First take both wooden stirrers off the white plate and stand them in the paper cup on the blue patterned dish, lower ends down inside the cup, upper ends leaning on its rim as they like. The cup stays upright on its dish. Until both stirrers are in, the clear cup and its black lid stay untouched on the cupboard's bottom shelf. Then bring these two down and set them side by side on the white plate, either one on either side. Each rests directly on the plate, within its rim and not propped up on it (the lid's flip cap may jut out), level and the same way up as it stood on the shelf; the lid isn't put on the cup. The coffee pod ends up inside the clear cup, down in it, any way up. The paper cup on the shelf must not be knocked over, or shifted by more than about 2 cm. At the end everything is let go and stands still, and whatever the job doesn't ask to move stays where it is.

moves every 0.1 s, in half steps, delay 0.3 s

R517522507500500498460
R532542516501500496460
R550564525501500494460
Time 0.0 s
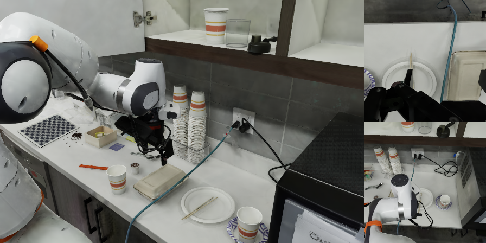C525 R478636455500600509426494567089e428533347

R562578527501500494461
R568584531501500494471
R555564524501498494481
R554560526501498494492
R557556531503496492500
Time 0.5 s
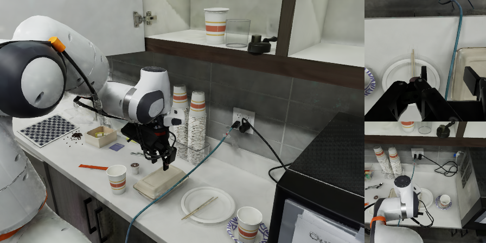C525 R483644458501600510427494568049e432533352

R565562536503496492500
R555550530501496494500
R557556531501498494500
R561560533501498494500
R569566537503498492500
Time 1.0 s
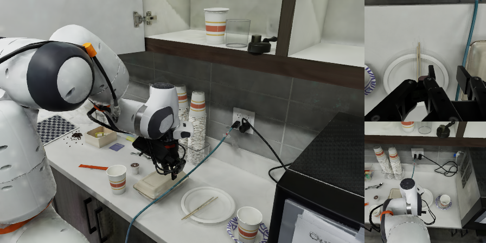C525 R492657461504599511427496568036e439534362

R557554533501498494500
R557560533501498494500
R558562537501500494500
R562570538503500492500
R553558532503500494500
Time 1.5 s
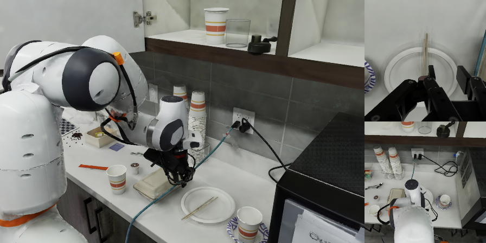C525 R500668465507599511426498567036e448538372

R549564531
R547566531503502494500
R545564531503502494500
R542562528501502494500
R532544524
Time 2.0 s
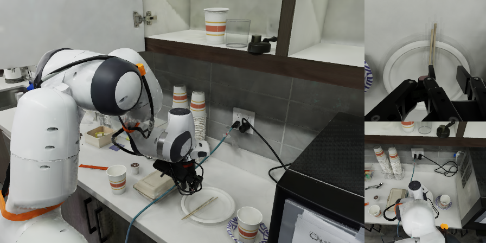C525 R508679469509599512426499567036e456543381

R524536523
R518530522
R515526519
R513524517
R514522515
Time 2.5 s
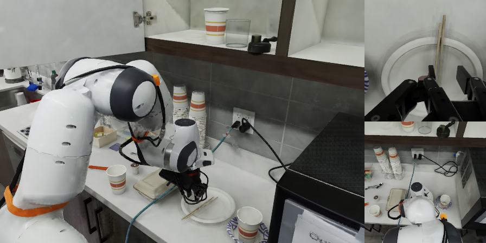C525 R512689471510599512426499567036e462549388

R514520513
R514520513
R514520513
R512514512
R510508512
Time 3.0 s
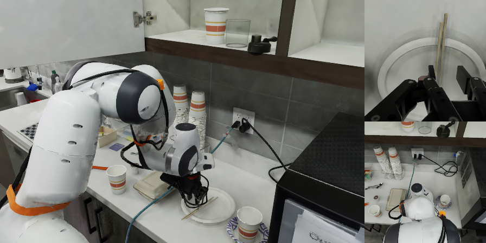C525 R513693472510599512426499567036e464552390

R510504510
R510500510
R509500508
R505500505
hold
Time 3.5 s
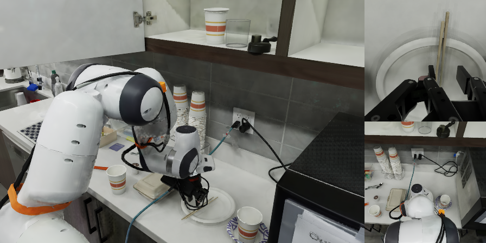C525 R514696473511599512426500567036e465553392

hold
hold
hold
R502518502
R503536507
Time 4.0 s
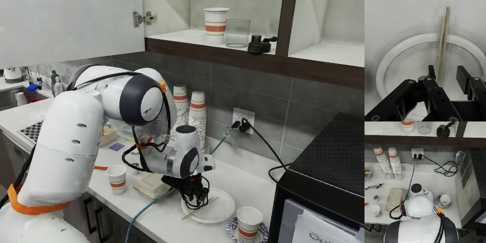C525 R515696474512599513426500567036e465554393

R503536507
R504542509
R506542509
R506538509
R507534507
R505522507
R505518507
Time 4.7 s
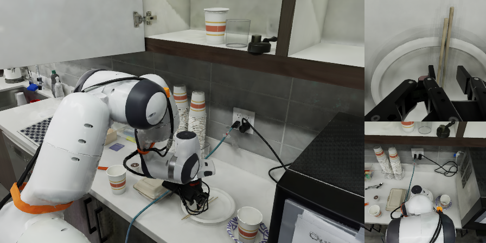C525 R515702475512599512426500567036e467558396

R503516505
R503516505
R503518505
R503518505
R501514504
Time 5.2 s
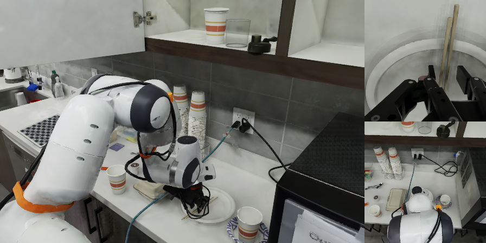C525 R516707475512599512426500567036e469561399

R502508502
hold
hold
hold
hold
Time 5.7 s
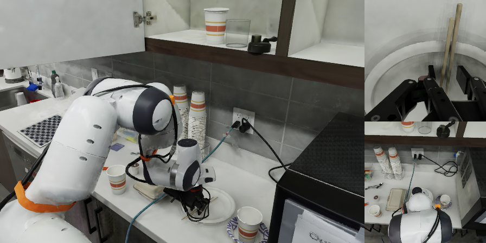C525 R516710476512599512426500567036e469563400

hold
R500500500500500500464
R500500500500500500464
R500500500500500500468
R500500500500500500478
R500500500500500500488
R500500500500500500493
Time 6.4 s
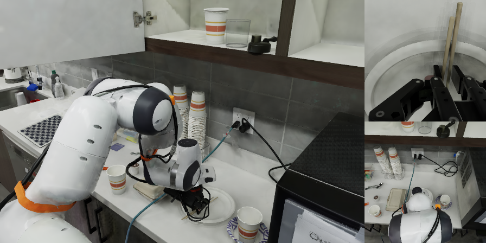C525 R516710476512599513426500567017e469563400

R500500500500500500493
R500500500500500500493
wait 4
R503472496500498502493
R507446493497496504493
R515402484495492505493
R517364475490486508493
R525342452484480511493
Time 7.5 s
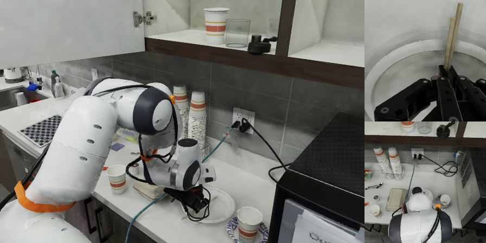C525 R517709476512598513426500567007e469562399

R528338434481476513493
R535356409477472516493
R540380391474468518493
R538412393474468518493
R532434402477470516493
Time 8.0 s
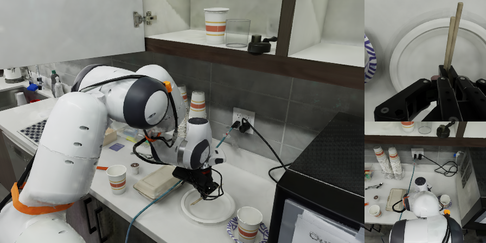C525 R524688472509599507421503561007e468553389

R526450413479472516493
R511464439485478516493
R515464438483476513493
R521460431483476513493
R529454420479472513493
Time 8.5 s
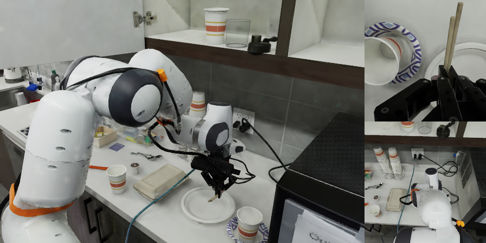C525 R535674454503600493412506548007e466547380

R524458435484478511493
R524456433484478511493
R525456429482476511493
R531452420479472513493
R522458435484478511493
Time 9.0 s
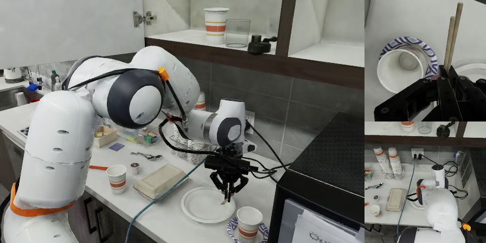C525 R541669443500599484407506537007e468547378

R524456433484478511493
R527456430483476513493
R530452422481474513493
R523460439486478512493
R526460436481478513493
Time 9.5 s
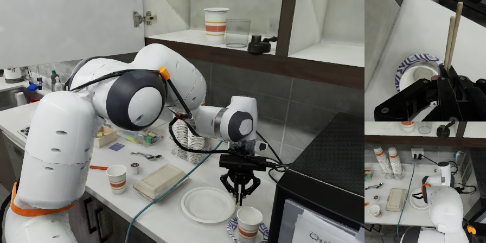C525 R548663432499596473403506525007e469547376

R529462432477476514493
R530464434477476514493
R527494464469480515493
R519522493461484515493
R509552528455490514493
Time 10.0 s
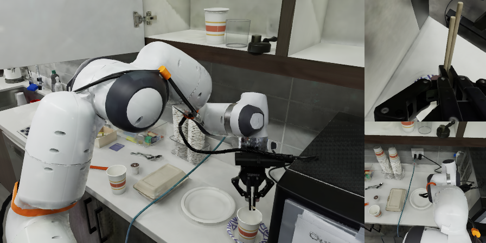C525 R555657419500592462401505512007e470547376

R505572554451494513493
R503564551461498511493
R507564550464500508493
R510560546464502508493
R509556542466504506493
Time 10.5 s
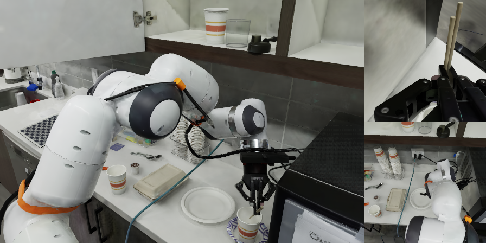C525 R558662419500581441400502503007e477557385

R506560546468504506493
R504542533479504506493
R504524521487504506493
R503504509493504505493
R502490502497504506493
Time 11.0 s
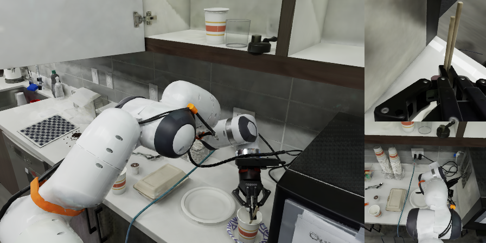C525 R559674426500567426400502502007e484576400

R496486499499504506519
R492488499499502508519
R492494499499502508518
R492500501501500508508
R492506501501500506500
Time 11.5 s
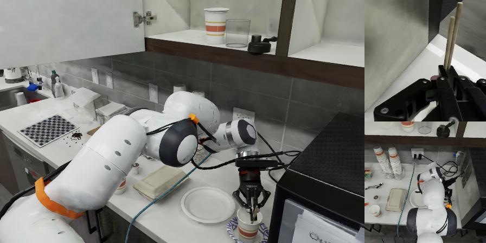C525 R560676428499564423400503503013e485584404

R493506503
R494504501
R496502501
hold
hold
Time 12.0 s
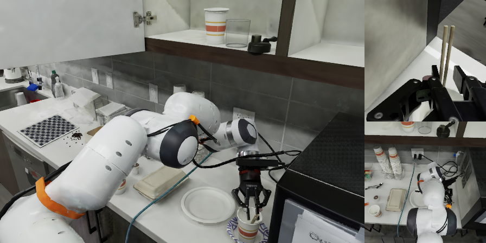C525 R560676428498563422400500503027e485585404

hold
R500482502
R499466504
R499438508
R498416512
R498412512
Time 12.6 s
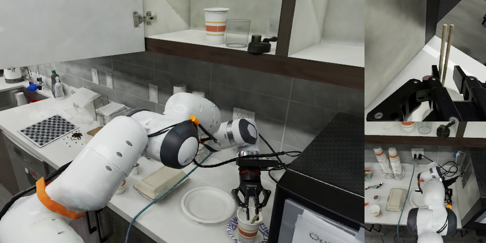C525 R559676428497564423400499504027e486585404

R498416512
R497444508
R495468503
R496488501
R494494499
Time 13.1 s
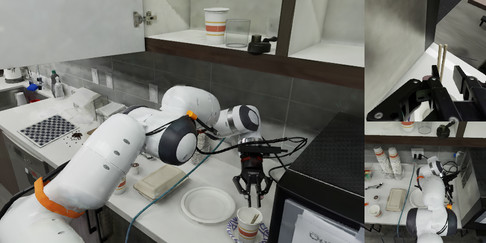C525 R560663430496564423400499504027e485583403

R496496499
R496496499
R496496499
R496496497
R499496496
R499496494
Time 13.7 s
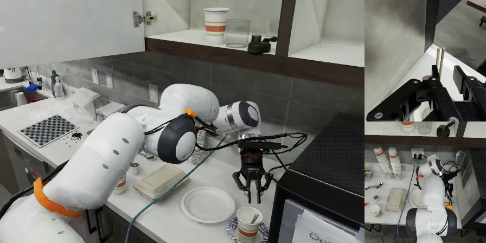C525 R560661431496564423400499504027e484582403

R499496494
R499498494
R499498496
hold
hold
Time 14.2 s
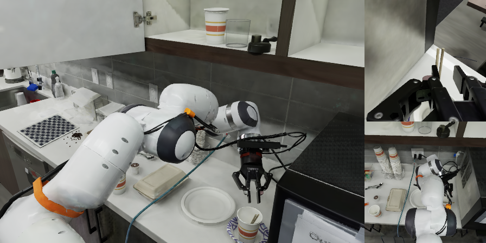C525 R559661431497564423400500504027e484582403

hold
hold
R502502502
R502504502
R502504502
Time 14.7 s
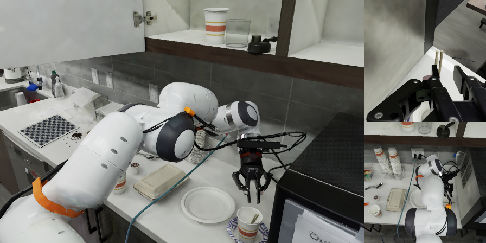C525 R559660430496563423400499504027e483581403

R504504503
R504502503
R504502503
R504502503
R502502502
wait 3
R496496499511504498500
R494490499519506495500
R487480496532510494500
R479470492542512491500
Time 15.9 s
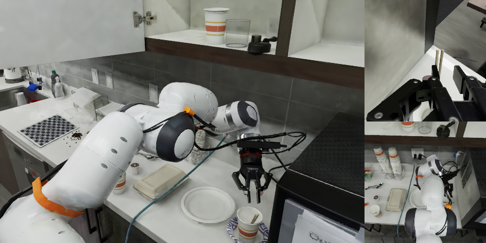C525 R559660431497564423400500504027e483580402

R470464488548514492500
R462462485550516491500
R458462482550516491500
R457466482550514491500
R454470484550514491500
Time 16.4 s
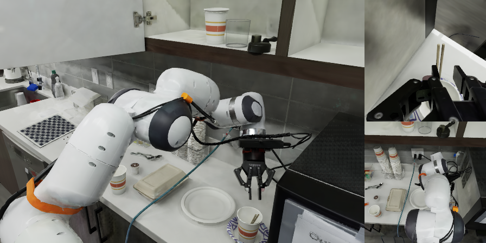C525 R560658432497579439400503509027e481567394

R456470486548514490500
R457466488549514488500
R459460493549514488500
R462448497549514488500
R464436500549514487500
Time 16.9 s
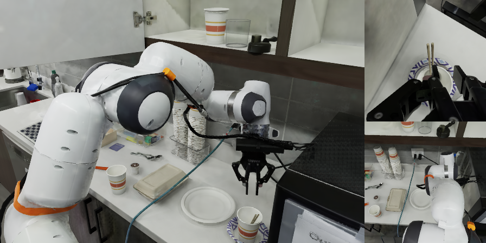C525 R556652431498595469402504520027e471549378

R466418506547512486500
R469404513548512484500
R472384521546514484500
R473370526544514483500
R478358531538514482523
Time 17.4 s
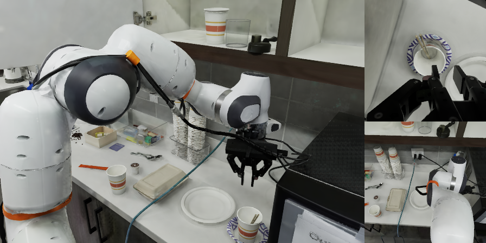C525 R552641433504600500406504534027e457538365

R481350535533514484523
R485348540529516485520
R488350547527518487510
R490352553523518488500
R494350558520516489500
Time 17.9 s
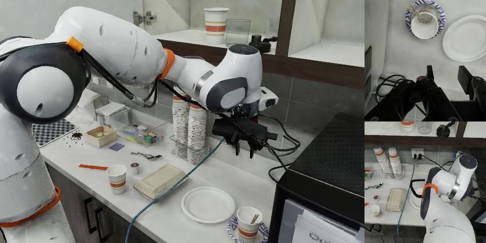C525 R549616438516595525411503546044e441533355

R499346563516516489500
R501344563514516490500
R503346562511516494500
R502348557507516495500
R505348554505516495500
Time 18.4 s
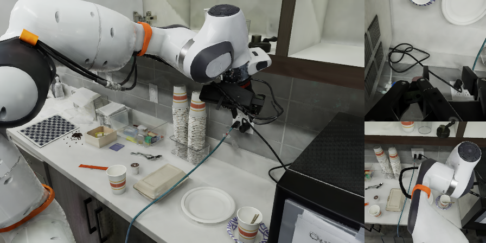C525 R547589445529588537418503557050e432533350

R506348554505516495500
R510348557505516495500
R514350557505516495500
R518352560505516495500
R520354560505516495500
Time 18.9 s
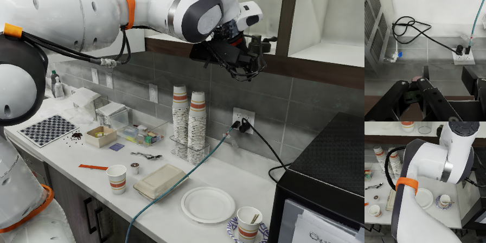C525 R546560454539582542425501567050e431533351

R522370557503516496500
R523386553503514496500
R523426539500510500500
R523460529498506502500
R523486518495502503500
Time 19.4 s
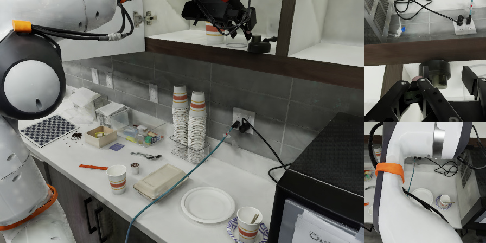C525 R545533462548576544433500574050e435533355

R520496512493502503500
R515500509493500503500
R511500508493500503500
R509494508
R507486505
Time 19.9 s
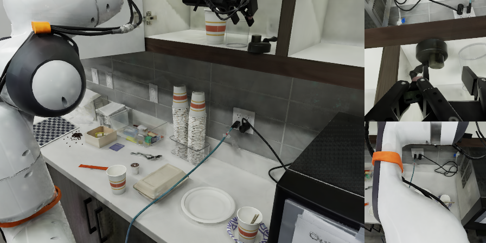C525 R546526465550575544435499576050e440534359

R504480503
R498480500
R496486497
R496494497
hold
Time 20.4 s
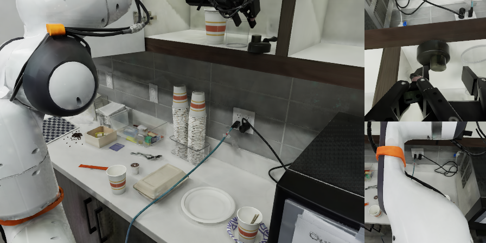C525 R548527466548577542435500576050e444534361

R498504498
R498506498
R498506498
R498506498
R498506498
R498504498
R498504498
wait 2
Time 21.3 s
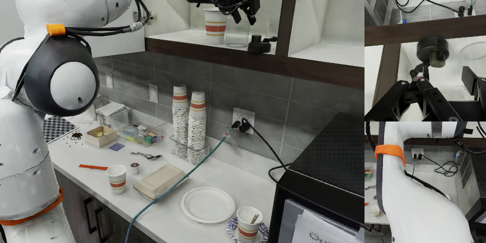C525 R548525466549577542435500576050e444535361

hold
hold
hold
hold
hold
hold
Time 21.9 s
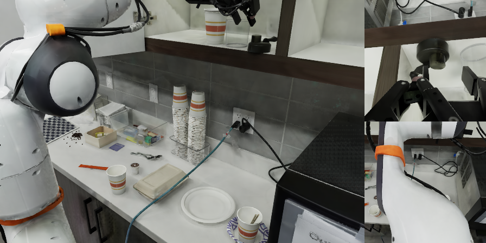C525 R548526466548577542435500576050e444534361

hold
R504498503
R520514516
R535530529
R534530526
R541536534
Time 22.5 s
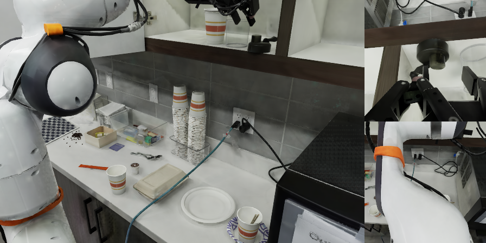C525 R547526466549577542435500576050e443534361

R541532534
R539528531
R535524531
R528516527
R522512524
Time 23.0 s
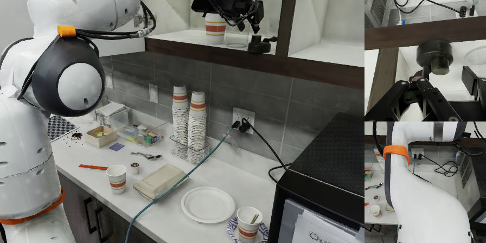C525 R552532470548577542435499576050e446535363

R520508524
R518506524
R520506524
R520506524
R522506524
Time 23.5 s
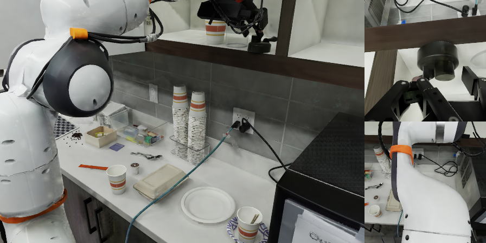C525 R556536472548577542435500576050e449536364

R518502522
R515498519
R513494517
R511492516
R509492516
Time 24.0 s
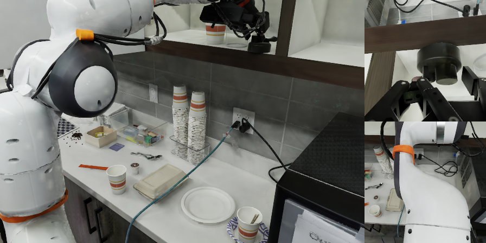C525 R558538474548577542435500576050e450536365

R509492516
R510492514
R508494512
R505496505
hold
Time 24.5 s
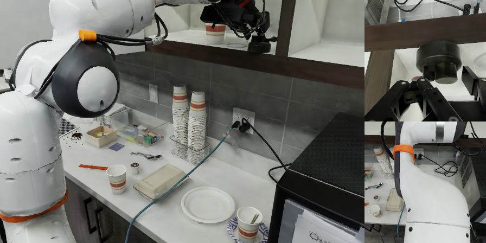C525 R558538475549576542435500576050e451537366

R496500497
R495500495
R493502495
R495504495
R495504495
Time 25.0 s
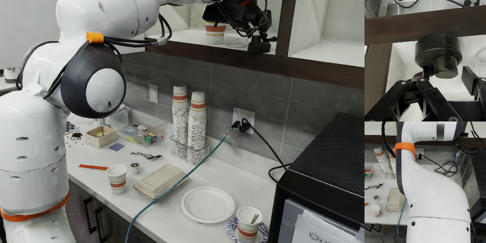C525 R560537476549576543435499576050e453538367

R497502495
R497502495
R499500496
R499500496
R499500496
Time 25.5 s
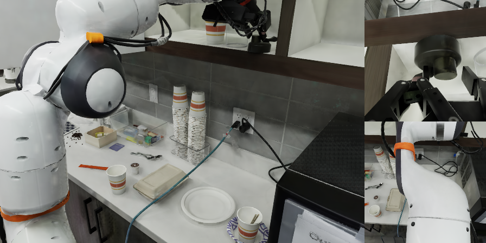C525 R559537476549576542435500576050e453538367

R499500496
R499500496
R499500496
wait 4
R500502498498500500460
R498502498498500500460
R498502500500500500460
R498502502500500500464
R500502502500500500468
R500502502500500500468
R500502502500500500468
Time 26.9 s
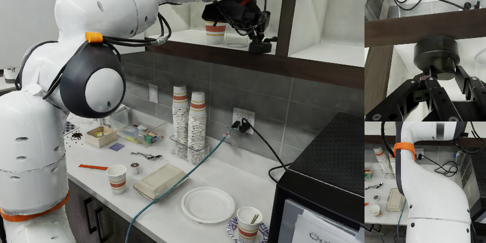C525 R559537476549577542435500576032e453537367

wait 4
R496484497
R493466495
R474464473500496500490
R456464453500490500490
R442472437502486500490
R432494425502482500490
R427512418500480500490
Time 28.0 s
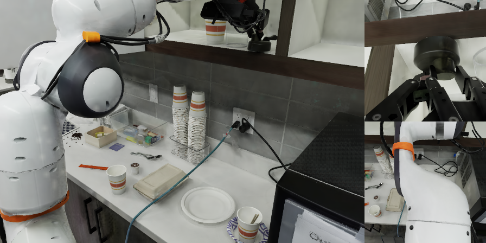C525 R558535474549577541435500576032e451537366

R427524418500478498490
R446520441503482496490
R458538460505480497490
R465558477507476495490
R470576486507474495490
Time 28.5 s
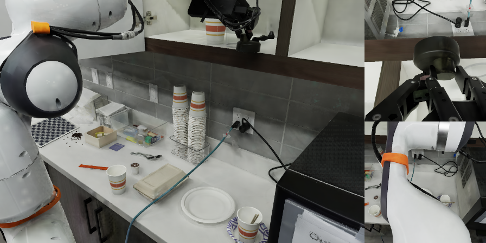C525 R546535462544578544429500570032e438533357

R479560492507478495490
R482562499507480495490
R482562507507478495490
R485572514509476496490
R489554514509480496490
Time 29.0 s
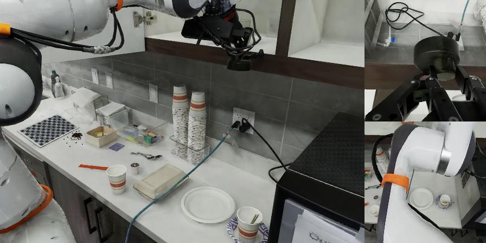C525 R540548457538579548421500562032e429533349

R491556515509480496490
R491558517509480494490
R491566519509478494490
R493550517509482494490
R495552515509482496490
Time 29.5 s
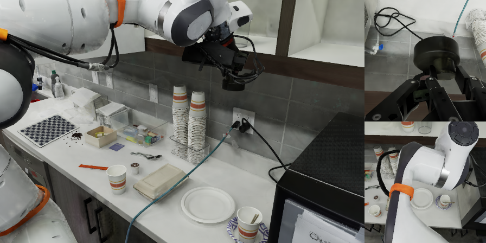C525 R537563457532579552415500553032e427533346

R495554517509480494490
R494562519509478494490
R497546518509482494490
R500550520509484494490
R502554523509484494490
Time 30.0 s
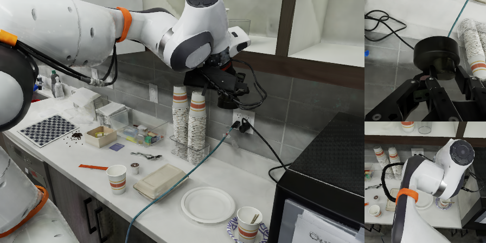C525 R534578459526579555410499544032e427533345

R503566527509482496490
R508552526507486495490
R513556529507486493490
R513558531507486493490
R512568533507486493490
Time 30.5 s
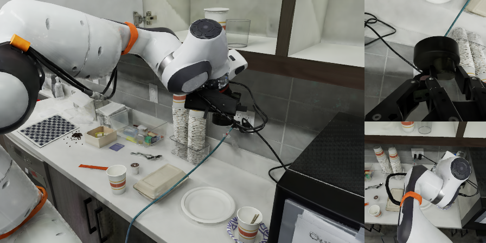C525 R531593460520579558406498535032e429533345

R515554527507490493490
R517558529507490493490
R519560530507490493490
R519570532507490493490
R521554528505492493490
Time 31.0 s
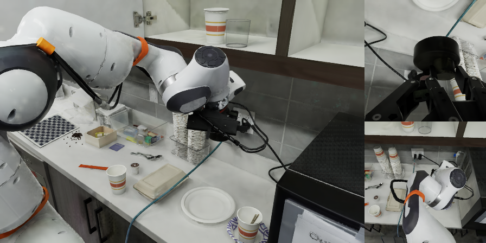C525 R530608462515579560404498527032e433533347

R523558531505492493490
R523562533505494493490
R522572535506494491490
R525558531506496491490
R527564531504496491490
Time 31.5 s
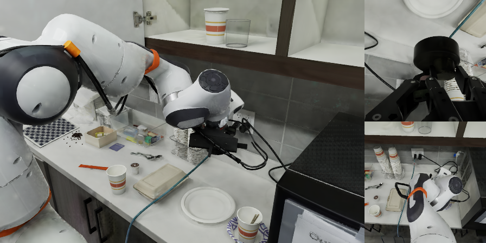C525 R528622464511578561402497522032e438533352

R529566532503498492490
R530574534503498492490
R530558534503498492490
R534562537504498491490
R539564544506500491490
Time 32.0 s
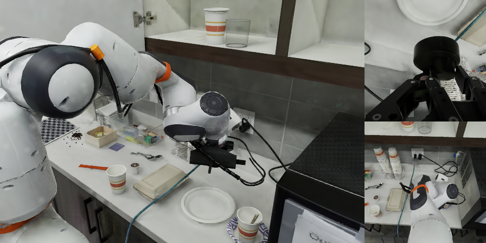C525 R528637466509578562402497518032e444534360

R540574546506500491490
R539560544504500491490
R541566544502500490490
R540570548502502490490
R540578548502502490490
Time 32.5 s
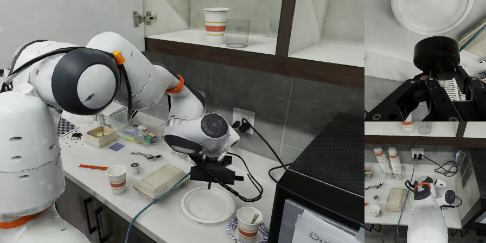C525 R527651468507577563401496517032e450537368

R539566544502502490490
R539572542502502490490
R540576540502502490490
R540584540504502491490
R540564536502502490490
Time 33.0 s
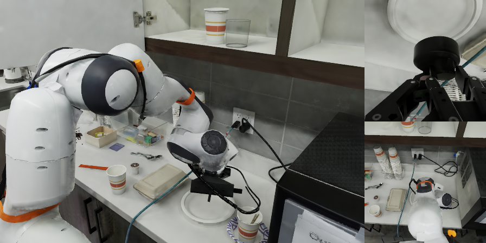C525 R528665472507578563401496516032e456542378

R541568532502502490490
R539564529502502490490
R537564529502502490490
R536558527501502492490
R534552524501502492490
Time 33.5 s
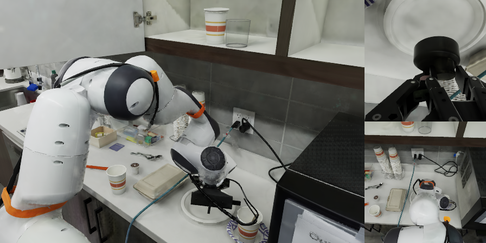C525 R528679474508577563401497516032e462548386

R534542524503502492490
R532534524503502492490
R532526524503502492490
R530522524503500492490
R528520523503500492490
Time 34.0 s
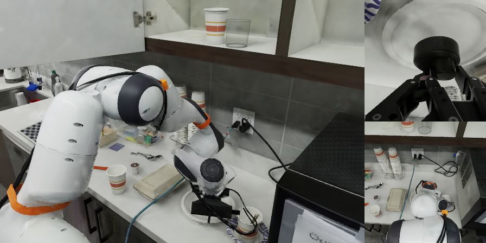C525 R529689475508578562401497516032e466554392

R529520521505500495490
R529520521505502495490
R526514523505502495490
R526508523505500495490
R526504523505500495490
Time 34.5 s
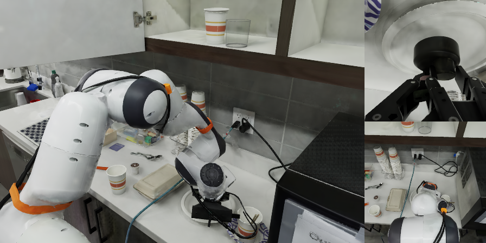C525 R530694475509578562401498516032e468556394

R526500523505500495490
R524500523505500495490
R524500523505500495490
R521502520505500495490
R516502513
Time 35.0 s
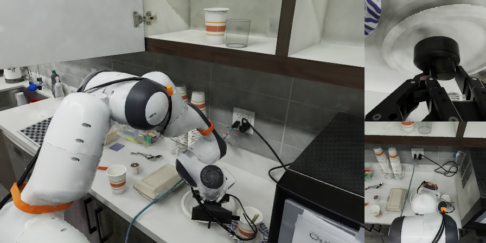C525 R530695475509578562401498517032e469557395

R507502507
hold
hold
R496498499
R496498497
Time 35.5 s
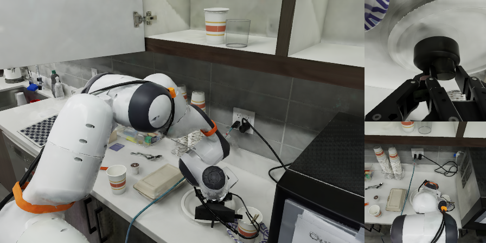C525 R533695477511576564401500517032e470559396

R498498498
R498498498
R498498498
R498498498
R498498498
R498498498
R498498498
R498498498
R498498498
R498498498
R498498498
R498498498
R498498498
R498508498
R498516498
R498524498
R500528498
R502528500
R502530500
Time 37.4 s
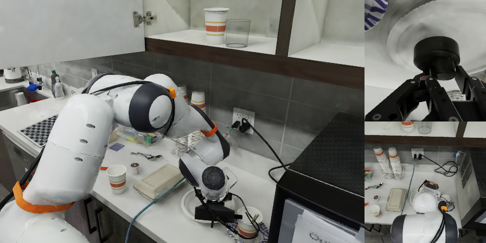C525 R533696478511576564401500517032e470559396

R504530503
R506530503
R507528505
R509524506
R511518508
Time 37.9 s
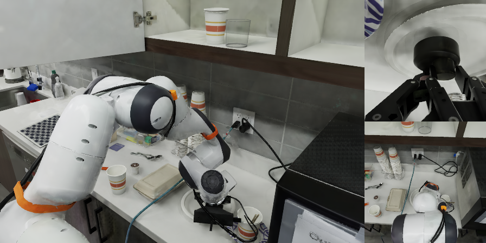C525 R532699477510576564401500517032e471560397

R513514508
R512512510
R512512510
R511512508
R507512505
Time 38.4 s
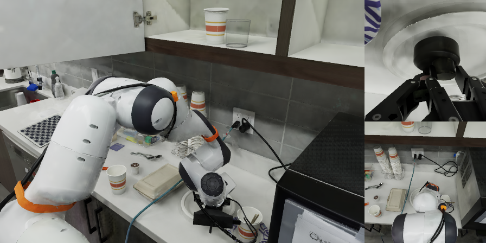C525 R532700476510576564401499517032e471561397

R503508505
R500504502
hold
hold
hold
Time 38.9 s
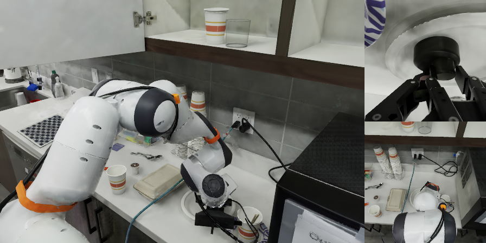C525 R533702478511576564401500517032e472563398

hold
hold
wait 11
R498498498500500500527
R498498498500500500527
R498498498500500500527
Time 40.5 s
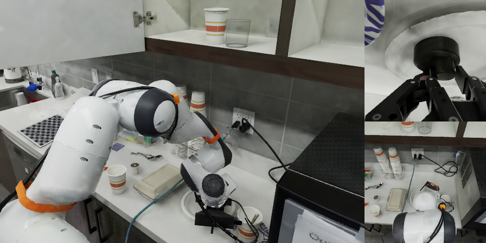C525 R533702478511576564401500517032e472563399

R500498500500500500518
R500496500500500500509
R502496502
R502496502
R500496500
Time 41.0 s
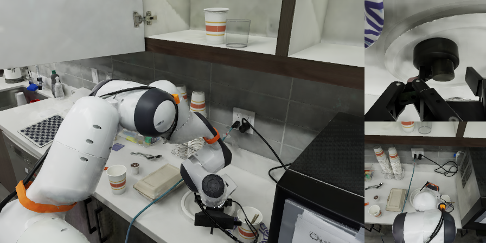C525 R533702477511576564401500517059e472563399

R500496500
hold
hold
hold
R497498493
R494496489
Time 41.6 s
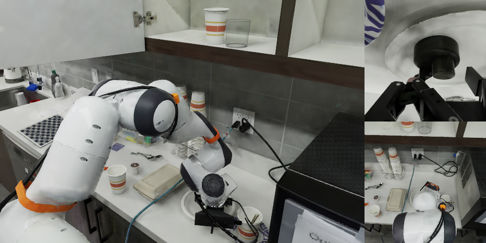C525 R533702478511576564401500517059e472563398

R493484482
R492474478
R493452470
R494432464
R494400452
R492374444
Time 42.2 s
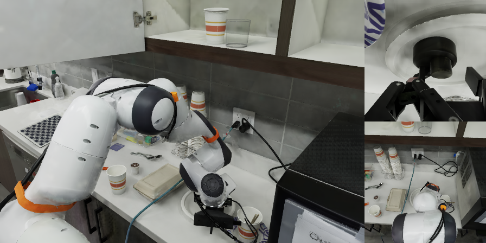C525 R532700476511576564401500517059e471561397

R492354442504498501500
R488344441
R486342445506498501500
R483342446506496503500
R483344450508496503500
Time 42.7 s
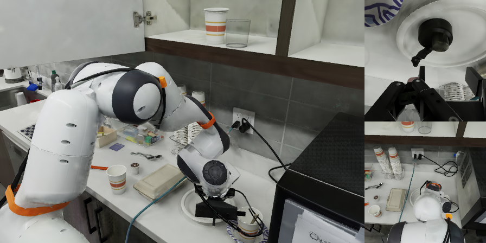C525 R533682469511576564401501516059e464549386

R480346452508494503500
R480346452509494504500
R482348452508494503500
R485346457508496503500
R487346461508496503500
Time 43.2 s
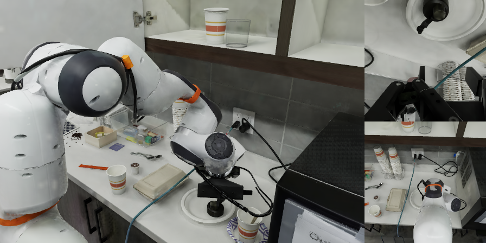C525 R533653460511574567401502514059e451537367

R489346470508494503500
R494346475508494503500
R501346482506494503500
R508346489506496503500
R518342503506496503500
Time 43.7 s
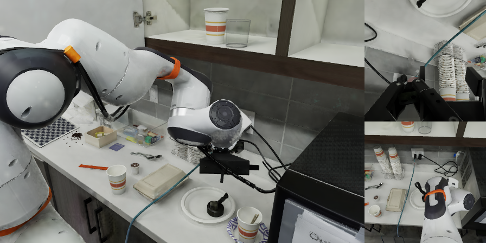C525 R532624454509570571401502511059e437533349

R523344510504496503500
R529346519504494503530
R534348526504494503530
R538352535502494502526
R544354540502496502517
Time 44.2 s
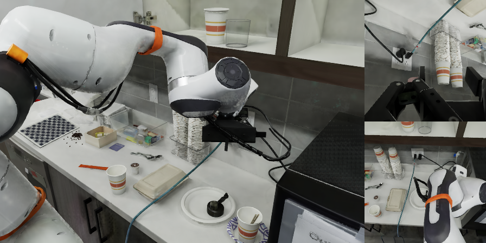C525 R531596452507566575400501509060e429533341

R548358549500496502507
R554362559500496502500
R557366565500494502500
R561368570500494502500
R563370570500494502500
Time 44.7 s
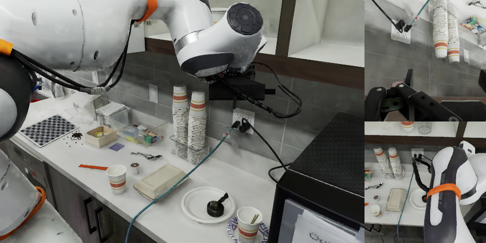C525 R533566457505561579400501505088e430533341

R562368572
R562368574498494502500
R561366578498494500500
R560384574
R557400569498496500500
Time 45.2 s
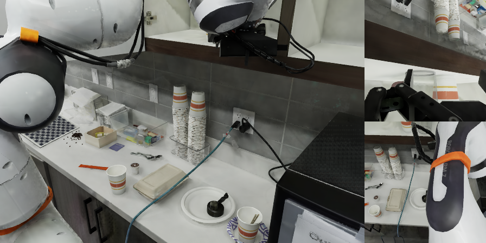C525 R538540466502557582400500502088e440533350

R547440553
R540470540
R532492526
R525500519
R522502514
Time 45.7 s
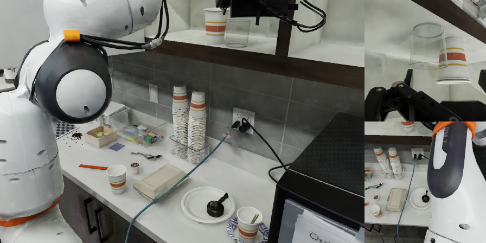C525 R543520475501556583400501500088e452536362

R518504511
R516502511
R510496510
R503490507
R498488502
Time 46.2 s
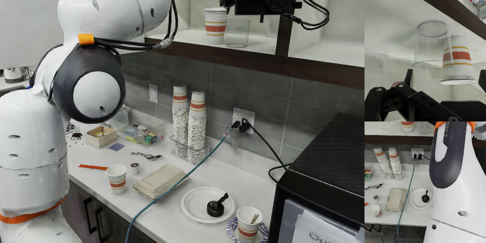C525 R546520477499557582400500499088e457538365

R496490497
R496494497
hold
R498504498
R498504498
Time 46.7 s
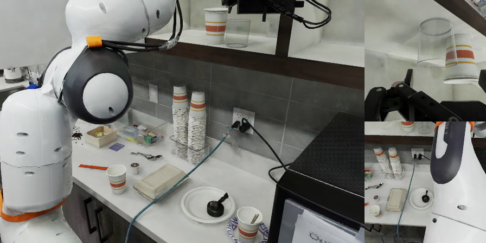C525 R547519478500557582400500499088e459539367

R498504498
R498504498
R498504498
R498504498
R498504500
R498504500
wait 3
R496498499
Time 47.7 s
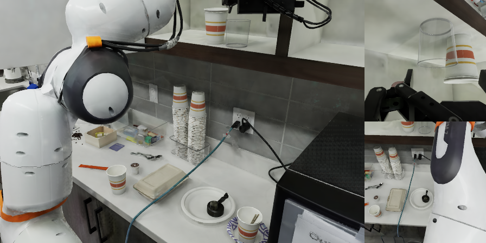C525 R547519478500557582400500499088e459539367

R496498499
R499510518
R501524541
R503540564
R508548579
R514542570
R517540564
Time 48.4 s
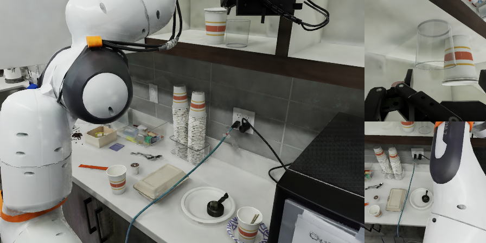C525 R546521479498558582400499498088e459539367

R519532554501504494500
R518528548499504494500
R518524544499504494500
R518518536499504494500
R519516532499504494500
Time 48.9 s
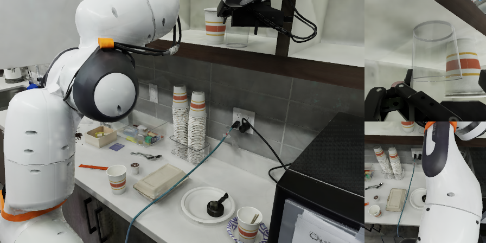C525 R545529490496557582400497498088e460541371

R519512528499504492500
R519512528499504492500
R517512528499504492500
R517514529499504492500
R517514529499504492500
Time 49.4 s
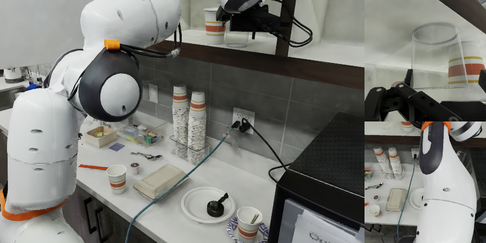C525 R545532495496557582400497497088e461542373

R518512524499504494500
R517508519499504494500
R518504513499504494500
R518502513499504492500
R518502513499504492500
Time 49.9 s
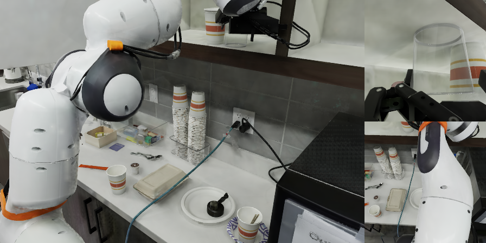C525 R545534497496557582400497497088e461542374

R518502513499504492500
R514502513499504494500
R510500510
R507498505
R504496503
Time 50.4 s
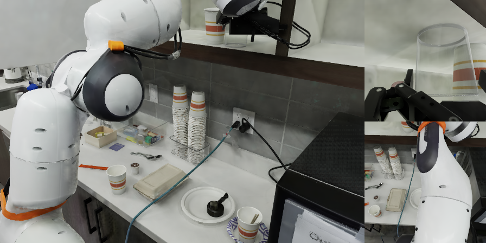C525 R547534498498557582400499499088e461542374

R502494500
R502496500
hold
hold
hold
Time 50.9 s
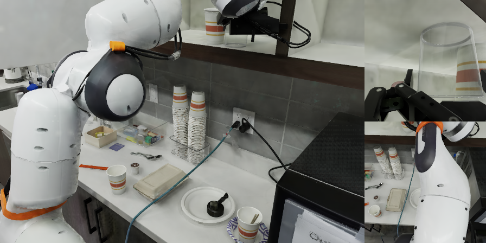C525 R547534499500557582400501500088e461543375

hold
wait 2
R499500496500500502460
R499500496500500502460
R499500496500500502460
R498502498500498502460
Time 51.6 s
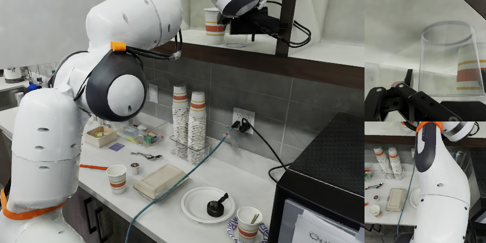C525 R548534500500557582400501500087e462543375

R498502498500498502460
R498500498500498502460
hold
hold
hold
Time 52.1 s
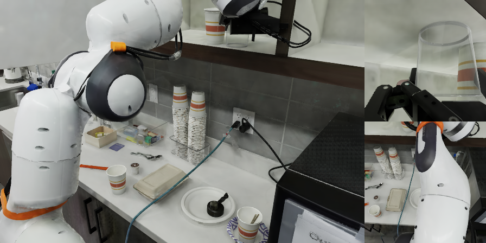C525 R548534499500557582400501500079e462543375

hold
R496484499
R492466497
R476466473
R462470450
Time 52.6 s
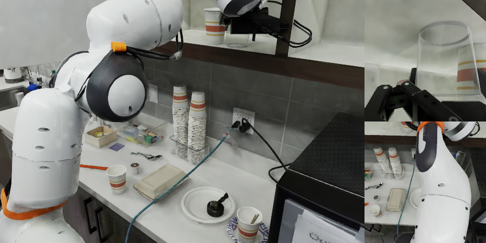C525 R548534499500558582400500499079e462543375

R451480432
R436492415
R426500403
R421508398
R434514417
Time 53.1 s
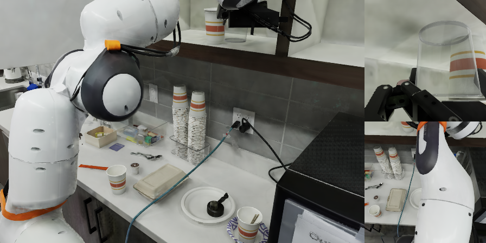C525 R545529495499557582400499499079e460541372

R435534421499500494490
R437552424499500494490
R433564423499502492490
R446554439501502492490
R449568454502502490490
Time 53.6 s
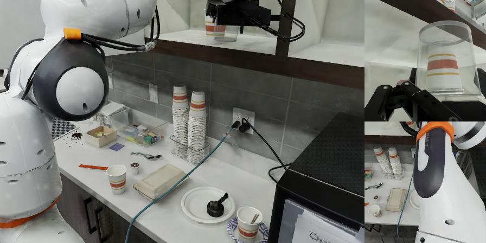C525 R535527482497557582400497499079e448535360

R455584467502502490490
R459602478502502490490
R464584483501502492490
R469584490503500492490
R472584497505500493490
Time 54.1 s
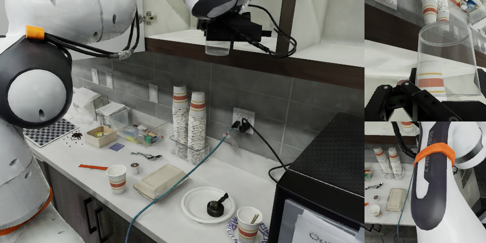C525 R528537474497558581400497499079e439533351

R475594502506500491490
R477578502506502491490
R477580502506502491490
R475582502506502491490
R473590501506502491490
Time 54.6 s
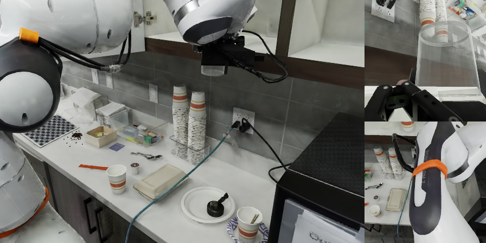C525 R526553474497559581400496499079e435533347

R476574498503502492490
R476578498503502492490
R478580498504502491490
R479590502504502491490
R482576499504502491490
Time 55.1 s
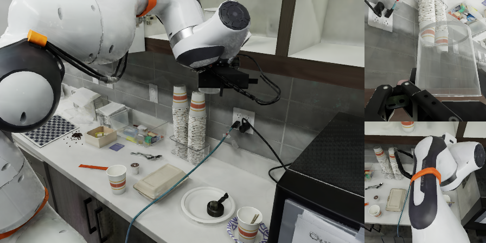C525 R524567477497559581400496499079e435533347

R484580501502502490490
R485584503502502490490
R486596508502502490490
R489580504502502490490
R489586506499502492490
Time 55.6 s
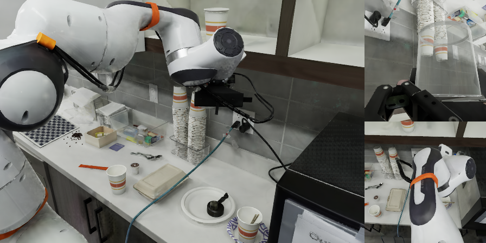C525 R522581478497558582400496499079e435533348

R491588506500502490490
R488598508500502490490
R491580503500502490490
R491584503499502492490
R493586503500504490490
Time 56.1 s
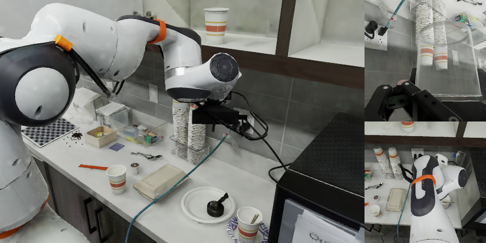C525 R520595481496557582400496498079e438533351

R493598505500504490490
R492582501498502489490
R494588501496502491490
R495588503496502489490
R495598505498502489490
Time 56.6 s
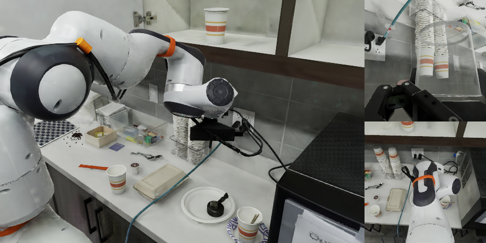C525 R519609484496556583400496498079e441534357

R494582501496502489490
R495588503496502491490
R497590506496504491490
R498596512496504489490
R499580508494502489490
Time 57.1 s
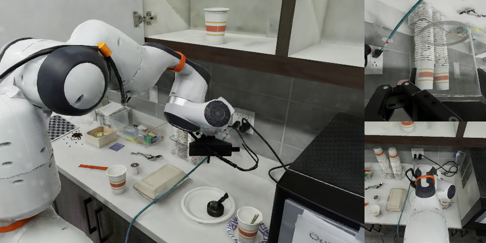C525 R519624488496555583400496498079e446535364

R500582512494502489490
R503584515494502489490
R503594519494502489490
R504580513494502491490
R503586515494502491490
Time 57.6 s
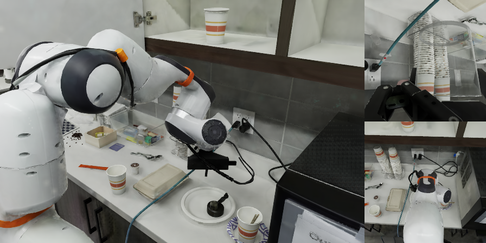C525 R518638491496555584400496498079e450538372

R503588517494502491490
R501596518494502491490
R498578512494500491490
R498584510494500491490
R501586508496500491490
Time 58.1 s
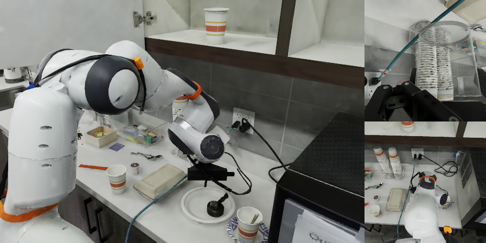C525 R519652495497555584400496499079e456543381

R501594508495500493490
R500600502495498493490
R500598498495498493490
R501586494495498493490
R502570490497498493490
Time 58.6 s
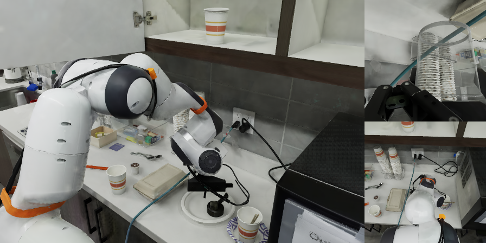C525 R520667498499556583400497500079e461550389

R504554489497498493490
R504544487497498493490
R503536484497498493490
R499530484497500493490
R497528483497500493490
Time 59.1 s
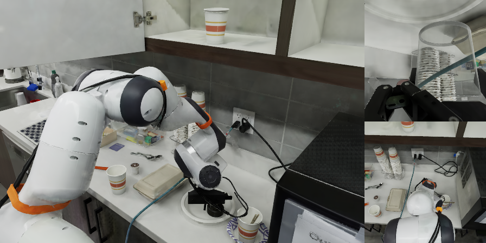C525 R520680499498556583400497500079e465557396

R497526483497498493490
R497526483497498493490
R497526483497498495490
R497520483497498495490
R495516485497498495490
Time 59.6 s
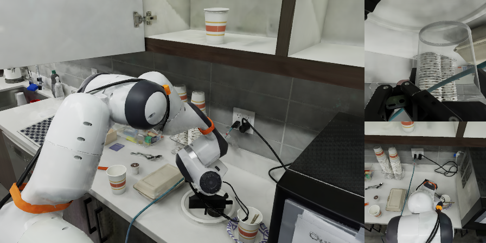C525 R521685499499556583400498500079e467559398

R495510485497498493490
R493508484497498493490
R493506484497498493490
R493506484497498493490
R493506484
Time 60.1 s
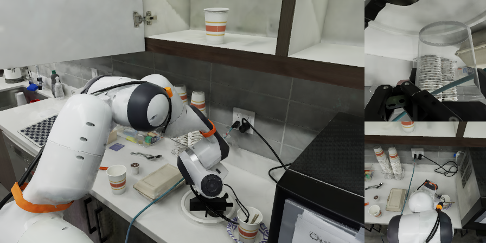C525 R522687499498556583400498500079e468561399

R493506484
R492504486
R494500489
R495496493
R497494495
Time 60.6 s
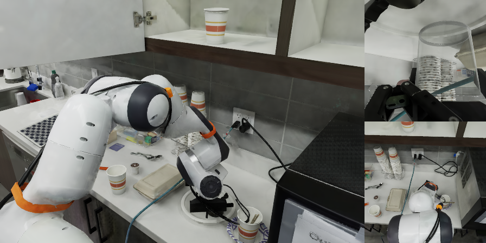C525 R521688498499556583400500499079e468561399

R498492498
R498492498
R498494498
R498496500
hold
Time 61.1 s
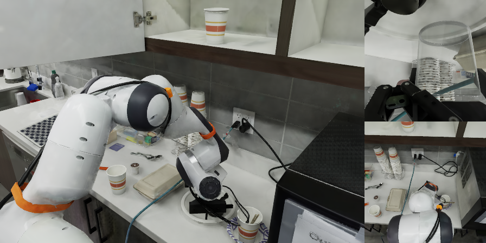C525 R521689497499557582400500499079e468561399

hold
hold
hold
hold
hold
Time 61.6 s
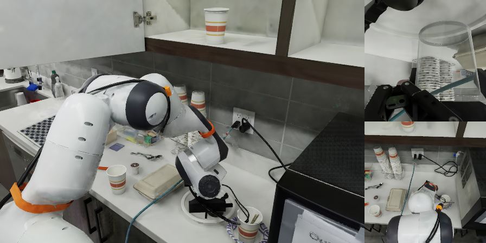C525 R521688497500557582400501499079e468560398

R504518499
R505530497
R505534497
R506540499
R506540501
R508538503
R509534508
R510528512e502526525
R512526514e502526525
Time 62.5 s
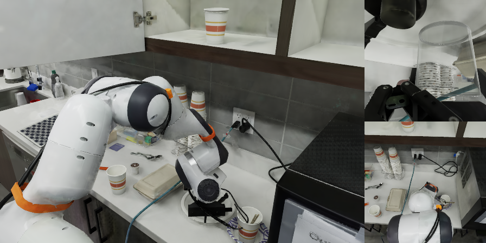C525 R520692495500558581400500500079e468561399

R512526514
R509526516
R509522516
R511518518
R509514518
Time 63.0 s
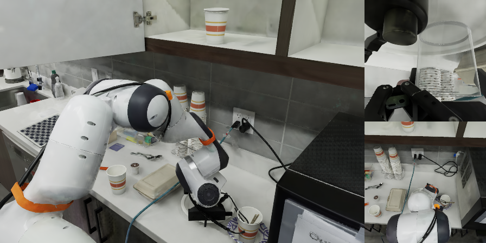C525 R521696493501559581400500500079e468563401

R509510518
R507510518
R507510518
R507510516
R506510511
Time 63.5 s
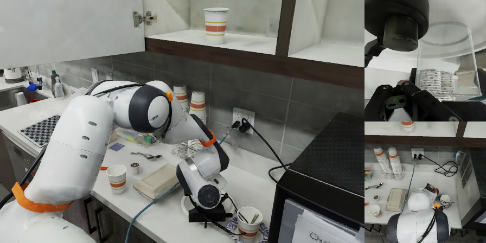C525 R521697493500559581400500500079e468564402

R503506507
hold
hold
hold
R498498498
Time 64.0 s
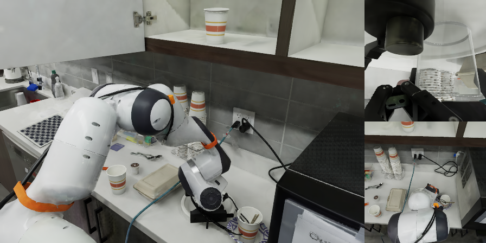C525 R522698495499557582400501499079e469566404

R498498498
R498498498
R498498498
R498498498
R498498498
R498498498
R498498498
R498498498
R498498498
R498498498
R498498498
R498498498
R498498498500502502514
R498498498500502502510
R498498498500500502510
R499498496
R498498498
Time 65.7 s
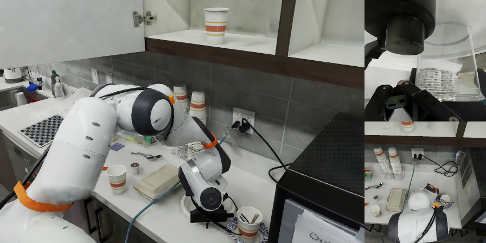C525 R522698496500557582400501499082e469567404

R498498498
hold
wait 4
R495498493
R494496489
R494488477
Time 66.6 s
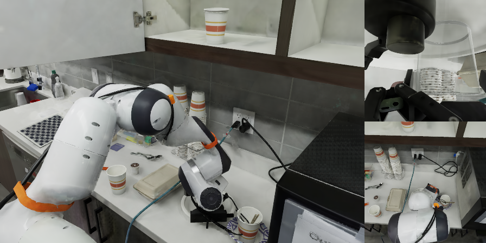C525 R522698495500557582400500500089e469566403

R495480469
R498460455
R500444443e474446463
R482416454494500499500e452428453
R461396469488502500500
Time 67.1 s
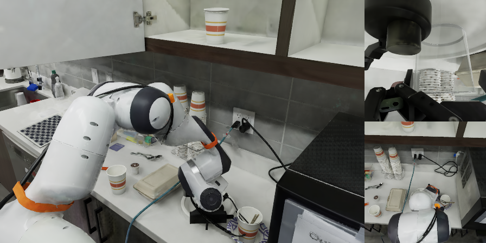C525 R522697492499558582400499499089e469564401

R440400507484502499500
R429416534480502498500
R428436550478502498500
R446464541482502499500
R453472544480504498500
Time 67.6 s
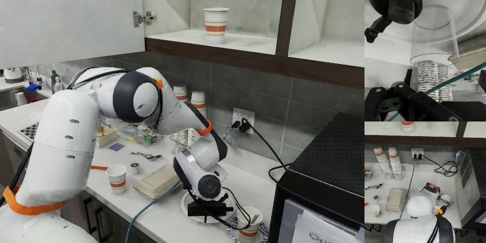C525 R518683487499561579400499500089e462554394

R462474550480504498500
R460468562478506498500
R469470557484506497500
R464472565485506495500
R460476566482506497500
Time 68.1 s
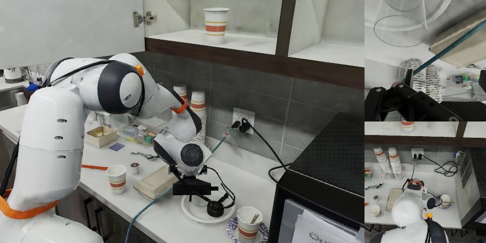C525 R506675495499570571400498500089e453549392

R453478571480506496500
R462482562484506497500
R456490565486506498482
R455500567484506497482
R450504572482508497486
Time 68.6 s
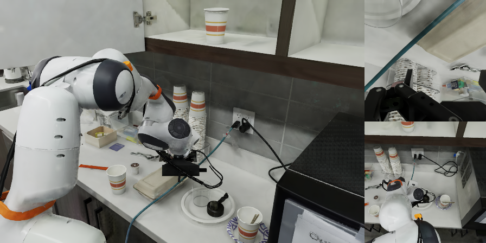C525 R496669504499578562400498500089e448548394

R464508565485508495500
R459518568485508495500
R455526571485506495500
R447532578482506497500
R457530569486504498500
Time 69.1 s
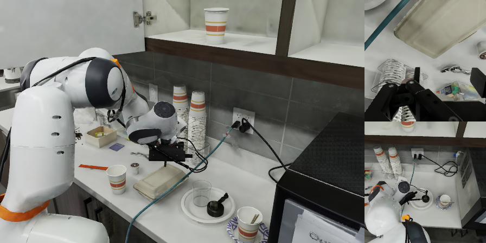C525 R484666513499585553400498502070e441549396

R455534571486502498500
R453540571484502499500
R446544574482502499500
R455538567486502498500e468556555
R451544568487502496500e468562555
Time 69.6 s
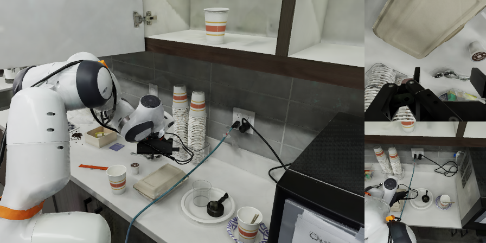C525 R474669522501589545400499505070e434553402

R447548568484502497500
R440554573482502499500
R452546564486500498500
R449548568487500496500
R447548568487500496500
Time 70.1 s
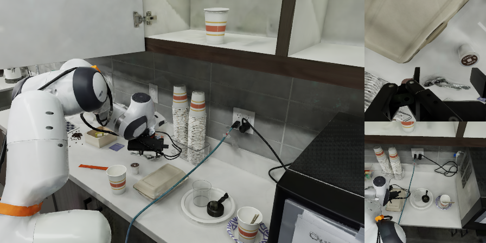C525 R463675529500593536400498507070e429560409

R446548565487500496500
R448546564487500496500
R462538552491500494500
R469534547491500494500
R474530542493498495500
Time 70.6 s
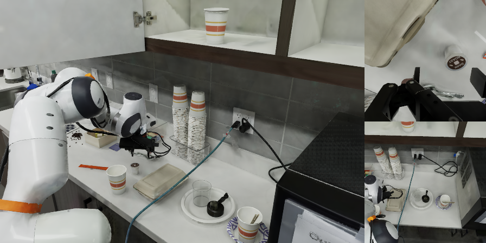C525 R453681537500596528400497508070e425569415

R474526540492498497500
R475524536492498497500
R476524532495498495500
R476524530495498495500
R477524528495498495500
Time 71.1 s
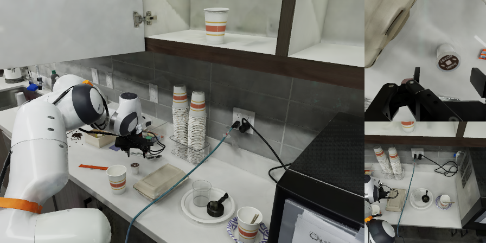C525 R448685541500597524400498509070e423575419

R477524528495498495500
R479522527495498495500
R484518523497498495500
R486516520
R489516516
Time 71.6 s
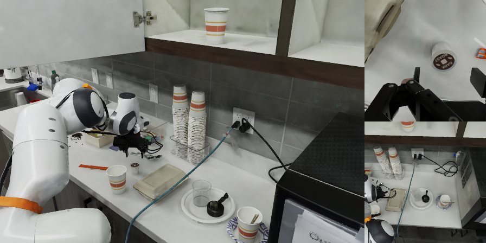C525 R445687544500597522400498509070e422579421

R487514514
R488514512
R489512514
R492508513
R494502509
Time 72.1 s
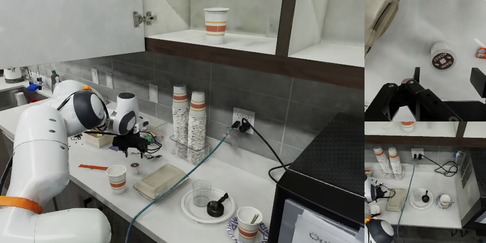C525 R445688545501598521400499509070e422581422

R499498504
R502496500
R502496498
R501498496
R499498496
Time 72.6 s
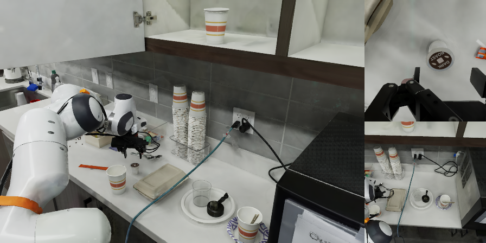C525 R443690547502598521400501508070e420584423

R499498496
R499498496
R499498496
R499498496
R499498496
R497498495
R496498497
R496498497
R496498497
R496498497
R497498495
R497500495
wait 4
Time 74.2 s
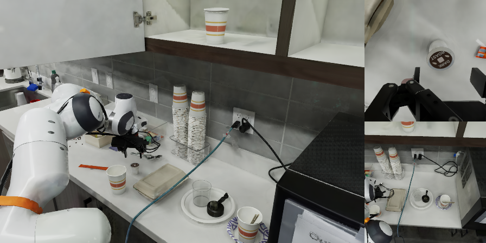C525 R443689546502598521400500508070e421584423

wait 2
R501520508
R501540516
R501538516
R504550523
R505552531
R505552538
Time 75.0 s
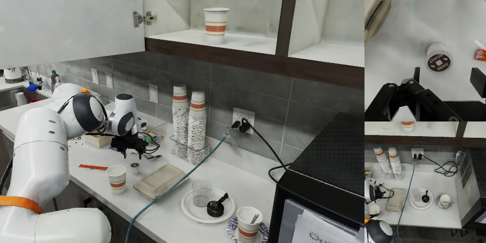C525 R443691545501598520400499509070e421584423

R505550540
R505540538505498497500
R505534538505498497500
R506530536507500497500
R506530534505500497500
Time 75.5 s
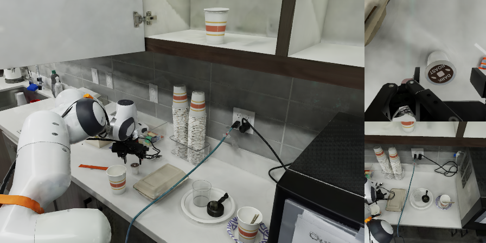C525 R443698545500598518400499509070e422588425

R504532533505500497500
R504534533505500497500
R503530531505500497500
R503524529505500497500
R503518527505500497500
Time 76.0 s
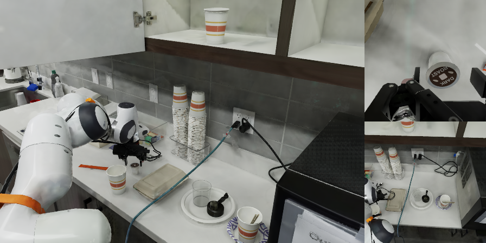C525 R443701547500598518400499508070e422592426

R503516527505500497500
R504514525
R504514525
R502512523
R500506520
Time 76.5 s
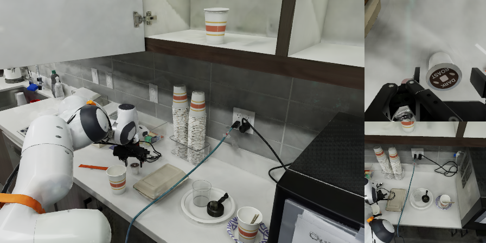C525 R443703548500598518400499508070e423594427

R499500516
R500496510
R501494504
R504494501
R505496497
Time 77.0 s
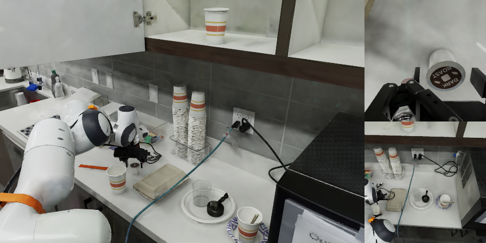C525 R443705550501598520400500508070e423598428

R503498494
R501500494
R499500494
R499500496
R499500494
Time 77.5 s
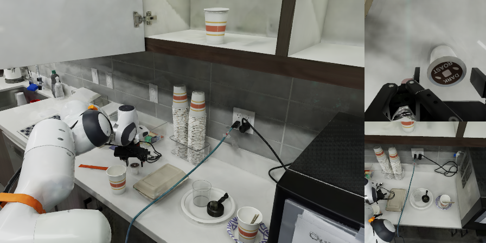C525 R443704551502598520400500508070e423598428

R499500494
R499500496
R499500496
R499500496
R499498496
R499498496
R498496498
R498496498
R500496498
R500496498
R500494498
R498492498
R498494498500500500460
R498498498500500500460
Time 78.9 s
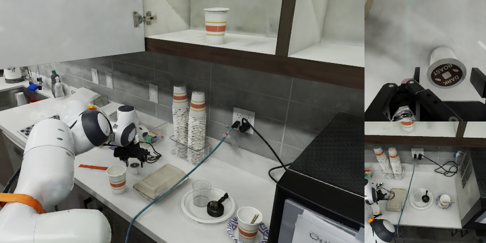C525 R443705551502598520400500508070e423598428

R498500500500500500460
R500502500500500500460
R500504500500500500460
R500502500500500500460
R500502500500500500460
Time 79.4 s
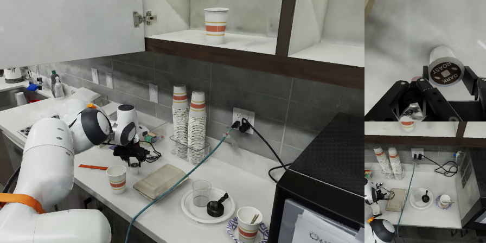C525 R443703550502598521400500508050e423597427

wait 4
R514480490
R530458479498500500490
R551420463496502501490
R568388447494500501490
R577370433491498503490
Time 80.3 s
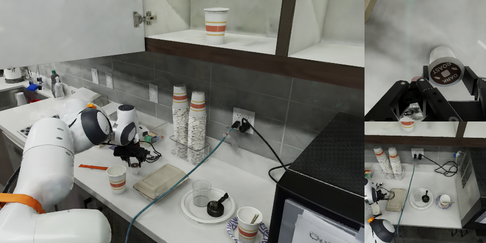C525 R444703550502598521400500509050e423595427

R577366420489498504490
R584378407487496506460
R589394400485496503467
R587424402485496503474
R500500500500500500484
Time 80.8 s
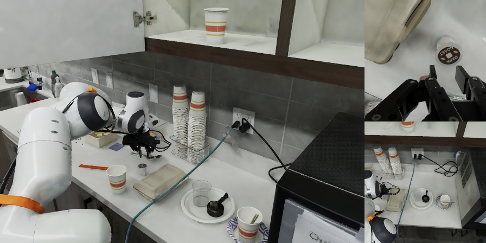C525 R459685544503598520401501513029e425582423

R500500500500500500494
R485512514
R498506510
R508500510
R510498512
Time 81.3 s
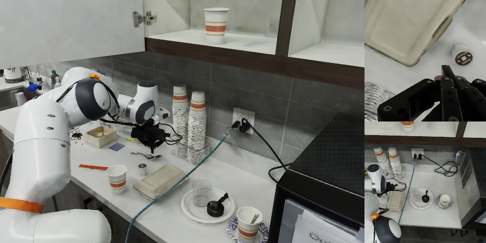C525 R467675535501598517401499514000e428571418

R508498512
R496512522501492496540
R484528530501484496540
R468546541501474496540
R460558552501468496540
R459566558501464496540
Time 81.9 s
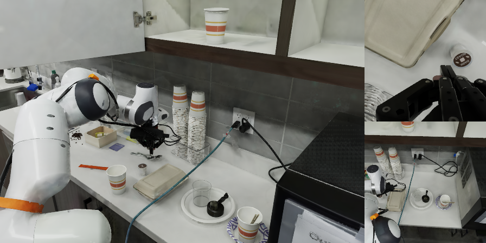C525 R466676535501598517401499514008e428572418

R461568560501464496538
R469572561501466496529
R475572559501470496519
R487554548501476496510
R497552540501484496500
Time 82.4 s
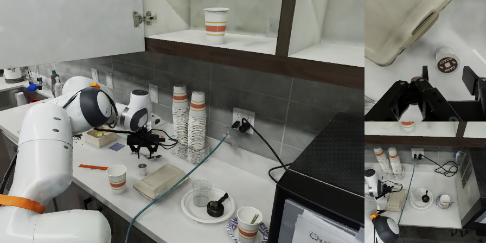C525 R457686541499599517400499497056e427579422

R502546533503488496500
R505542529502490498500
R505538527502492498500
R506526525502492498500
R504522525502494498500
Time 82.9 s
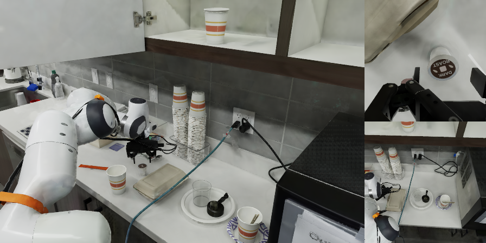C525 R454696545499599517401501489071e428589426

R502520523502494498500
R502522523502494500500
R502524521502494500500
R502524521
R502524521
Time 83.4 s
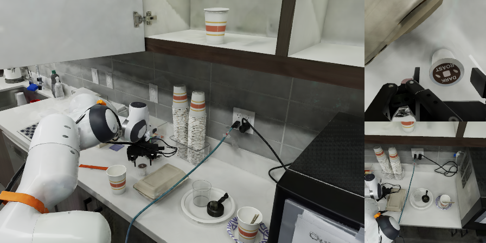C525 R454701546499599517401501488071e429593427

R503516519
R501512518
R501506516
R501504516
R501504516
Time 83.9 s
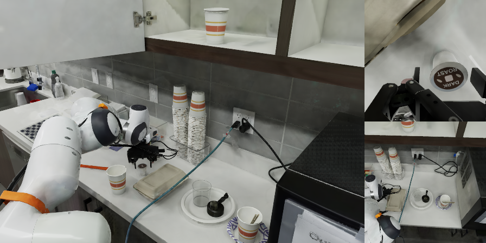C525 R454704547499599517401501487071e430596428

R501504514
R502506513
R503504509
R501502504
hold
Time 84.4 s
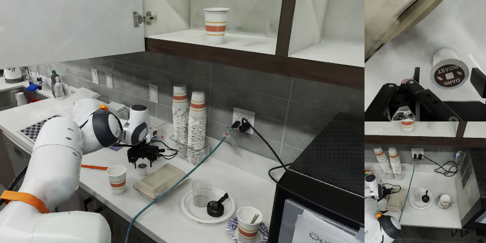C525 R454704548499598518401501487071e430597428

hold
R499498496
R499498494
R499500494
R499500494
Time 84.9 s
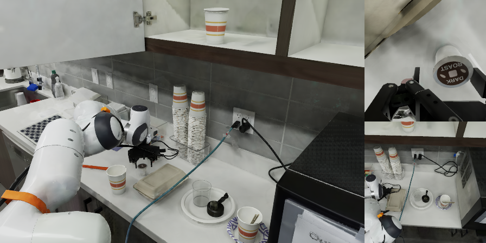C525 R454705550499598519401501485071e431599429

R499498494
R499498496
R499498496
R501498496
hold
hold
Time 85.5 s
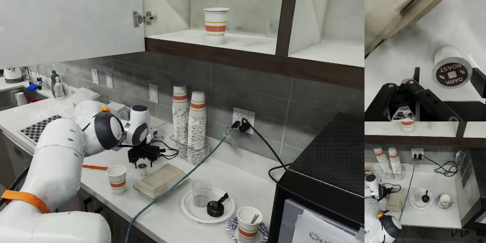C525 R454705549498598518401501485071e431599429

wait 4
R493496493498502502500
R486496487
R488498488
R488498490
R490500490498502502460
R492500490498502502460
R491500492498502502460
R493500493500502500460
R493500495500502500460
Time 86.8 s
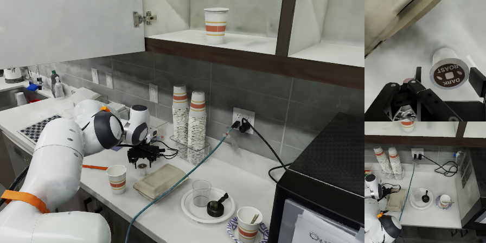C525 R454705549498599517401501485062e431599428

R495500495500502500460
R498500500500502500460
hold
hold
hold
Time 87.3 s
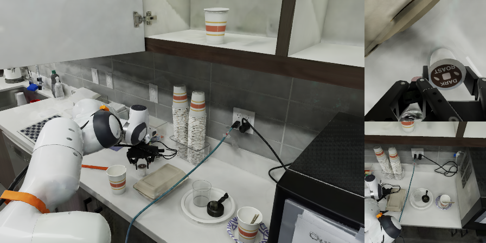C525 R452705548497599516401500485051e430598428

hold
R509474497
R516450493
R525408484500502500490
R531378475498504500490
R542364459494504499490
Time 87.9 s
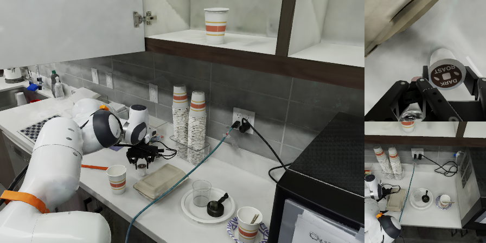C525 R453704548497599516401500486051e430596428

R549362444492506501490
R555392433492506501490
R560422427492508501490
R560446426490506500490
R539472442492502501490
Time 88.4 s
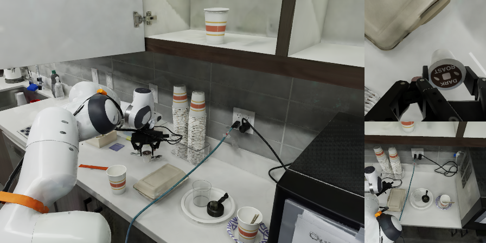C525 R461682545499599517401501490051e431583424

R543482445492502501490e516460477
R549486444492502501490
R562486438492504501490
R547486454496502501490
R551486452495504503490
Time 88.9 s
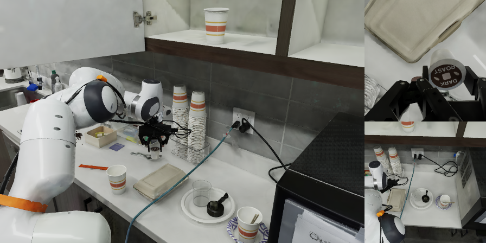C525 R472673534500599513400500496051e433572418

R556488451496502501490
R567492443494504501490
R551492456
R555492455496500501490
R558492451496500501490
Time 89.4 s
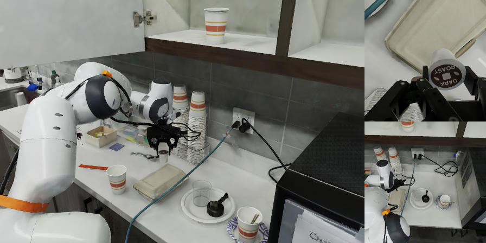C525 R482672525500600510400500502051e436568415

R567492445494502501490
R552492459
R555490457496502501490
R559490454496502501490
R568490447494502501490
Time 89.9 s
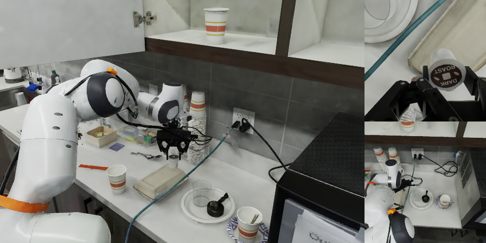C525 R494673516500600507400500507051e440565413

R554490459e529488487
R556490459496500501490e531490485
R558490458496502501490
R564490451496504501490
R549490464
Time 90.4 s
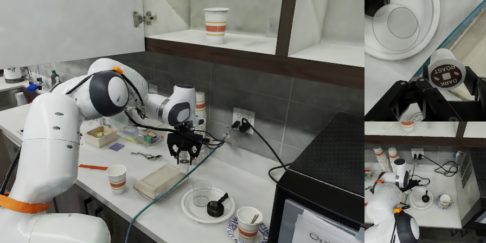C525 R505673507501600504401500512051e443563411

R547496464496500501490
R545502467496500501490
R544506469
R544508471496498501490
R536504482
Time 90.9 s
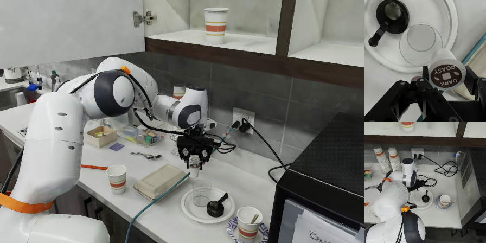C525 R515673498501600501401500517051e447562409

R523510494
R516514503
R511520508
R510522510
R512524512
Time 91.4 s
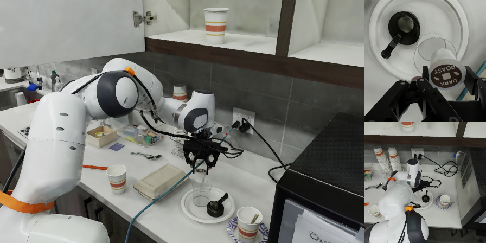C525 R520675493500600500402500519051e450562409

R512526514
R513526517
R515522519
R516516521504496499490
R518510524507496497490
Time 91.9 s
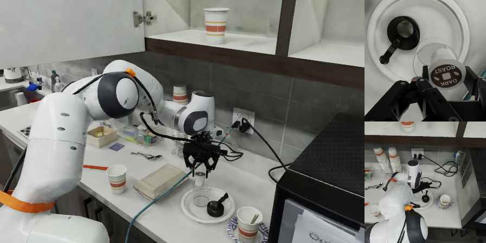C525 R520678491499600498402500519051e450563409

R518506526507496497490
R516506525507496497490
R516506523506496499490
R515506521506496499490
R513504519
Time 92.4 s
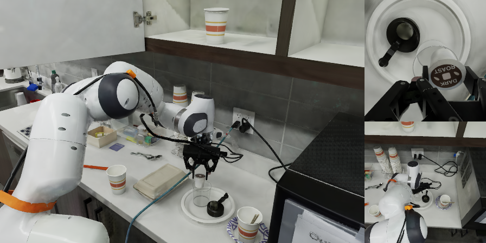C525 R520680491500600497402500518051e450564410

R510502514
R504500511
R501500506
hold
hold
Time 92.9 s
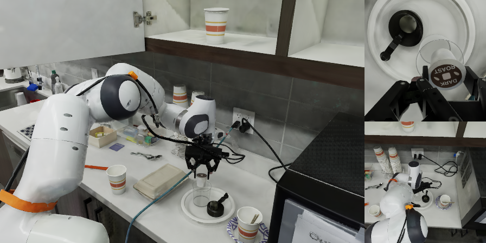C525 R522681493500600500401500517051e451565411

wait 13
R499514496
R499530496
R499546494
R501556496
R504554499
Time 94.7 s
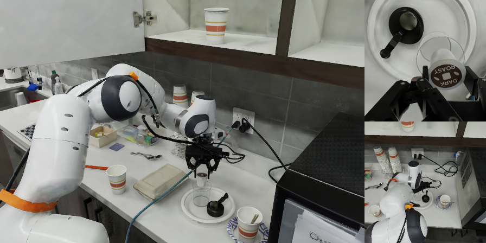C525 R522681494500600500401500517051e451566411

R506550503
R507534505
R507520507
R507508507
R506504509
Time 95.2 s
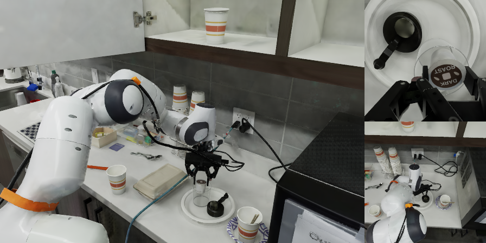C525 R521689492499600498401499517051e452568413

R506504509503500496514
R505504507502500498510
R503504505500500498510
R502504502
hold
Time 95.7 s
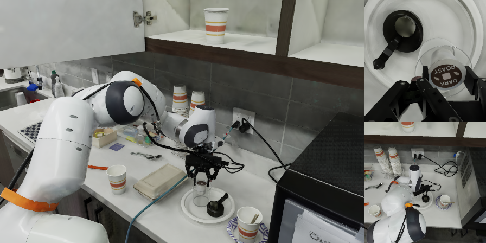C525 R522690493500600499401500517054e452569414

hold
hold
hold
hold
hold
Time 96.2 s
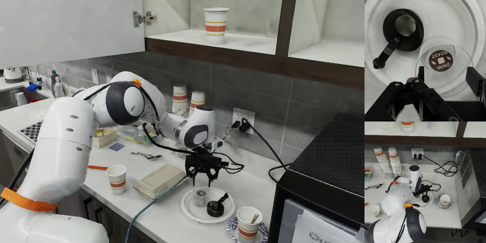C525 R522691493500600500401500517060e452569414

hold
R502480500
R500460500
R495428493
R487398479
R467382455495500503528
R451376436495502503528
R441394424495504505524
R437412420495504505515
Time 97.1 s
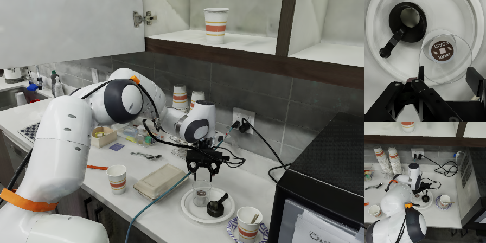C525 R523683495502600502401502516062e451567412

R447446432493504507505
R459470444493502505500
R472488454493502505500e498470465
R478496462493502503500e501478474
R482496466493504503500
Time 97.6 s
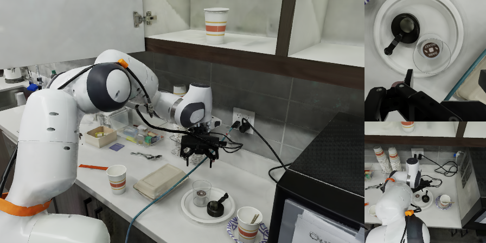C525 R518667490502600502401501516088e447555403

R483492472495504503500
R486490477
R489490484
R492492490
R497498495
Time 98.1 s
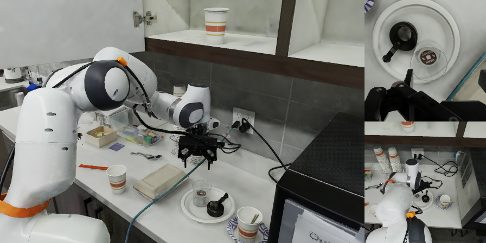C525 R516667486501600500401501516088e446553401

hold
R502504502
R504504503
R504504503
R506504503
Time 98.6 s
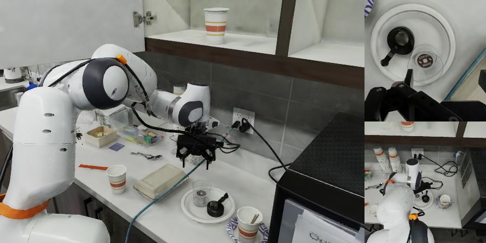C525 R514665484500600500401500517088e446551398

R506504503
R504504503
R504504503
R504504503
R503502505
R503502505
R503500505
R503498505
R503498505
R503498505
R503500505
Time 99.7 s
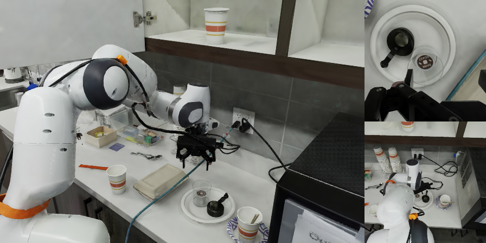C525 R515666484500600499401500517088e447552399

hold
hold
hold
hold
hold
hold
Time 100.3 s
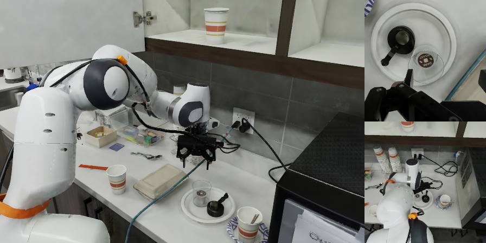C525 R515666485500600499401500517088e447552399

hold
hold
hold
hold
hold
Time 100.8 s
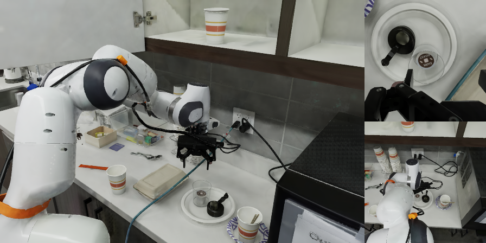C525 R515666485500600499401500517088e447552399

hold
hold
hold
hold
hold
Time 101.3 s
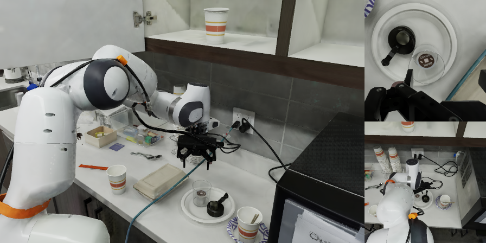C525 R515666485500600499401501517088e447552399

done
